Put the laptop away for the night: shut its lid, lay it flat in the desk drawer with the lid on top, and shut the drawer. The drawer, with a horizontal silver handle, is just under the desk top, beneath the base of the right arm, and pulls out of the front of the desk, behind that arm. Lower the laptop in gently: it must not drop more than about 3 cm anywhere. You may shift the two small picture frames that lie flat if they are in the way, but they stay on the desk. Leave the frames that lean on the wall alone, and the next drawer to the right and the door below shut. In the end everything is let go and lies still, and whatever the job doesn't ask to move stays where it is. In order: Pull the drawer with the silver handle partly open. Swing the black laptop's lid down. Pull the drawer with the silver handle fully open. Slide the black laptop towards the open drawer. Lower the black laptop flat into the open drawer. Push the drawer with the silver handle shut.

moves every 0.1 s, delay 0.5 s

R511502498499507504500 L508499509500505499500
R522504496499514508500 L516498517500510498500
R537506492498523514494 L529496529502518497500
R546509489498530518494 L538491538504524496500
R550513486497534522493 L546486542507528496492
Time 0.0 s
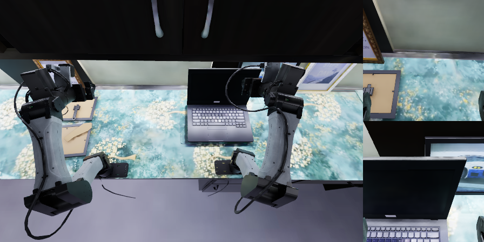C562 R577636366499554584600501501098 L400638363498557582600499504098

R550514483498535524500 L550482542508529495492
R550515479499536524494 L555480539510530495492
R549514476500537524500 L557481537511531494500
R546514474501537524495 L559486534510531493495
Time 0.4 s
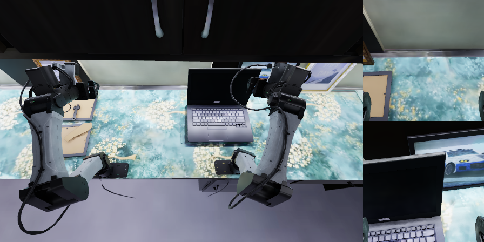C562 R588637364510555583598510481093 L406642369510561579600494492098

R545514471502538523500 L560488531510531492500
R542513468503538523494 L562489527510531492494
R541513466503538522500 L564490524510531491500
R538513463504538522495 L565492519510531491494
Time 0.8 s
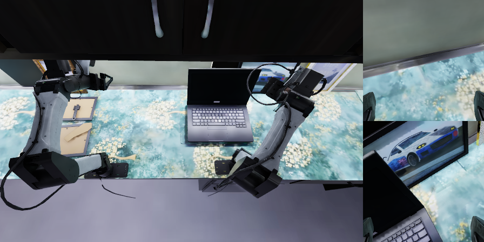C562 R603643359525562574582527450087 L418643381532560574594489468089

R536514461504538521500 L566495516509531490500
R532515459504539521495 L566498511509531490495
R530515458504539521500 L566499508509531489500
R526516456505539521494 L566501503509531488494
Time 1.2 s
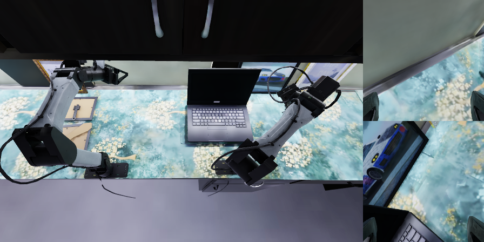C562 R619651348536572560543544421080 L438645392559554560578483440082

R524516453505539520500 L565503499508531487500
R519518452505539520494 L564506494508531487494
R516518452505539520500 L563508490507531486500
R512519452505539521495 L561508488507528487495
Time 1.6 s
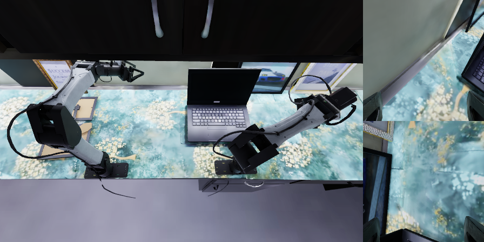C562 R631657335540579546498551414074 L458650397578547541556478420076

R509520451505539521500 L558508486506526487500
R504522451505539522495 L552504488506520489495
R500523451505539522500 L548501490505515491500
R496524452506538523495 L539497494505509493500
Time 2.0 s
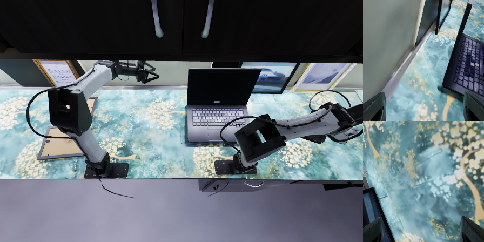C562 R639664320538586533454549426067 L478657397591538518529476407069

R493524453506538523500 L533495497504505494500
R488524455506538524495 L521494500502503495500
R485524457506537524500 L511495503502501497500
R481524459506537525495 L505496504
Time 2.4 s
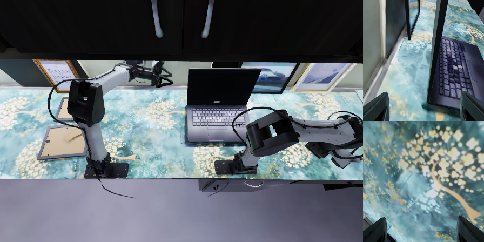C562 R642671307531592525423540450062 L493663393595531501509476403064

R477524461506537526500 L503496504
R473524464507536527500 L503497504
R470523466508536528500 L503497504
R466522469508536529494 L503497504
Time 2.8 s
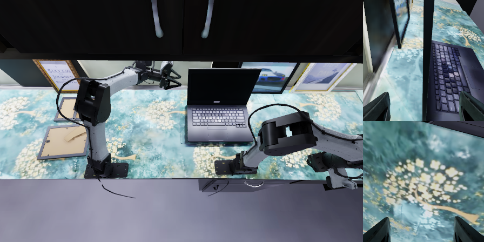C562 R642680291519596521403522487057 L503663391596528496502479402063

R463522472509535530494 L503497504
R460520476510535531494 L503497504
R458519478511534532500 L503498503
R457518483512533532500
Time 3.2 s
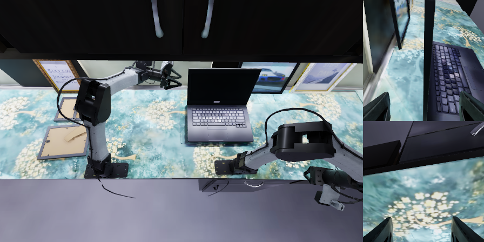C562 R637689276503597524405495530053 L503663392596527496502479402063

R456517488514531532500
R457520496517527530500
R459523503519523528500
R463529512523518524500
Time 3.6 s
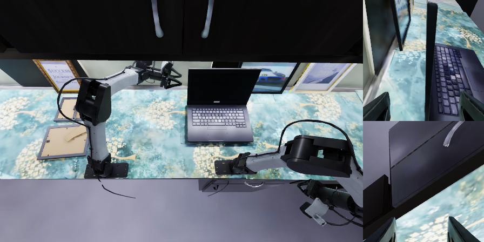C562 R630697267491594533422473557046 L503662392596527497502480402063

R467533519526514520500
R469536524527512517500
R471537526528511515500
R475536524524509511500
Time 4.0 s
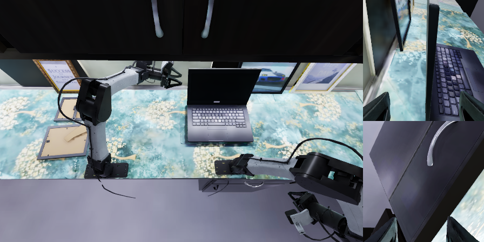C562 R620706260481586548453449572045 L503662393596527497502480402063

R478534523520507508500
R483526520514504505500
R485519519511502504500
R489507516508501504500
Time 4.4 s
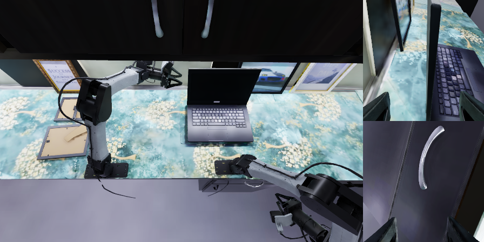C562 R611720261476570567475429565045 L503662393596527497502480402063

R491499514508501504500
R493493512508501504500
R493491512508501505500
R492490512509501505500
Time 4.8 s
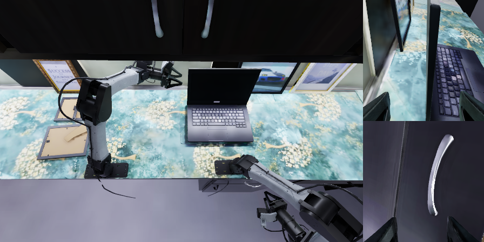C562 R606734266477558578483419556045 L504662393596527497502480402063

R492489513509501505500
R492489513509501505500
R491489513509501506500
R491489513509501506500
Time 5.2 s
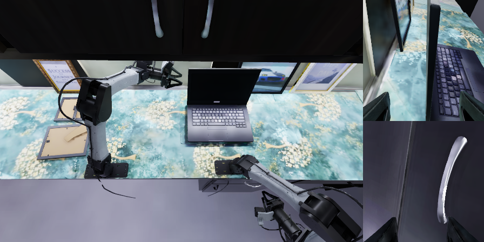C562 R605736266478559578482419556045 L504662393596527497502480402063

R491489513509501506500
R491489513509501506500
R491489513509501506500
R492489512509500505500
R493489511508500505500
R495489508506500504500
R496490506505500503500
R496491506504500503500
R496491506504500503500
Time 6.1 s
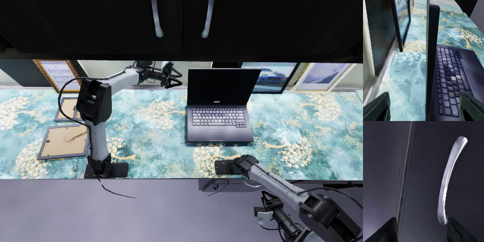C562 R605737267478558578483419555045 L504662393596526496502480402063

R496491506504500503500
R497491505504500502500
R497491504504500502500
R497492504504500502500
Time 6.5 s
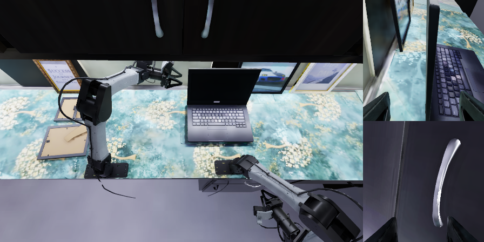C562 R604736268477556580484417553045 L504662393596526496502480402063

R497492504504500503500
R497492505504500503500
R497491505504500503500
R497492504504500503500
R497492504504500503500
R498492504504500503500
R498492504503500502500
R496494510503500502500 L507501498500500500491
R495496516503500502500 L515502497500500500491
R494501522503500502492 L526504495500500500483
R496505522500500501492 L532505496501499500487
R499507518499500500483 L532505500501498500479
R501508515498500500487 L528504503502496500486
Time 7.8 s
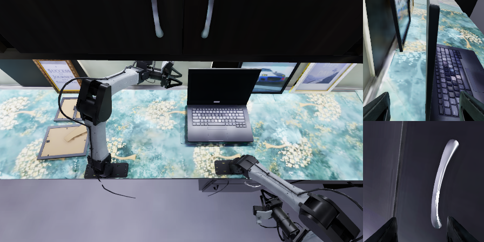C562 R604736268477555581485416552045 L504662393596526496502480402060

R503506507497500499477 L519502507502495500477
R503504504498500500484 L513501508502495500484
R503501501498500500483 L507499508502496500484
R503500499499500500490 L504499505502497500492
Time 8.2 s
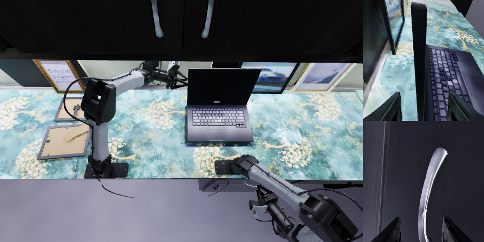C562 R600737276476550583487413548032 L514664389596526492498479402037

R503500495499499499492 L502499499504498500491
R503500491499498497492 L502498495506498500493
R503500481498497497492 L501498489510498500493
R503501472497495496492 L501498482514498500493
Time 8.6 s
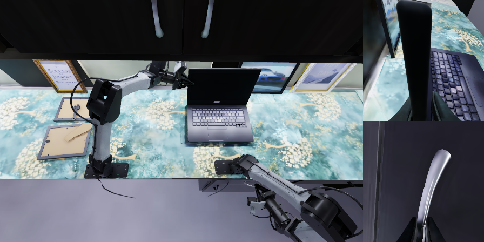C562 R600738278476551583488414550009 L519665390596526494500480402009

R503501460495493495492 L501498475519498500493
R504501452493491495492 L501499471521498501493
R503501447491489494492 L501501467524498501493
R504502444490487493492 L501503465526498501493
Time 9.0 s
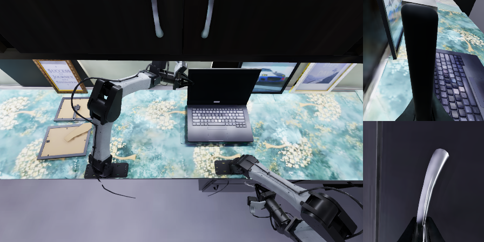C562 R600738278476551583490414550009 L519665390597525495500482402008

R503502445489487493492 L502506463527498501493
R503502448489486492492 L502508462528498501493
R504502457490486492509 L502510462528497501493
R504502465492486492500 L503512462528497501493
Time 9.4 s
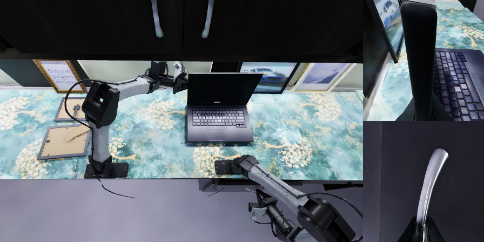C562 R600738269475551583490414550009 L518665383597525500500501400008

R505502474493487492516 L503515464528497501493
R505502482495490493515 L504516464527498501493
R506499486497493496522 L504519465527498501494
R506494487498495498514 L504521465527498501493
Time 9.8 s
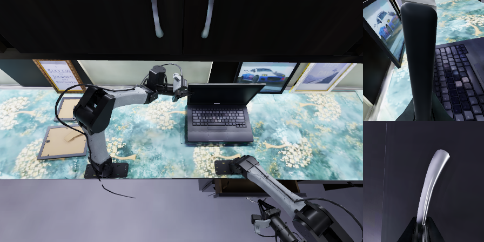C562 R599738258473554579489416554009 L518666374597524505500524403008

R512485481497495499511 L505523466528498501494
R515476481498495501505 L505525467528498501494
R517464486497494501500 L505525471526498501494
R517456491495494500500 L505526475525498501494
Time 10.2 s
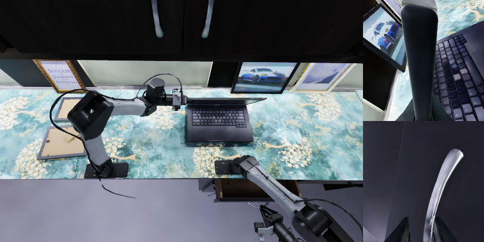C562 R601739251471560574479420556026 L518670364597521512500550413008

R513456496495495500500 L505522479521499502494
R515449495490494498500 L505522481521499502494
R516446496487493496500 L505523481520500502494
R515449499487493496500 L504523482520500502494
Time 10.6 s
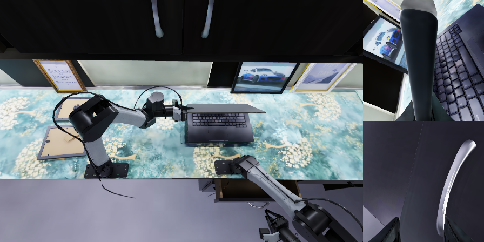C562 R607737244473567569474425561041 L518677355597517519501573431008

R515453502486490495500 L501522484518500502494
R514459505485487494500 L499521486517500502494
R511469510486483493493 L494516489513501503494
R512478510486479490493 L489511492509502503494
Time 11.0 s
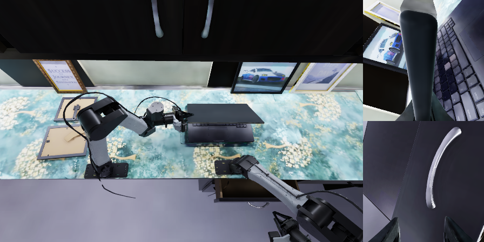C562 R612726243472572563467431565041 L518683350597513522501584446008

R511486508486476488491 L482507495505504503494
R511491507486475487495 L475506496504505503494
R512492506486474487492 L466506495504507503494
R513492505485474486495 L459505497503508503493
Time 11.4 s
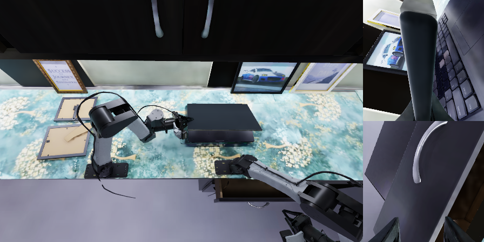C562 R616714246472581552456441568039 L518688348597509524502591459008

R513492504485473486493 L454503499502509503493
R513492504485473485495 L451501500501509502493
R513492504485473485492 L449500501500508501493
R513492504485473485495 L449499500500507501493
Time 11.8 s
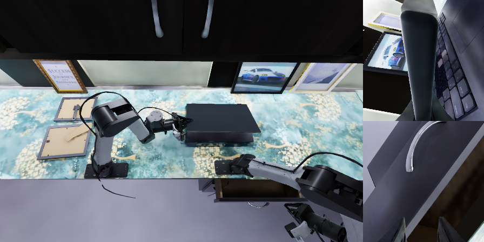C562 R618712251471587541439450561029 L516689348597509522501592461008

R514493504485473485493 L451498499499506501493
R514493503485475486495 L456497497499505501493
R500500500500500500500 L500500500500500500493
R500500500500500500500 L500500500
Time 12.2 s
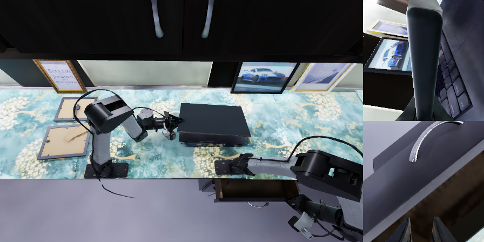C562 R619711257473593527420463547020 L505690348598510515496593463008

R500500498 L512499500
R502497500 L511499501
R504495500498498498500 L511499501
R505495499498498497500 L510499500
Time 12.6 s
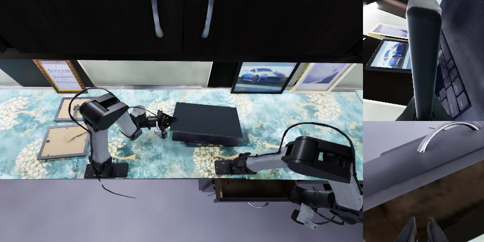C562 R620710263479597514407476528013 L495690350599510510495593464008

R505495499498498497500 L509499500
R505495499497498498500 L509499500
R506495501496495495495 L506499500
R508495503494491493495 L503498500
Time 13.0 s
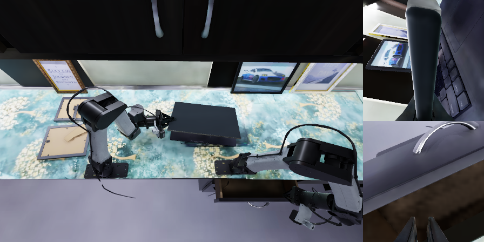C562 R618711262476596517409472531013 L496690350599509510495593464008

R510495504491485489500 L498498501
R515493503488481486500 L494498501
R518493501486478484494 L488498503500500500493
R519494499485477483494 L482497503
R520497497485477483500 L477497502500502500493
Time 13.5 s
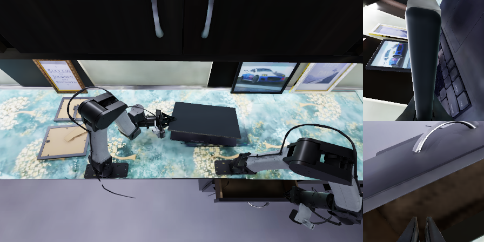C562 R618712264476596517409472529006 L496690350599509510495593464008

R520498496485478483500 L472497501500503500493
R521507494486481485500 L473496500
R520515493487485486500 L476496499500502500493
R520526489489490488500 L482495498500501500514
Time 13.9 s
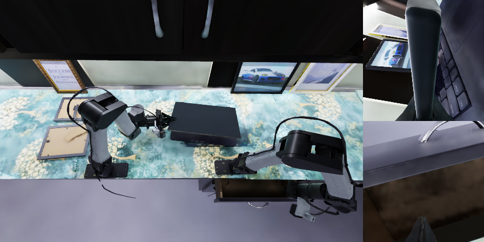C562 R618712268483598510403482515000 L496690350599509510495593464008

R520533487490493490500 L486495498
R521525486491495491500 L488495498
R520522480492496492500 L495497496499500500508
R521518474492497491500 L497498495499499501508
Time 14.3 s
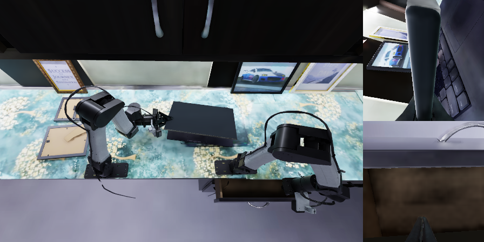C562 R619715271493600500400493496000 L491690351599509507494593465008

R518514463491498492500 L496496491499498501518
R514509455490498493500 L494494486499496502515
R514502447485497493500 L490491477499494503512
R515498440480496494500 L488489472499491504505
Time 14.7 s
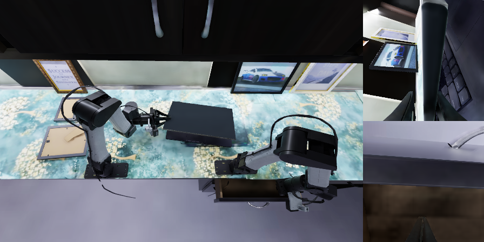C562 R619725271495600498400495492000 L489689351599508506494594465022

R517495444479497494500 L490493480499491504500
R518493437473497494500 L492495482498488505500
R518492432470497493500 L493499482498484507500
R518492439472498493500 L492501483497485507500
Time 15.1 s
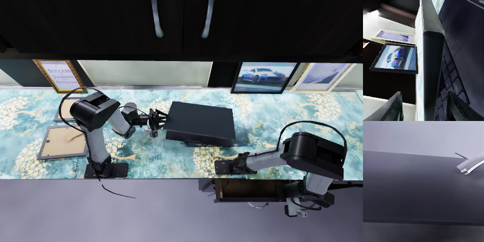C562 R619731265497600499400497491000 L488687347599509506494593465043

R518491432469499493500 L496502487498481508500
R517490428467499493500 L500507492497475510500
R517489437470499493500 L499511495496477510500
R516487432468499493500 L500513501496474511500
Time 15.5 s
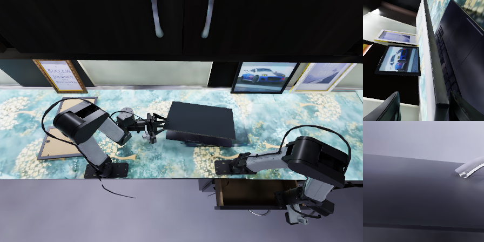C562 R619732256498600491401497490000 L487683339599510510494594466045

R515485429467500493500 L502518509495469513500
R515484436470500493500 L502516508496473511500
R515482432468500493500 L508507510499472509500
R514479428466500493500 L512503516501469508500
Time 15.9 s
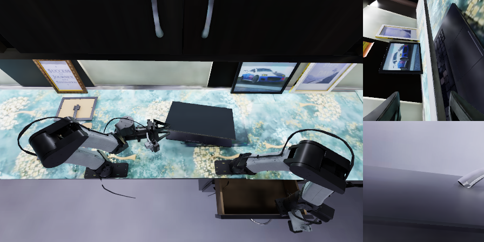C562 R620734244501596473401498488000 L491677327597512519494595470045

R514479436469501493500 L511502513501473506500
R514474431467502492500 L515503512501474506500
R514470428466503492500 L517504513501473506500
R515470434469503492500 L516501511501477505500
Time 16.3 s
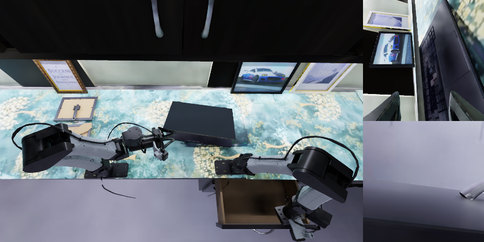C562 R620736234503592461401497487000 L495681325592523533489593466045

R515468433470503492500 L516499507501479503500
R516465433472503492500 L513500509501480503500
R516465433475503492500 L507502510501483503500
R516464434477503492500 L499501509501488502500
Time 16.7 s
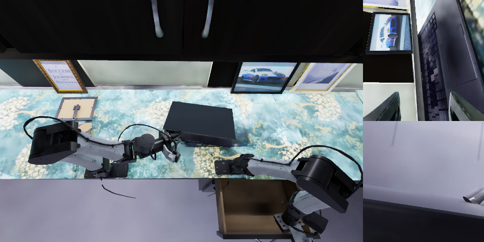C562 R620739223505585448401497484000 L505682325580529552488593466045

R516463439479503492500 L489501511501491501500
R517463445480503492500 L490500510501493501500
R517464452481503492500 L491499508500494500500
R517466458482502492500 L492499507500494500500
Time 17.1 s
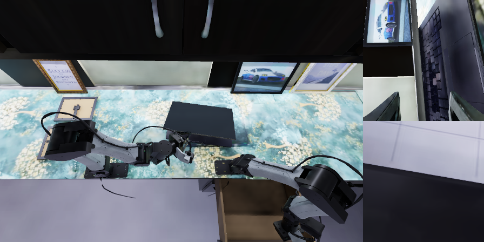C562 R619741214506580440401496484000 L514682323573531561489593465045

R516465466483502492500 L493498507500494499500
R515464472484502492500 L493497507500495499500
R515455481484502492500 L494496506501495499500
R515447490484502492500 L494497506501495499500
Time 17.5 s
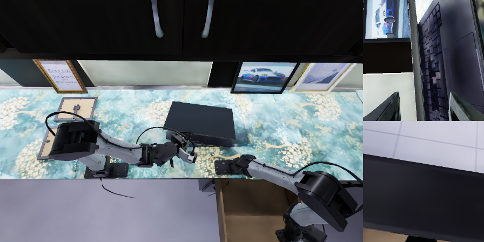C562 R620740206506577437401495485000 L513683324570532564489593466045

R515436497485503492500 L494496506501496499500
R515432503487503493500 L494496506500496499500
R512440506491503494500 L494497506500496499500
R506446508494503496500 L494496506500496499500
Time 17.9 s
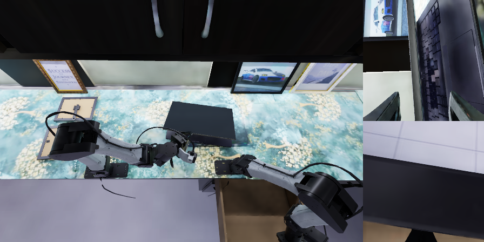C562 R620739205506577436401495485000 L513683325569532564489593465045

R502453508496503497500 L495496506500496498500
R501456507496503498500 L495496506500496498500
R502460506496503498500 L495496506500496498500
R503469502496503498500 L495496506500496498500
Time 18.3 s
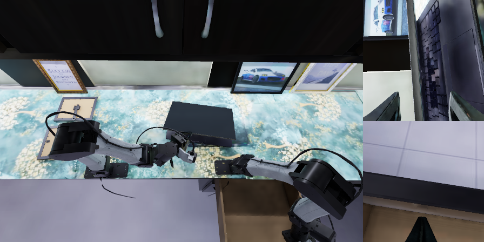C562 R623726207509572431401498485000 L513683325569532565489593465045

R504471500495503498500 L495496506500496498500
R505470497494503497500 L495496505501496498500
R508466494493502495500 L496496503501497499500
R510463491491502494500 L497496502
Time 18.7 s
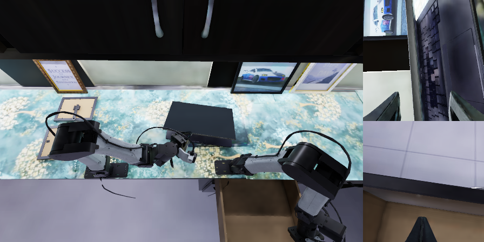C562 R623715211510572432401499485000 L513683325569533565489593465045

R511464490491502494500 L497497502
R512465490491502494500 L497497502
R512465490491502494500 L498497502
R512465490491502494500 L498497502
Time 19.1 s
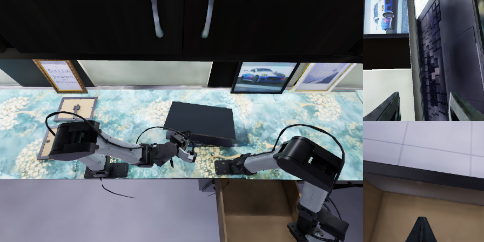C562 R621713215506576435401496486000 L512683325568532566490593465045

R512467489491502494500 L498497501
R512470488490502494500 L498497501
R512472487490502494500 L498497501
R512472486490502493500 L498497501
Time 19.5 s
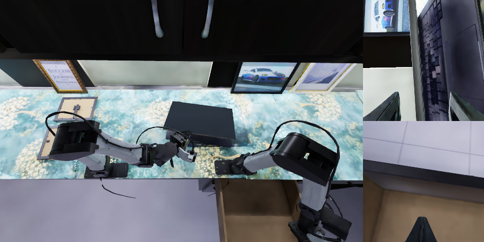C562 R620710216506576435401496486000 L512683326568532567490593465045

R512472486490502493500 L498497501
R513472486490502493500 L498497501
R513472486490502493500 L498497501
R513472486490502493500 L498497501
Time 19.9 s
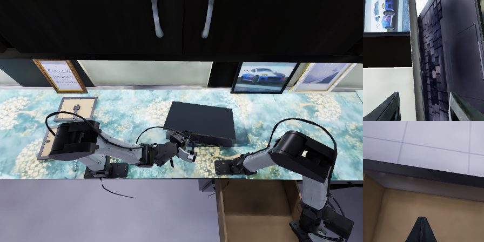C562 R620708217506577436401495486000 L512683326567532567490593465045

R513471485489502493500 L498497501
R513471485489502493500 L498498501
R513471485489502493500
R513471485489502493500 L499502499
R514471485489502493500 L499502499
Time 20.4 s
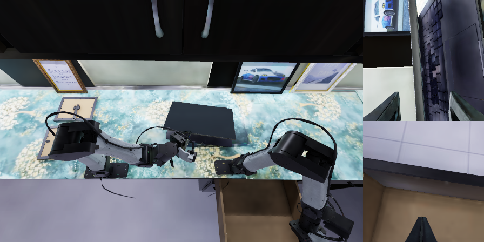C562 R620709217505577436401495486000 L512683326567532567490593466045

R514471485489502493500 L499502500
R512474486490502493500 L499502500
R510478488492502493500 L499502500
R510480489492502494500 L499502500
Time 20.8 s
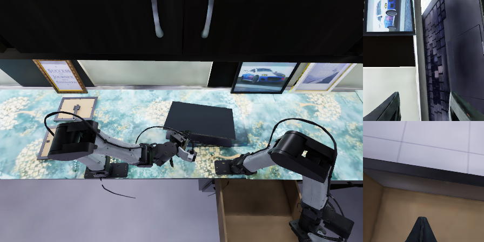C562 R620709217505577436401495486000 L512682326568531567491594466045

R510480489492501494500 L499502500
R510480489492501494500 L499502500
R510480489492501494500 L499502500
R510480489492501494500 L499502500
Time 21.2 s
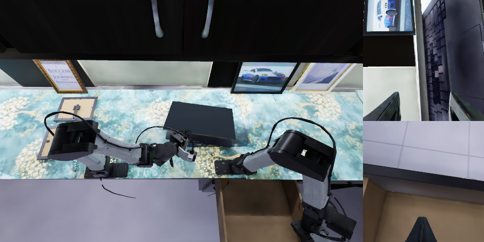C562 R621707217506575434401496486000 L512682326567531567491594466045

R510480489492501494500 L499502500
R510480489493501494500 L499502499
R509482490493501495500 L499502500
R507487493495501496500 L499502500
R504492496497501498500 L499502500
R503494497498500498500 L499502500
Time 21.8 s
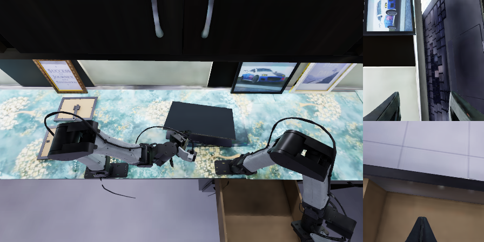C562 R621706216506575434401496487000 L512682326567531567491594466045

R503494497 L499502500
R503494497 L499502500
R503494497 L499502499
R503495497 L499502500
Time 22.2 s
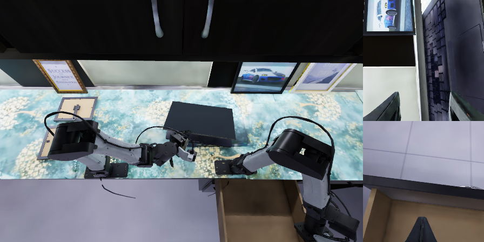C562 R623703214508572431401499487000 L512682326567531567491594466045

R503495497 L499502500
R502497498 L499502500
R502497498 L499502500
R502497498 L499502500
R502497498 L499502500
R502497498 L499502500
R502497498 L499502500
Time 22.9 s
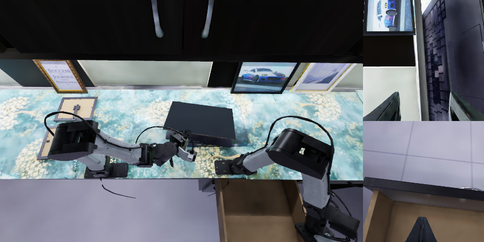C562 R623702214509571430401500487000 L512682326567531567491594466045

R502498498 L499502500
R502498498 L499502500
R501498498
R501498499
R501498499
R501498499
R509494506499497500514 L506503504
R517491512499493500506 L513506508
R525486521499489501505 L521509513501501499496
R528485527499486502500 L529510516
R521489524500488503500 L528503513502502497500
R518491526501488504500 L528498511502503496492
R518491528501487505500 L527497511502503496492
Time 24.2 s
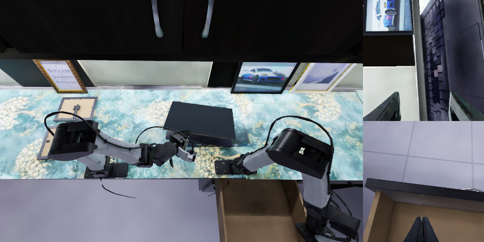C562 R625701215510570430401501486005 L512682326567531567491593466045

R517492528501487505500 L525499511502502497495
R518491530501486505507 L521501510502502498484
R517491532501486505507 L517501507502502498484
R515493530501487505500 L515501506502503498491
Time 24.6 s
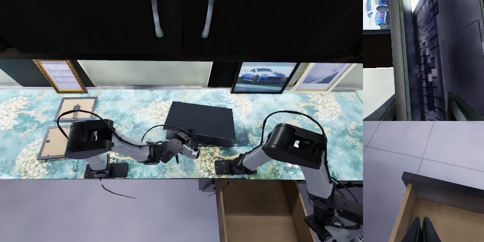C562 R634695222521568430404502473005 L516688331565533568489593465041

R515492533501486505505 L512503503502503499488
R514491534500485505505 L510503502502502500488
R512493532500486505500 L508503500502502500494
R512492534500486505500 L506506500502503502493
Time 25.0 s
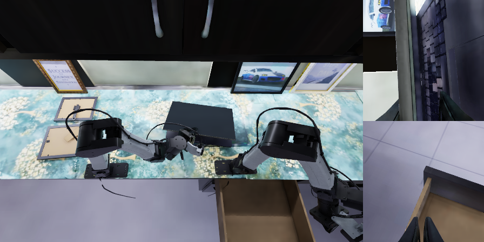C562 R641691230529567432408501461009 L521688335566531569492594466024

R511492536500485505500 L505506500502504502493
R509494532500487505500 L504506500502504502493
R507493534500486504507 L501507500502505503493
R507493536500485505507 L497507500502507503493
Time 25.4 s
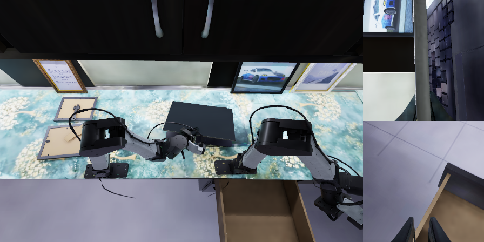C562 R647686241538567436415499448015 L523687336567528569495594467008

R506494533500486505500 L496507500502507503493
R505493536500485505505 L492507500502508504493
R504494538500485505505 L488507500502509504494
R502496535500486505500 L488507500501509505494
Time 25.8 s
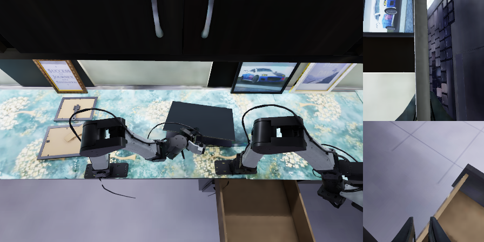C562 R651682252547566442424497435018 L523687336567527569496594467008

R501495537500485504500 L486507500501509505494
R500495538500485504500 L485507500501509505494
R499497534500486504500 L486507500501509505494
R498496536499485505508 L483507500501510505494
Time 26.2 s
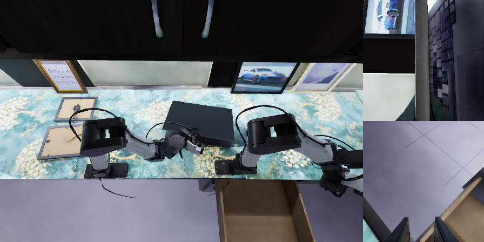C562 R654678262553566447433495426025 L521687336569526567496595468008

R497496538499484505508 L480507500501511505493
R497497534499486505500 L482507500502510505494
R495496536499485504505 L480508499502512505494
R493497538499485504500 L478507499502514504494
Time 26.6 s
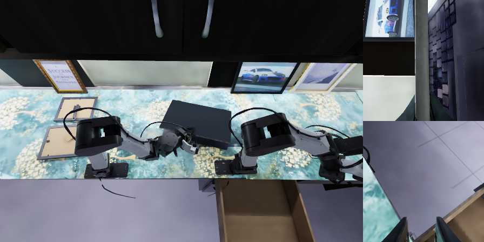C562 R655674275561566456446494416026 L517687336574526562494595468008

R493498533499486504500 L479507499502513505494
R492498534499486505500 L477507496502514505494
R500500500500500500500 L500500500500500500494
R500500500500500500500 L500500500
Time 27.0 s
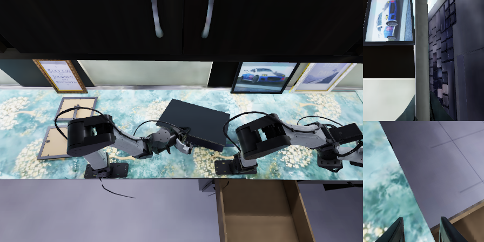C562 R655671286566566464458492410035 L512687336579526556491594468008

R500502496 L507500502500497500494
R500502500 L506500503
R500503499 L506500502
R500503499 L506500502
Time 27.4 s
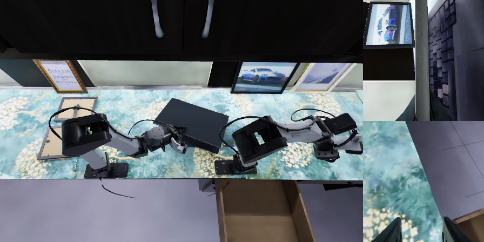C562 R653669295570566471469491405037 L508687336582526551489594469008

R500503499 L506500503
R498502512499496501507 L504499502
R495500524499491501507 L501499502500500500494
R491499536498486502508 L498499502500501500494
R488499540497484503505 L495498502500503500494
R487502534497486504500 L494498500500504500494
R485502534496486504505 L490498500500505500494
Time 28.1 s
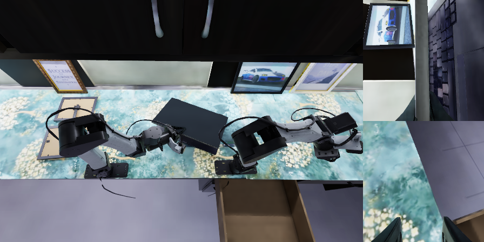C562 R653669294570565471468491405039 L507687336582526551489594469008

R483501534496486504505 L488498500500505500494
R483500534495486504500 L488498500500505500494
R481499533495485503506 L488497500500505500494
R479499533495484503506 L488497500500505500494
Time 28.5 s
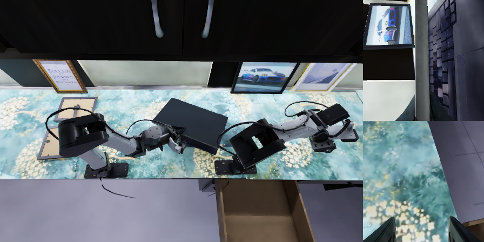C562 R651667308575564483485491402048 L507687336583526550489594469008

R479499529495485503500 L488497500501504499494
R477499529495485503505 L489498498501504499494
R475499529494484503505 L489497496501504499494
R476500526494486502500 L489497496501503499494
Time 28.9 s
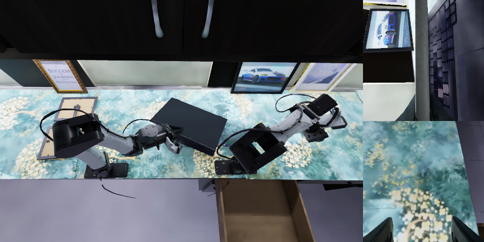C562 R647666319576565492499490401054 L504687335585527546487594469008

R474499525494485502505 L490497493
R472499525494485501505 L492497491
R475499522494486501500 L493497491
R472499521494485501506 L494497488501497499494
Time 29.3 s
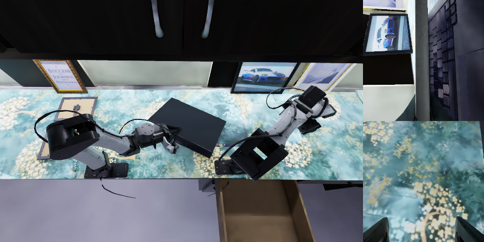C562 R639664331575566506519487403062 L501686334587527541486594469008

R470499520494484501506 L496497485501495499494
R472499518494486501500 L497497485501495499494
R470499517494485501505 L498496486501493499494
R468499517493484500505 L498496484501492499494
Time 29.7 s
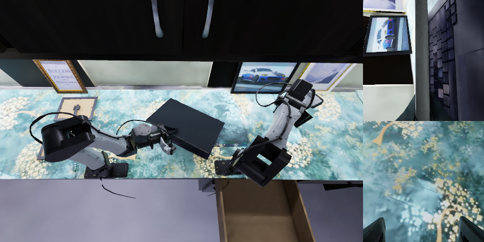C562 R631663340574566516534485407066 L499686333587527541485594469008

R471501513493486500500 L498496485501493499494
R469500512494485500505 L497496485501492499494
R467499511493484499505 L496496483501492499494
R471500509494486499500 L496495485501492499494
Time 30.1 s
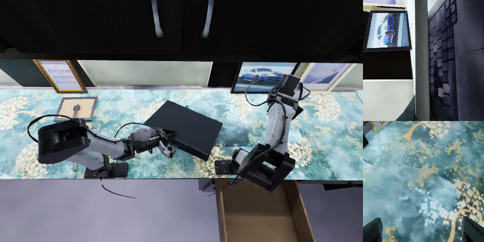C562 R621661349570566528551483415074 L497686330584527546487594469008

R469499508494485499506 L496495484501492499494
R467500506493484499506 L496495483501491498494
R471500505494486499500 L497495485501492498494
R468500504494485498505 L497494484501491498494
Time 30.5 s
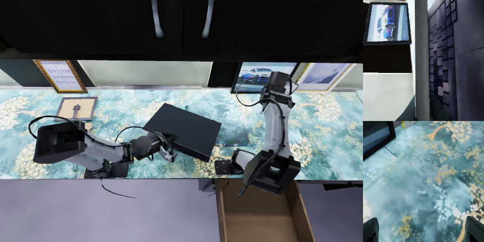C562 R610660355564567539565480427080 L497687325580527554489594468008

R466500502494484498505 L498493483501490498494
R471501501494486498500 L499493485501492498494
R470500499494485497505 L499493484501491498494
R468500498494484497505 L499492481501490498494
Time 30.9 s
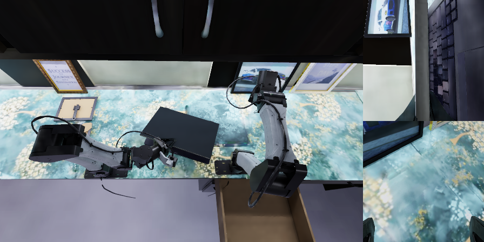C562 R600659358558567547575478438086 L495687321575527560491594468008

R465500498494483497506 L498492477501489498493
R470500497494484497500 L498492476501488498494
R484501496495491497500 L498492475501489498494
R494503496495496497500 L498491474502489498494
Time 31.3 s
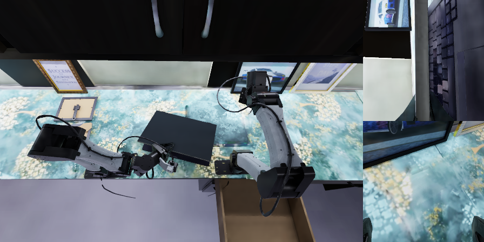C562 R588657360549567556585476453092 L493687316570527566493595468008

R500504496496499497500 L498491473502490498494
R501504497496500498500 L497491472502491497494
R501504497496500498500 L496491472502492498494
R501504498496499498500 L495491472502493497494
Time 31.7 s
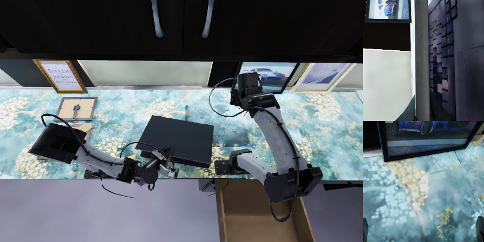C562 R577656360540567563592474470097 L492687309563527573496595468008

R501504498496499498500 L495490472502493497494
R501503498497499498500 L493490471502494497494
R501503498497500499500 L493490471502495497494
R501503498497500499500 L492490471502496497494
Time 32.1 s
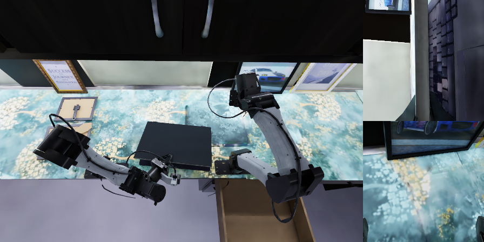C562 R577656360540567562592473471097 L491687302556527578499595468008

R501503498497500499500 L492489471502498497494
R501504498497500499500 L492488471502498497494
R501504498497500499500 L494488471502499496494
R501504499497500499500 L495487471502499497494
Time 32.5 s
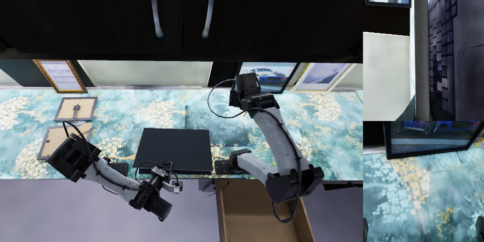C562 R577656360540567562592473471097 L491687296550527582501595468008

R501504499497500499500 L496487472501500496494
R501504498497500499500 L497486472501501496494
R501504498497500499500 L498486477501502496494
R501504498497500499500 L500487478501502496494
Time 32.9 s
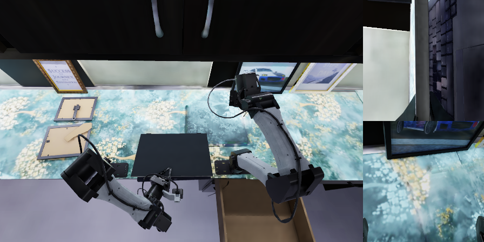C562 R577656360540567562592473471097 L490688287545526585503595469008

R501504498497500499500 L501487478502502496494
R501504499497500499500 L502487479502502496494
R501503499497500499500 L502487481502503496505
R501503499497500499500 L502487482502504496500
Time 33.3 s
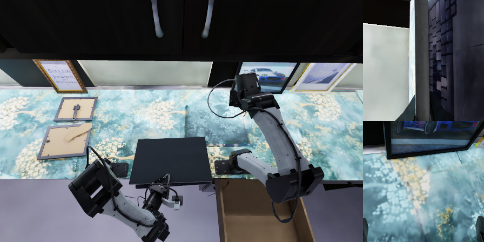C562 R577656360540567562592473471097 L489688282543526586504595469008

R501502500 L502487485502504496514
R500502500 L503488487502504496505
R500502500 L503489493503504498521
R501502500 L501492505506502502515
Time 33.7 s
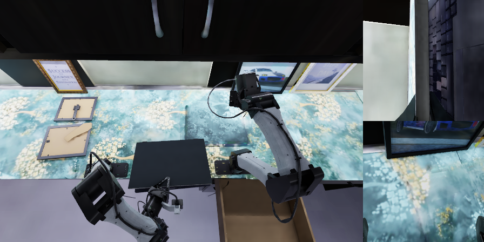C562 R577656360540568562592472471097 L488688279541526587504595470008

R501502500 L500493508506502503524
R501502500 L500494509506502504514
R500502500 L500493507506502504508
R500502500 L501491505506502503500
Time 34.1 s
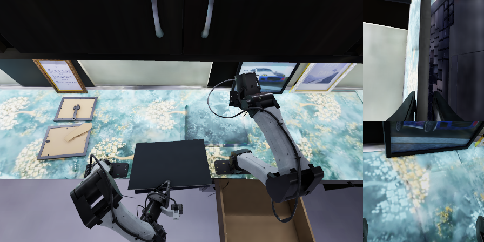C562 R577656359540568561592472471097 L489687274545526585510593466021

R501502500 L501491504506502503500
R500502500 L500491504506502504500
R501502500 L500491504506502504500
R501502500 L500491505506501504500
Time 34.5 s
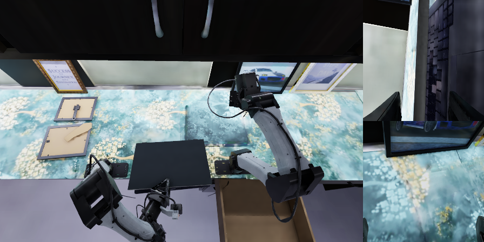C562 R577656359540568561592472471097 L489688276545526585510594466044

R500502500 L500491505506501504500
R500502500 L500491505506501504500
R501502500 L500491504506502504500
R501502500 L500491504506502504500
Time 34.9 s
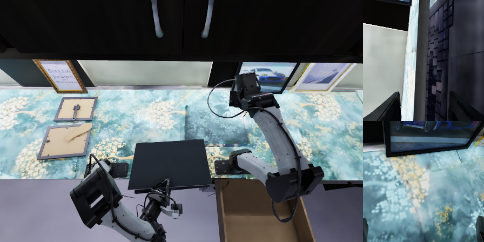C562 R577656359540568561592472471097 L489688276545526585510593466044

L499491504506502504500
L499491504506502504500
R500502500 L499491504506502504500
L500491504506502504500
L500490504506502504500
L499490504506502504500
L499490504506502504500
L497490499506504508500
L495490493505506511500
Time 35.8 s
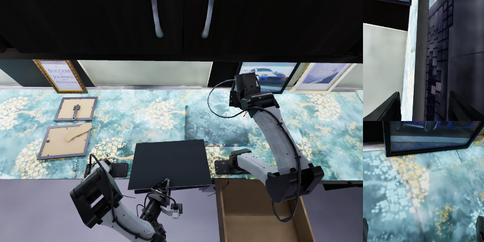C562 R577657359540569561592471472097 L489688276545526585510593466045

L492490485505510516500
L489491479504512520500
L485488477503514523505
L483485479502514525505
L479471485497514526500
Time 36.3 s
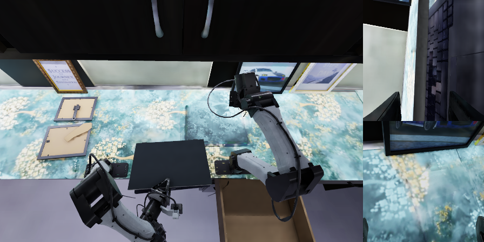C562 R577657359541569560591471472097 L489687275546527585508594466045

L475460489493515526500
L475454501487510523500
L476453511483505520500
L480467526480495515506
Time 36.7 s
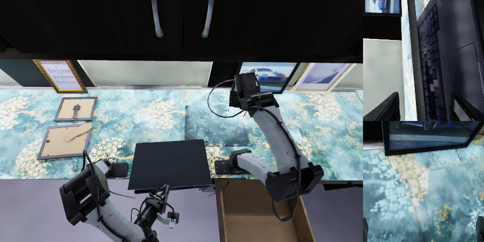C562 R577657359541569560591471472097 L487684267552536577491592463049

L483479539478486511506
R495499500500497500500 L485491546476477507506
R490498499500495499500 L486496546474474503500
R473496497499488498500 L485499544473472499505
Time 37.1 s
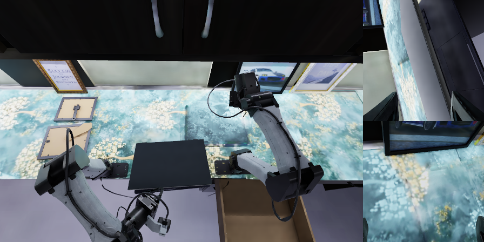C562 R577657359541569560591471472097 L481671264554558562474581447049

R459493494498483497500 L485500542471470496500
R442490488497475496500 L487498540471469492505
R434489483497473496500 L489497539471469489500
R431491474496471494500 L492495541473469486507
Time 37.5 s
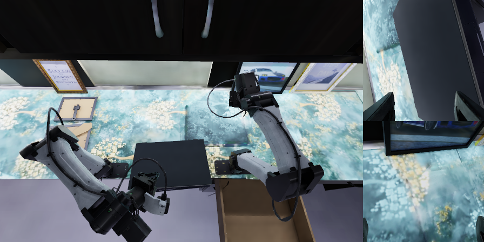C562 R576657360539569561592471474097 L478664277540575552488561422056

R432493468496471493500 L494493544474470483505
R436493460497472492500 L493488553479471478508
R440493456499473492500 L493483560484472475506
R444493451500476492500 L486476570494474474510
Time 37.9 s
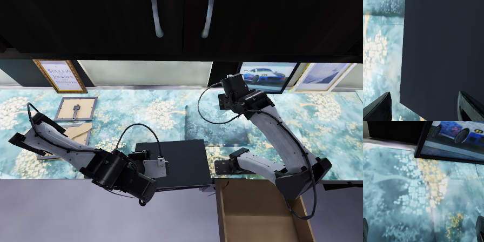C562 R560654358525568568595467498097 L474662292533584543520539410061

R448494448502478492500 L481471577502476474507
R452497444503480491500 L467472580509476480510
R455500442505482491500 L457472580512476485507
R461507440507483490500 L442476573513475492509
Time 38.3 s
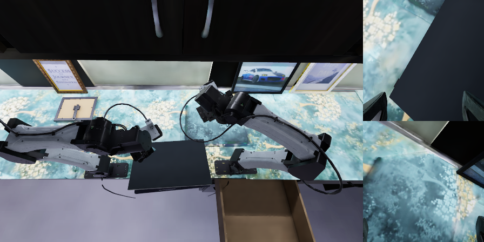C562 R529649345497570572583461541097 L468658314537585537565504424072

R464512439508484489500 L431479567513474497506
R471520438511483487500 L421483551512474502509
R474525437512481486500 L415485540511475505506
R480532437514479485500 L423488525508479506507
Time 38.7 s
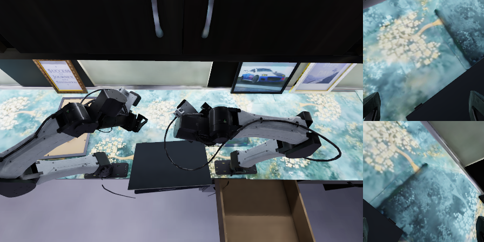C562 R510648327482569570565455562097 L456651338539575553587489452082

R483536438515478485500 L432491516506482507500
R487541441516478486500 L464494509504493505500
R489544443516478487500 L487495507503500504500
R492546453516483490500 L502497506502505503500
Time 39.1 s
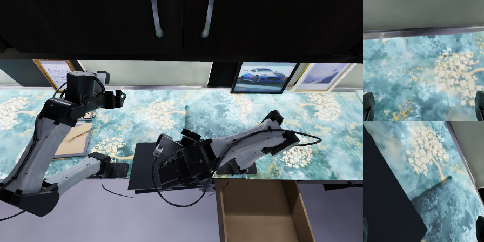C562 R494654299471567568537442573097 L424645360511566574599490495095

R495547464516486492500 L504498506501505502500
R498545481515494495500 L503499505501504502500
R500543494514499497500 L503499505501504501500
R502537503513502499500 L503499505501503501500
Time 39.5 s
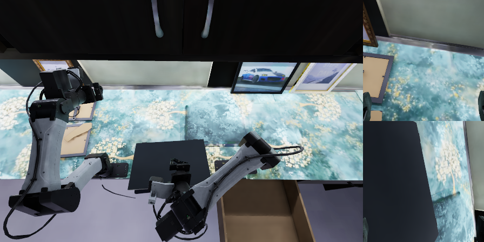C562 R490667277462562569507428569097 L405643362493563577599494514097

R503532507511504500500 L503499505501503501500
R504519508508503500500 L503499505501503501500
R505509508506502500500 L502499505501503501500
R505502508505501500500 L502499505501503501500
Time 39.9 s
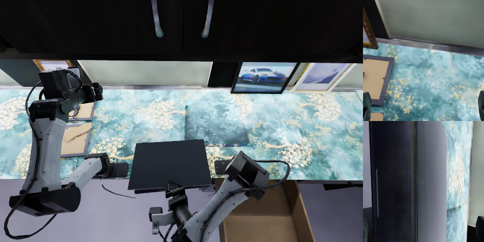C562 R488682265458556572494420559097 L406643362494563577599494513097

R505501508505501499500 L502499504501503501500
R506501508505500499500 L503499504501503501500
R506502508505500498500 L503499504501503502500
R506502508505500498500 L503498504501503502500
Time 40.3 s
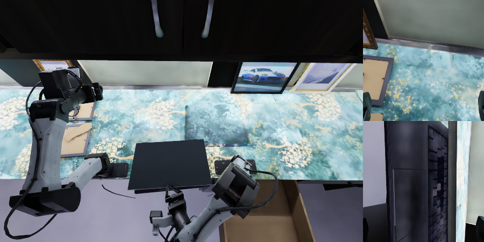C562 R487690265460551576496416555097 L406643362494563577599494513097

R506502509505500498500 L502498504501503502500
R506502509505501498500 L502498504501503501500
R507501509506501497500 L502498504501503502500
R507501509505500497500 L502498504501503502500
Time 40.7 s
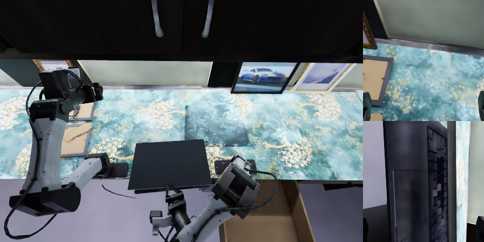C562 R487690265459551576497416555097 L406643362494563577599494513097

R506501509506500497500 L502498504501503502500
R507501509506500497500 L502498504501503502500
R507507513506500497500 L502498504501503501500
R508512517506499498500 L502498504
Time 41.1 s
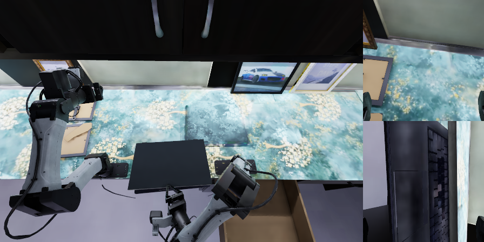C562 R487690265459551575497417555097 L406643362494563577599494513097

R509521521506498498500 L502498504
R507525522505498499500 L502498504
R504527516504498500500 L502498504
R502529512503499501500 L502498504
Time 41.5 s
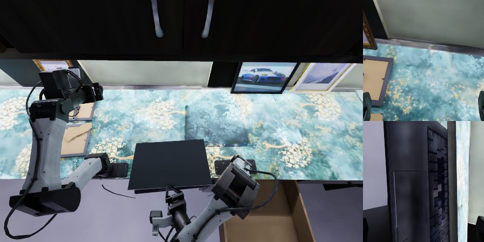C562 R487690265459551576498416555097 L406643362494563578599494512097

R502533509505500500500 L502498504
R503539510508501499500 L502498504
R504538513512501498500 L502498504
R505532515515502499500 L502498504
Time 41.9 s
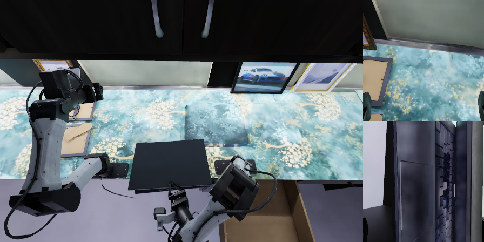C562 R489698269457548576495414551097 L406643363495563578599494511097

R505521517517502501500 L501498504
R504512518519502501500 L501498504
R505503520518502501492 L501498503
R506500519517502500492 L501498502
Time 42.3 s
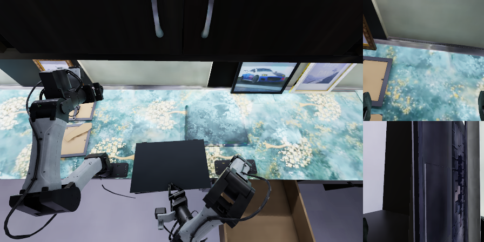C562 R488706269455545577496413548097 L406643363495563578599494511097

R507495518513502499477 L501498502
R507492517510503499481 L501498502
R507489516507504499470 L501498502
R507488515506504498480 L501498502
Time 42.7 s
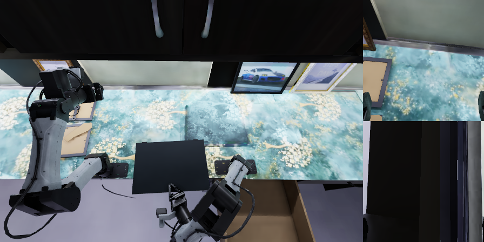C562 R488712271454531583497406534096 L406643363495563578599494511097

R508487515505504497470 L501498502
R507486515504505498480 L501498501
R507485515503505499473 L501498501
R507483515502505499480
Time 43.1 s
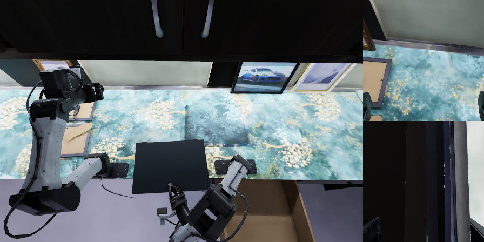C562 R487709273452520585499403522069 L406643363495563578599494510097

R507478516502505499470
R507473517502505499470
R507468519500505499462
R506463521498505499462
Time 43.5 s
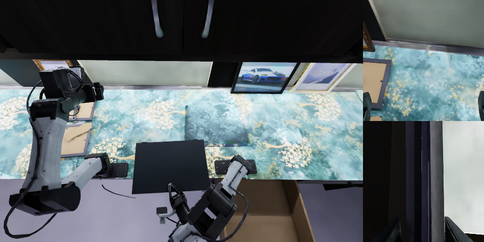C562 R487706275451517586498402518039 L406643363496563578599495510097

R506457523494505498462
R505455526490505497490
R505453529486505496490
R505453531483505495490
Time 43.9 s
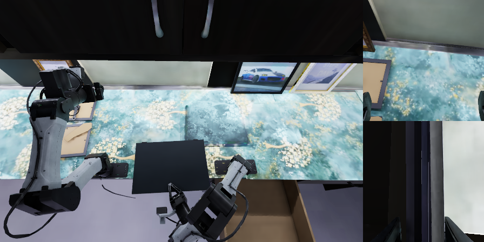C562 R487705275451517586498402518039 L407643363496563578599495510097

R505455534481504495490
R505457536480503494490
R504460539479502494490
R503462541478501494490
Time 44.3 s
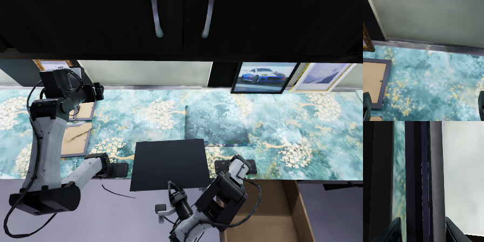C562 R487695277451528583499405532037 L407643363496563578599495509097

R503467543479501495508
R503471543480501495500
R503477544481503493514
R503482545482504490505
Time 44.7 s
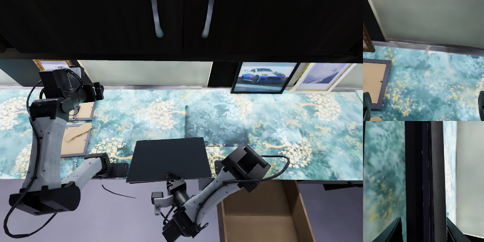C562 R486683282454548575497415553037 L407643363496563578599495509097

R504488545483506486500
R506491545484507484500
R507494542485507483500
R507502536485505483500
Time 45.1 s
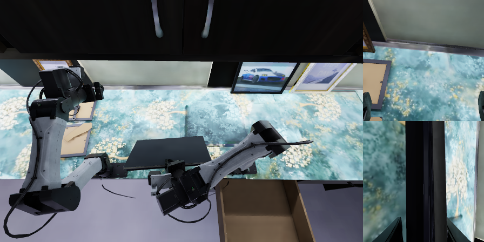C562 R485671293456570556495436576041 L407643363496562578599495509097

R508507526487503485500
R510507522489501488500
R509505519490500490500
R508505518491500492500
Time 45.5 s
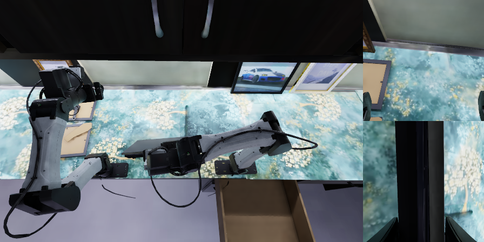C562 R484666306469585544495453588042 L407643363496562578599495509097

R508505516492500492500
R507506513493500494500
R506506512494500494478
R506506512494500495478
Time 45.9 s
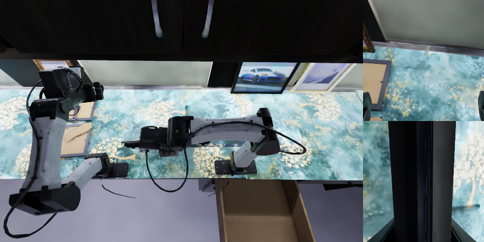C562 R484666312478591534494464593042 L407643363496562578599495509097

R505506513493499495485
R504507508494498496466
R504508505495498496466
R504509503497498496466
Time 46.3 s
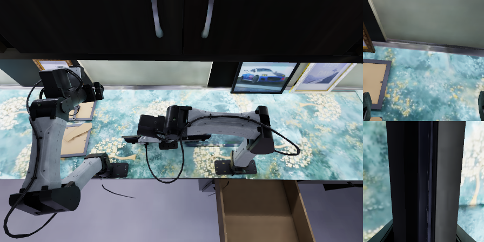C562 R484665316482594527494471596038 L407643363496562578599495509097

R504509502497498496490
R504509502497498496490
R504509502498498496490
R504509502498498496490
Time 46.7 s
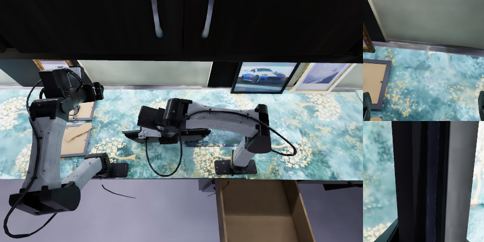C562 R484664319482596523495476597035 L407643363496562578599495509097

R504509502498498496490
R504509502498498496490
R504509502498498496490
R504509501498498496490
R504508501498498496490
R504509500498498496490
R504509500499498495490
R504509499499498495490
R504509499499498495490
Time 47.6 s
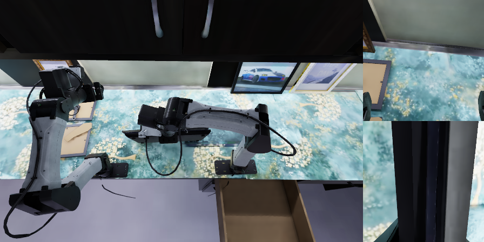C562 R484664319482596522495477597035 L407643363496562578599495509097

R504504500499498495490
R504499500499498495490
R506490501499500497490
R508482502500501499490
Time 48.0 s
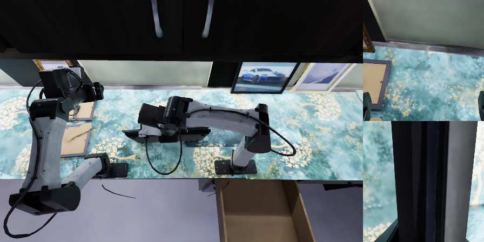C562 R484664319482596522495477597035 L407643363496562578599495509097

R512471505500504503490
R516460509501507506490
R521449514502511510490
R527439518504515513490
R531435526507521516490
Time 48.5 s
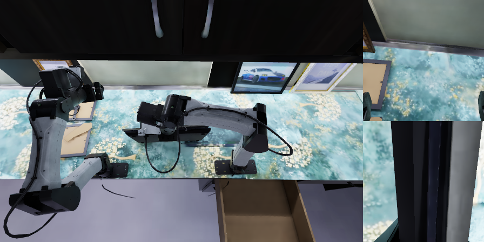C562 R484664321484597521495478597035 L407643363496562578599495509097

R533432533509526520490
R538433542510534523490
R543434547510540524490
R551439549510546524490
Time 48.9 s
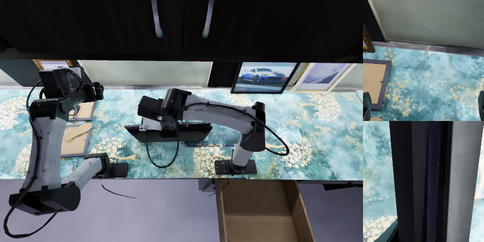C562 R487663323488598516498483599035 L407643363496562578599495509097

R557445548510549521490
R561451542510550520490
R563455537511550519490
R564458529511550518490
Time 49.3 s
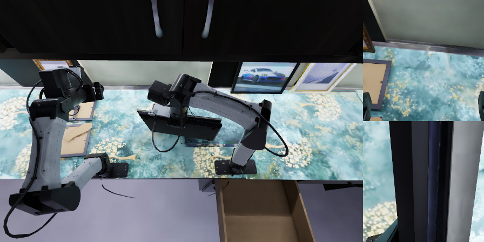C562 R500658335493598516527486595035 L407643363496562578599495509097

R564461524512550517490
R564463517512550516490
R564465513513550515490
R565465507515549514490
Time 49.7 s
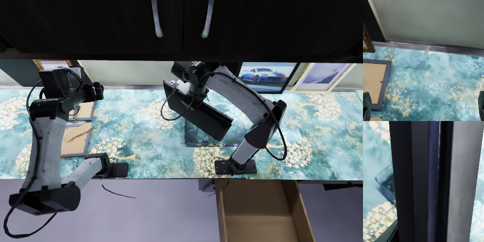C562 R519655353497598518571489570035 L407643363496562578599495509097

R565465504516549513490
R564464499518549511490
R563464496518550510490
R561465492519550508490
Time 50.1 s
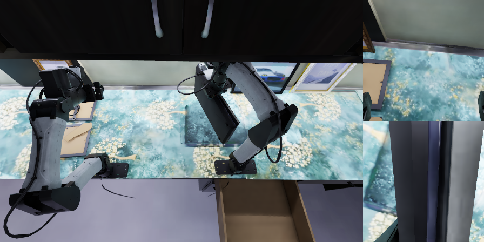C562 R541654362501599517596494526035 L407643363496562578599495509097

R560465488520550507490
R559465483521549505490
R558465480521549503490
R555465475522549501490
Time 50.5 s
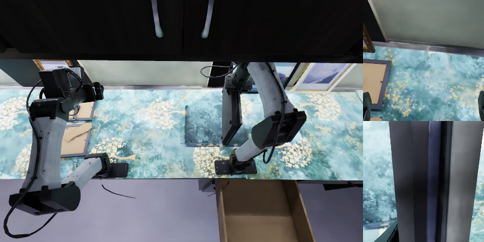C562 R562654363505599516598498482035 L407643364496562578599495509097

R553465473521549499490
R550466467521549497490
R548465465521549496490
R545466460521550494490
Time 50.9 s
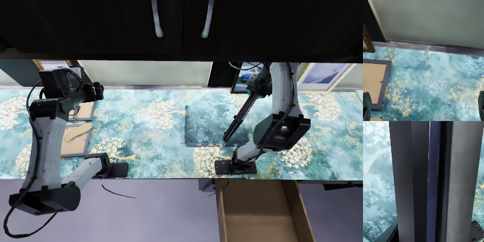C562 R584654359509599514576502436035 L407643364496562578599495509097

R542466457520550492490
R537466454519550490490
R534466453518549488490
R529467450517549487490
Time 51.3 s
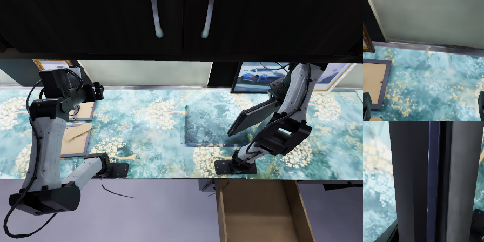C562 R606654347513599510529506405035 L407643364496562578599495509098

R526468447516549486490
R522468445515550484490
R519468444514550483490
R514468444512550481490
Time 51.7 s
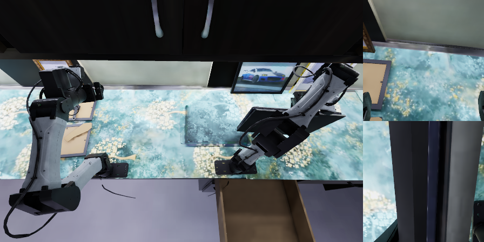C562 R621653330516599505478509403035 L407643364496562578599495509098

R511468444510549480490
R506468444508549479490
R503468443506549479490
R498469443504550478490
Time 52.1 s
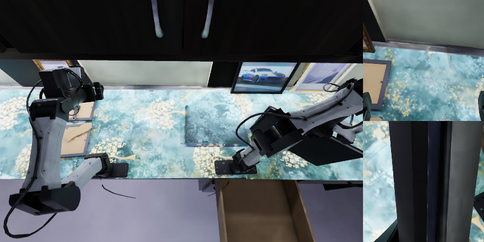C562 R628654312516599500438510422035 L407643364496562578599495509098

R495470442502550478490
R490472443500550478490
R487472443498550478490
R483474446496551479490
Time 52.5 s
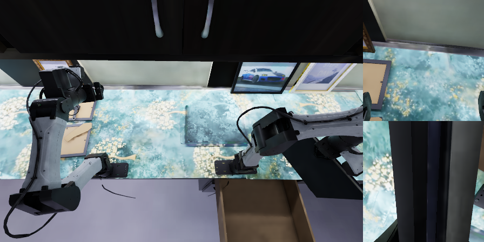C562 R629655291514599495408511462034 L407643364496562578599495509098

R480475447494551480490
R476479452493549482490
R474483456493548485490
R475489466493543489490
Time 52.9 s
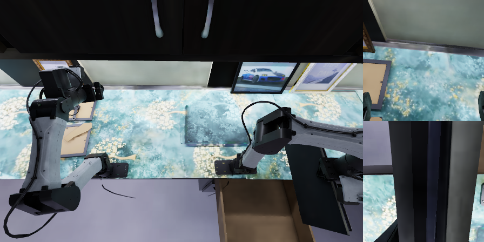C562 R623657269510599491402512519034 L407643364496562578599495509098

R476493474494538492490
R480499483496532495490
R482504489498528497490
R484507494499524499490
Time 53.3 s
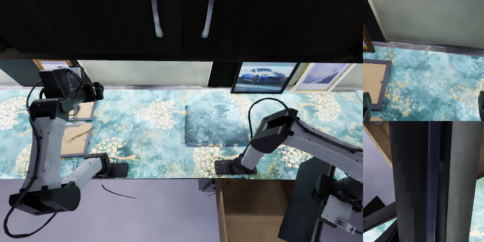C562 R613660253504599488423511563034 L407643364496562578599495509098

R483508497500522501490
R485505498499519502490
R485502500499517503490
R490494501497513501490
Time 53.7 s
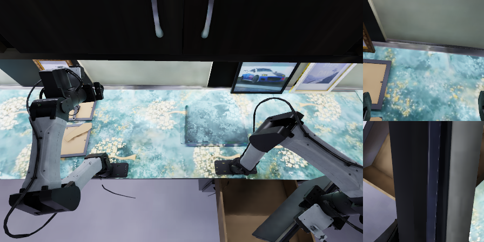C562 R604665248496600491445505583034 L407643364496562578599495509098

R494487501495509500490
R496482502494507499490
R496481503494505499490
R496481504495505499490
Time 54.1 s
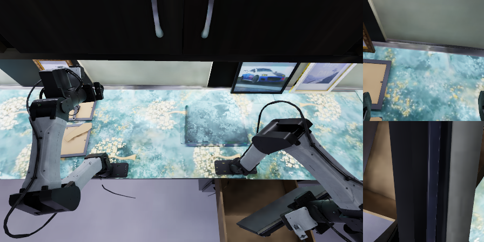C562 R598674247488599501462495592034 L407643364496562578599495509098

R495481504495504499490
R495481505495504499490
R495481505495504499490
R495481505495504499490
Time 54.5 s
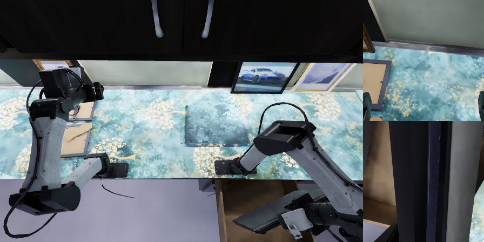C562 R598676246487599501466494594034 L407643364496562578599495509098

R495481505495504499490
R495481505495504499490
R495481505496504499490
R495482504496503499490
R496485503497502500490
R498488500
R500489498497500499490
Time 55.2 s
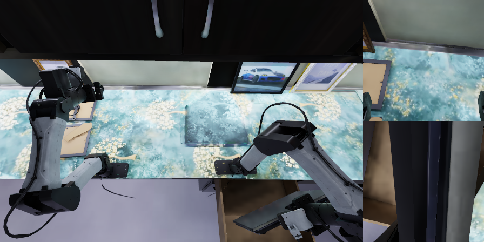C562 R598676246488599501467495594034 L407643364496562578599495509098

R501490497496500498490
R502490496496500498490
R502490497496500498490
R502490497496500498490
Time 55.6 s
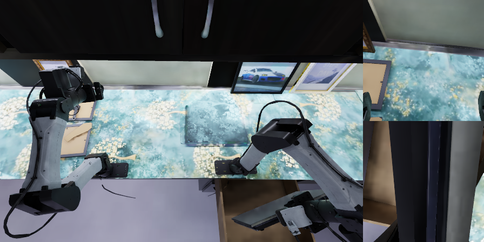C562 R596674248487599501470495595034 L407643364496562578599495509098

R502490496496500498490
R502490496496500498490
R502490496496500498490
R502490497496500498490
R503498496496500498490
R503505496497500499490
R503517497498500499490
R503529498500500500490
R502535502503501501490
R502535505506502502490
R502532507509504503490
R502529510512505504490
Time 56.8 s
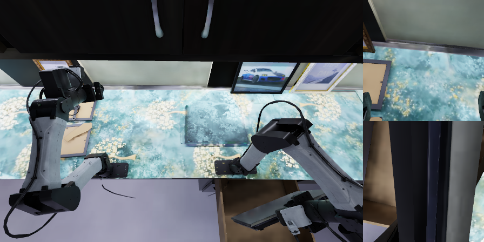C562 R596675247487599501470495595034 L407643364496562578599495509098

R501523515515507504490
R498518520518508504490
R495513527521509505490
R492510533523509506490
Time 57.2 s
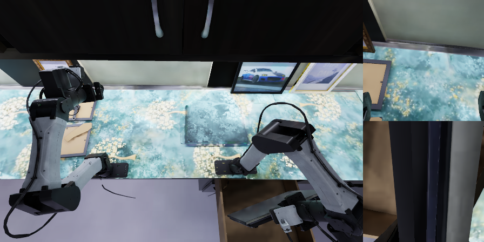C562 R596686249484599505472490595034 L407643364496562578599495509098

R489506537525509507490
R487503541527509508490
R486499540525507507490
R485496543526506507490
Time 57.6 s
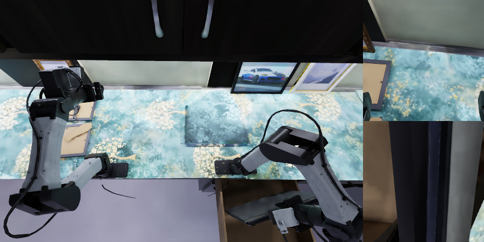C562 R597692249482598513477483596034 L407643364496562578599495509098

R485493545526505507490
R484492548528505508490
R483491549529505508490
R483490552530505509490
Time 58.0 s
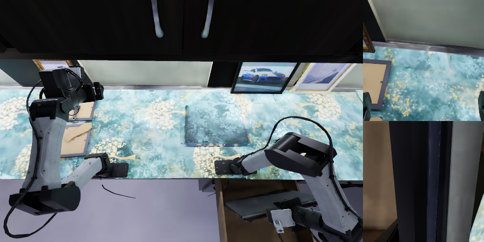C562 R597696250481596522484475595034 L407643364496562578599495509098

R482488553530506509490
R482487554530506509490
R482486553529505509490
R483485552528504508490
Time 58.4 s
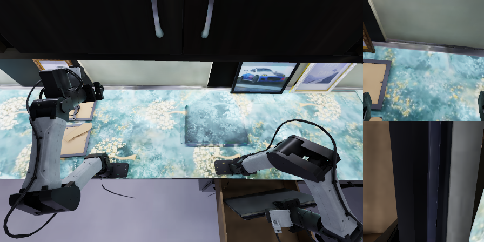C562 R597698251481595527487471595034 L407643364496562578599495509098

R483484551528504508490
R483484550527504508490
R483483550527504508490
R483483550527503508490
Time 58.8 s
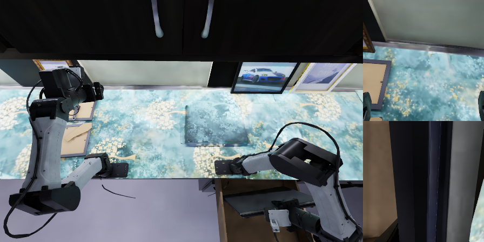C562 R596699252481593531489467594034 L407643364496562578599495509098

R483483550527503508490
R483484550527503508490
R483483550527503508490
R483483550527503508490
R483483550527503508490
R483484550527503508490
R483483550527503508490
R483483549526503508490
R484481546525503508490
R484482545524503508490
R484482544524503508490
R484482544524503508490
R484482544524503508490
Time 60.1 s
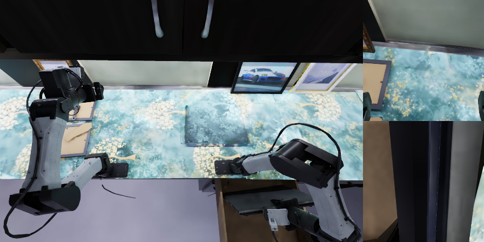C562 R596699253481592534490464593034 L407643364496562578599495509098

R484481544524503508490
R484481544524503508490
R484481543523502508490
R484481542522502508490
R483481541522502508490
R483481541522502508490
R484481540522502508490
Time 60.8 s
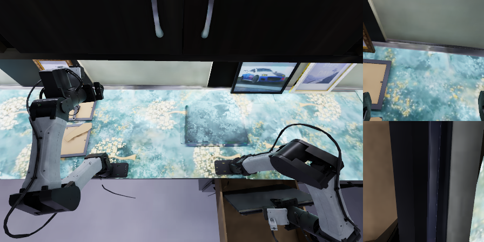C562 R596700254481592535490463592034 L407643364496562578599495509098

R484481541522502508490
R484481541521502508490
R484480540521502508490
R484480540521502508490
R484480540521502508490
R484480540521502508490
R484480540521502508490
R484480540521502508490
R484481537520501508490
R484481534518501509490
R484481531516500509490
R484481529516500509490
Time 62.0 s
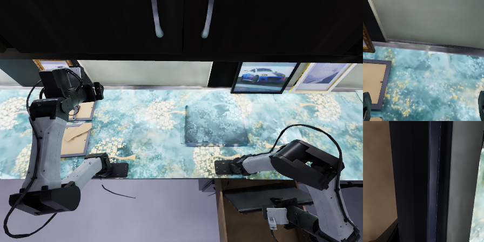C562 R596700255482591538491460591034 L407643364496562578599495509098

R483481529516500509490
R483481529516500509490
R500500500500500500490
hold
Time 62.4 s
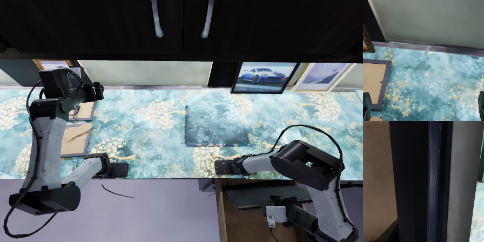C562 R596700257482589541492457590034 L407643364496562578599495509098

hold
R497497504
R494494510505500503490
R492493513507500504490
R492493513507500504490
R492493514507500504490
R490494519509501505490
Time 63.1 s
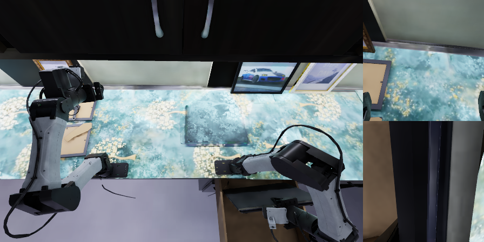C562 R598701254485592536491462592034 L407643364496562578599495509098

R488496525511502505490
R486498533514503506490
R485499539516504506490
R487499540516505505490
R489499540516505504490
R492501536514504504490
R494502532512504503490
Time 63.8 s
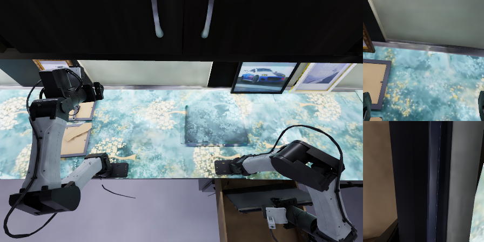C562 R597702256484591538491460591034 L407643364496562578599495509098

R494504525509502504490
R495506519507501503490
R497509512507500503514
R497513506507500503500
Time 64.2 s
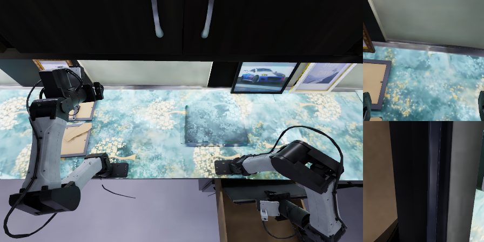C562 R594706264484587547496452588034 L407643364496562578599495509098

R497518504510500504509
R498528496508499503500
R497535494508497503500
R496538493507496504500
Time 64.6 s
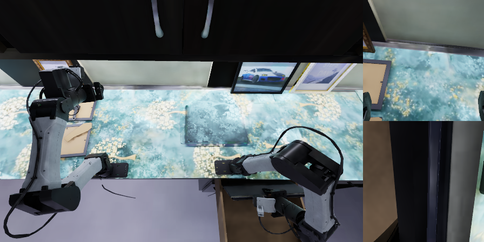C562 R594709265484587547497452588035 L407643364496562578599495509098

R497541493505495504508
R497542491502494504508
R497544490498494502511
R498545488495494501507
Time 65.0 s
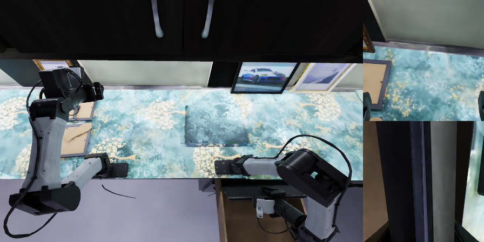C562 R593712266481580557501442582045 L407643364496562578599495509098

R498545489493494500511
R497545490492495501507
R496544495491495501512
R495540499491495501509
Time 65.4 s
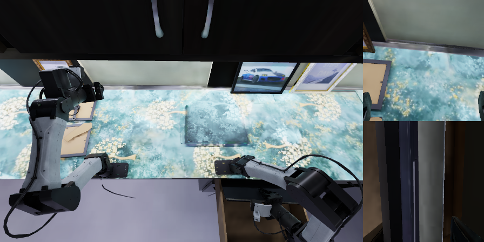C562 R592719265477574564504435576054 L407643364496562578599495509098

R494532502492495502505
R493528505493496503509
R493525507493496503508
R493524508493496503500
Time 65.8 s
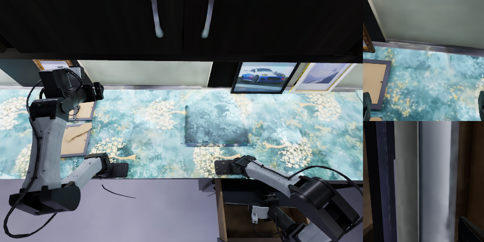C562 R593729263477575562502437578068 L407643364496562578599495509098

R492520508494496503500
R493518509495496503506
R493517510495497503506
R493517509495497503500
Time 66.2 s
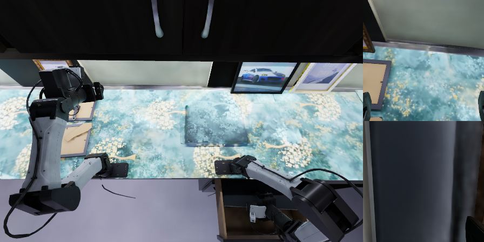C562 R594736263479580556500442582081 L407643364496562578599495509098

R493515507495497503500
R493511506496497503500
R493509505497497503500
R493508504498497503500
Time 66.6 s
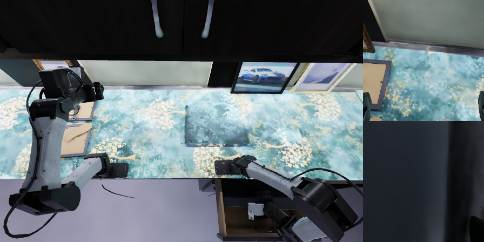C562 R594740264479583552499446584089 L407643364496562578599495509098

R493508504498497503500
R493507504498497503500
R493507504498497503500
R493507504498497503500
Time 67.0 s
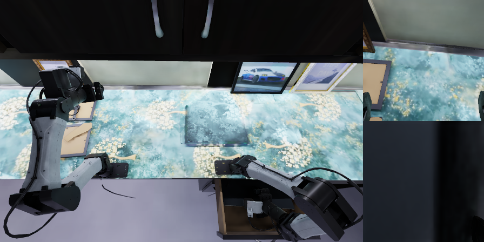C562 R594741265479584550499448586089 L407643364496562578599495509098

R493507504498497503500
R493507504498497503500
R493506504499497503500
R493505503499497503500
R494503502500498503500
R494503502
R495502502
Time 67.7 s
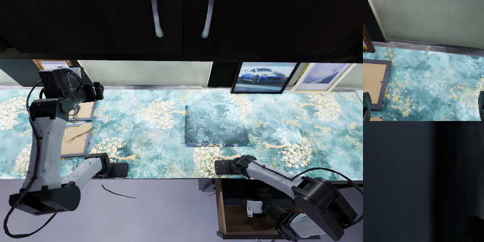C562 R594742265479584550499449586089 L407643364496562578599495509098

R495502502
R495502502
R495502502
R495502502
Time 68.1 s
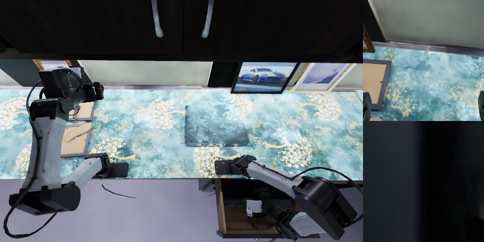C562 R594743266478585548498450587089 L407643364496562578599495509098

R495502502
R495502503
R495502503
R496502503
R496502503
R497502503500501499500
R499502504500502497500
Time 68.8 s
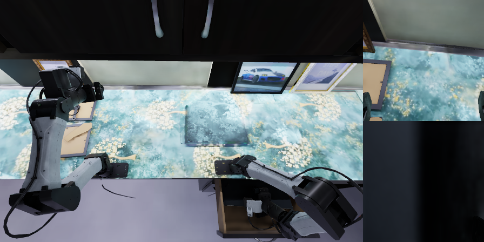C562 R594743266478585548498451587090 L407643364496562578599495509098

R502503504498503493506
R505504502497504490506
R507505499494504488505
R509503495492505487500
R510505487487504487500
R511506479484503487500
R512506474482502488500
R513506472481501488500
R514505469481501489500
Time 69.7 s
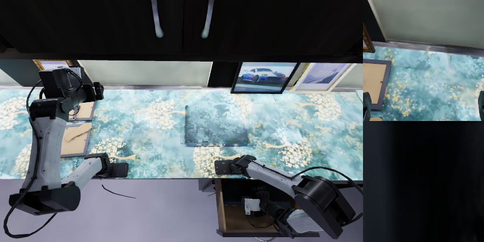C562 R593745267483588545496454589098 L407643364496562578599495509098

R514503468482501490500
R515494467484501491500
R515486465486501491500
R516472463487501492500
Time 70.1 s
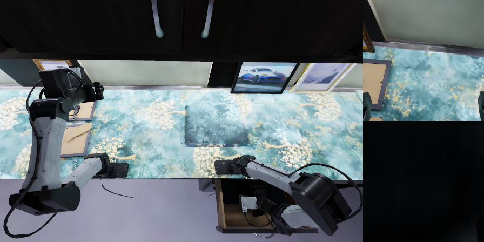C562 R593747267489592538495462592098 L407643364496562578599495509098

R516462464489501493500
R520453460490500494500
R523447458492499495500
R528445453495497496484
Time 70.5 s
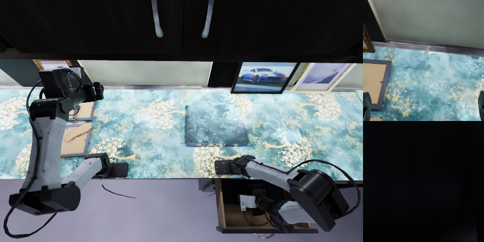C562 R593746266492594533494467594098 L407643364496562578599495509098

R532445450498496497484
R536447444501494498474
R538452443503492499482
R536464444504491500468
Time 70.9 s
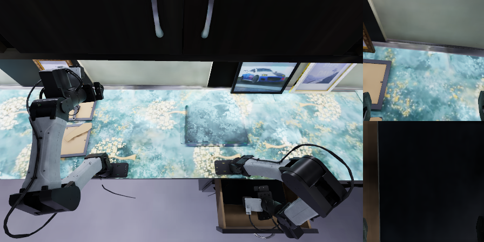C562 R596732260494595530493470595098 L407643364496562578599495509098

R534473446503490500477
R530485445501490499462
R527495443498490498473
R522501447496491498469
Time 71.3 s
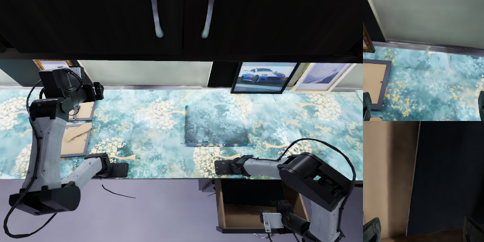C562 R607715243493594532489467594066 L407643364496562578599495509098

R519504450494492498482
R512502463493495498500
R507501473493497497500
R503499481492498497500
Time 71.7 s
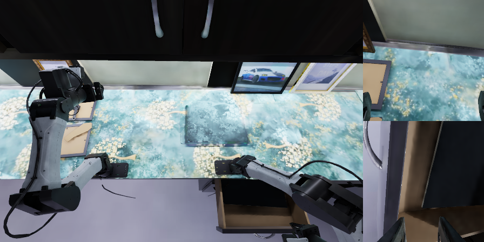C562 R618709228488591539481460590017 L407643364496562578599495509098

R504500479491499496500
R506502477490499496500
R507502476489500495500
R507503476489500495500
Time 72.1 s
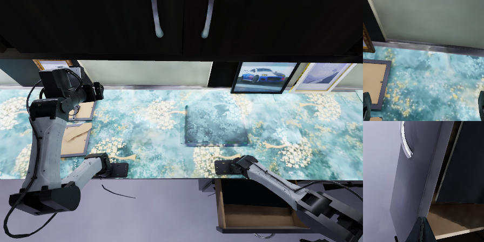C562 R622710221484590541477457587000 L407643364496562578599495509098

R507503475489500495500
R507503475489500495500
R508503475489500495500
R508503476489500495500
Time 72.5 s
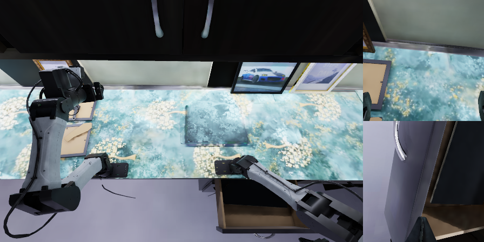C562 R621709222483589542477455586000 L407643364496562578599495509098

R508503476489500495500
R507503475489500495500
R500500500500500500500
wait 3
R500499498
R500499498
R503509493498501498500
R506519487497502497500
R509533483495502495500
R512543478493503493500
R514539475491503492500
R517542475490503491500
R516544478491504491500
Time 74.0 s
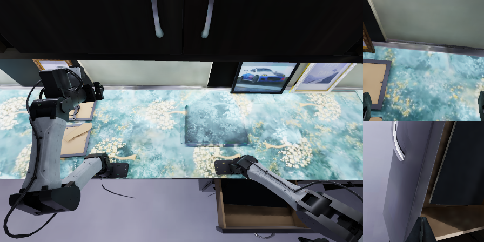C562 R621711223482588543477453585000 L407643364496562578599495509098

R515541489495506493500
R514536498500507495500
R514525512505509496500
R512517526511510497500
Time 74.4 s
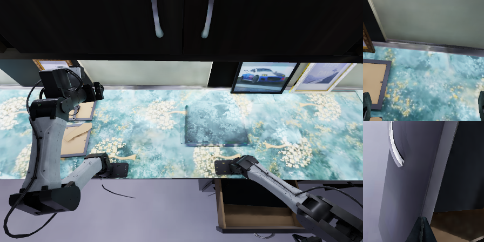C562 R620720224481586548478449583000 L407643364496562578599495509098

R512510540515510498500
R512507550519510499500
R513505544516508499500
R513503546517507499500
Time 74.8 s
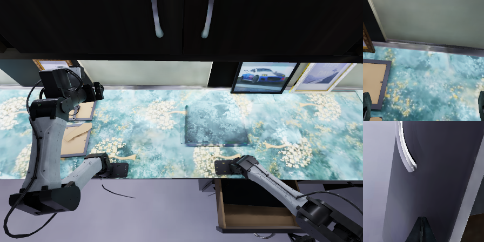C562 R621729225482585550481447583000 L407643364496562578599495509098

R513502547517507499500
R513501537514507498500
R512501540515506499500
R512500543516505499500
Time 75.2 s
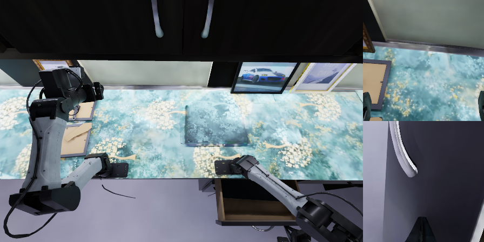C562 R620731236484577562487436576000 L407643364496562578599495509098

R511501534512505498500
R511500539514505498500
R511500543514505498500
R511500545515505498500
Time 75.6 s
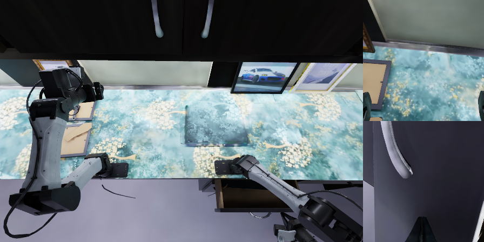C562 R621730248483566573490425566000 L407643364496562578599495509098

R511500548515504499500
R511500544513504498500
R510500540511504498500
R510501533509505497500
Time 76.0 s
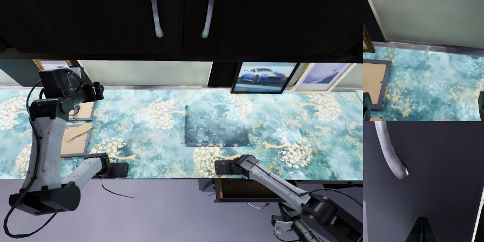C562 R621730258483557580493418557000 L407643364496562578599495509098

R511503527506505496500
R511505522504505496500
R511506519502504495500
R511507515501504495500
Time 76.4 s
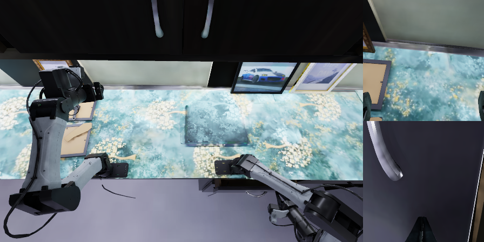C562 R621729273481544588496410544000 L407643364496562578599495509098

R511507511500504495500
R512506505498504494500
R513506500497504494500
R516502489493504493514
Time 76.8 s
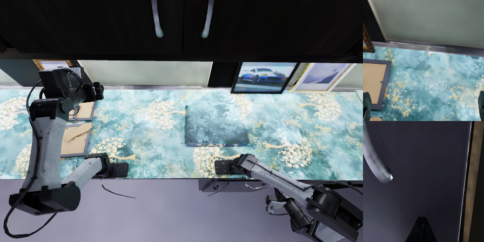C562 R620728280481537591498407537000 L407643364496562578599495509098

R518499478490504493506
R520493466485504493514
R522487456481503492508
R520487455480502492508
R517486455479502493526
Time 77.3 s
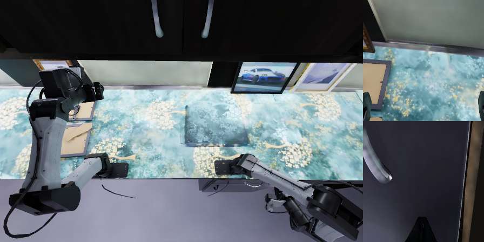C562 R620728281481537591498407537002 L407643364496562578599495509098

R514489459480501495526
R513490462480501495514
R513491463481501494500
R511494470484502494500
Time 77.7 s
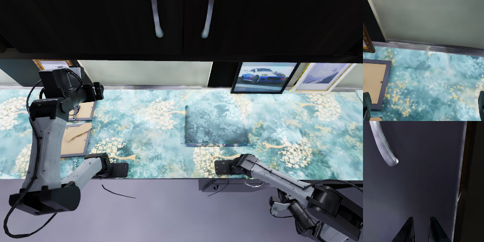C562 R624725275483544588496410544015 L407643364496562578599495509098

R511495471485502494517
R512496472486502494517
R513496472485502493509
R513495472485502493500
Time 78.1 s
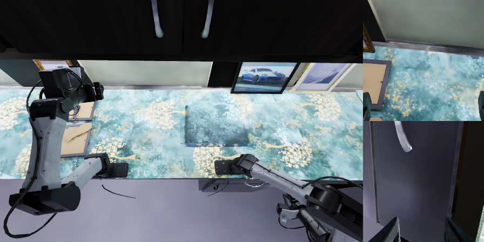C562 R627721266483556582494417555041 L407643364496562578599495509098

R513495473485502493500
R513496472486502493500
R513496472486502493500
R513497474487502493500
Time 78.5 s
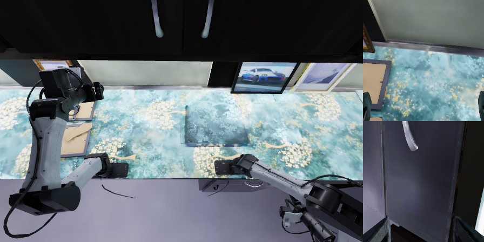C562 R628720263483559579494420559057 L407643364496562578599495509098

R512497477488502493500
R512498480489502493500
R511498480489502492500
R512498480489502492500
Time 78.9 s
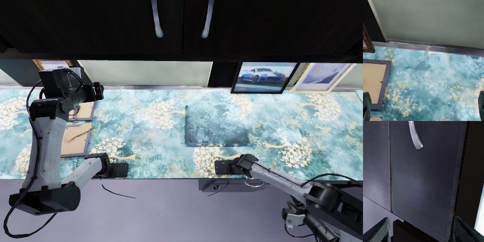C562 R628718261483562576494422562057 L407643364496562578599495509098

R512498481489502492500
R512499481489502492500
R511499481490502493500
R511500481490502493500
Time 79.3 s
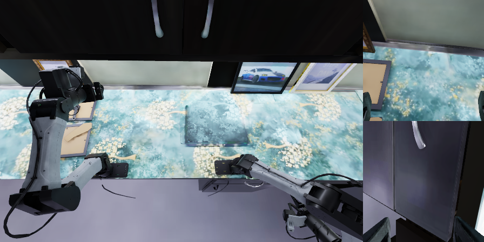C562 R628718260483564575494423564057 L407643364496562578599495509098

R511500481490502493500
R511500481490502493500
R511500481489502493500
R511500481490502493500
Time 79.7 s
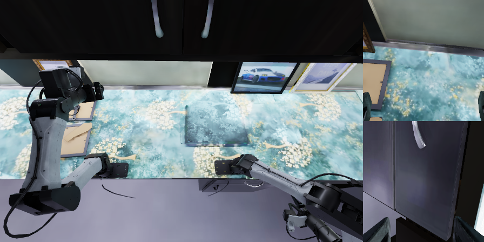C562 R628717259483564575494424564057 L407643364496562578599495509098

R511501482490502493500
R511502483491501493500
R511503484491501493500
R511503484491501493500
R511503485491501493500
R511503485491501493500
R511503485491501493500
R511503485491501493500
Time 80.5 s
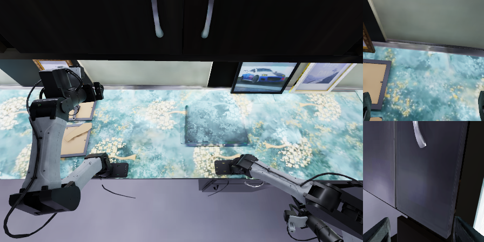C562 R629717259484565574494424565057 L407643364496562578599495509098

R511503485491501493500
R510503486492501494500
R508504489494501495500
R505504492496501497500
R503504495498501498500
R502503496
R502503496
R502503497
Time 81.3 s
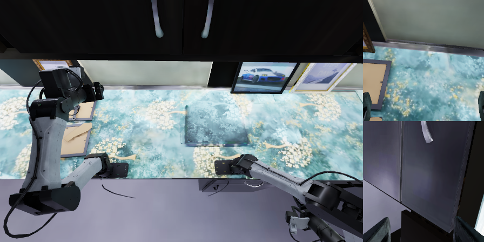C562 R630717257487569571491428569057 L407643364496562578599495509098

R503503497
R503503497
R503503497
R503503497
R503503497
R502502498
R501502498
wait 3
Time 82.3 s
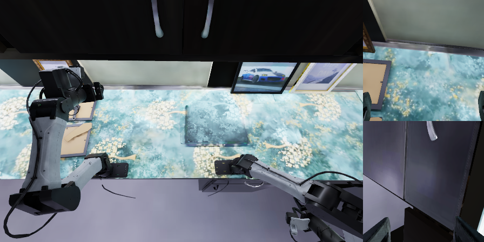C562 R631717255488571570491429570057 L407643364496562578599495509098

hold
hold
hold
hold
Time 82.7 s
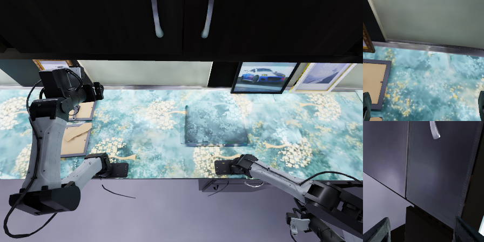C562 R631718255489571569490430570057 L407643364496562578599495509098

hold
hold
hold
hold
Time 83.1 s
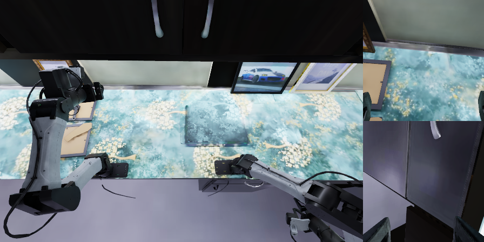C562 R631718255489571569490430571057 L407643364496562578599495509098

hold
hold
hold
hold
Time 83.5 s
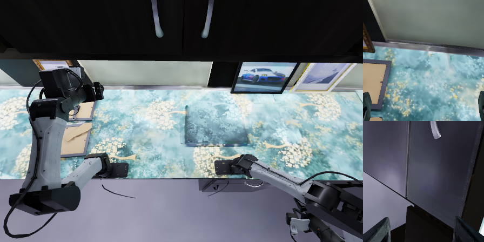C562 R631718255489571569490430571057 L407643364496562578599495509098

done
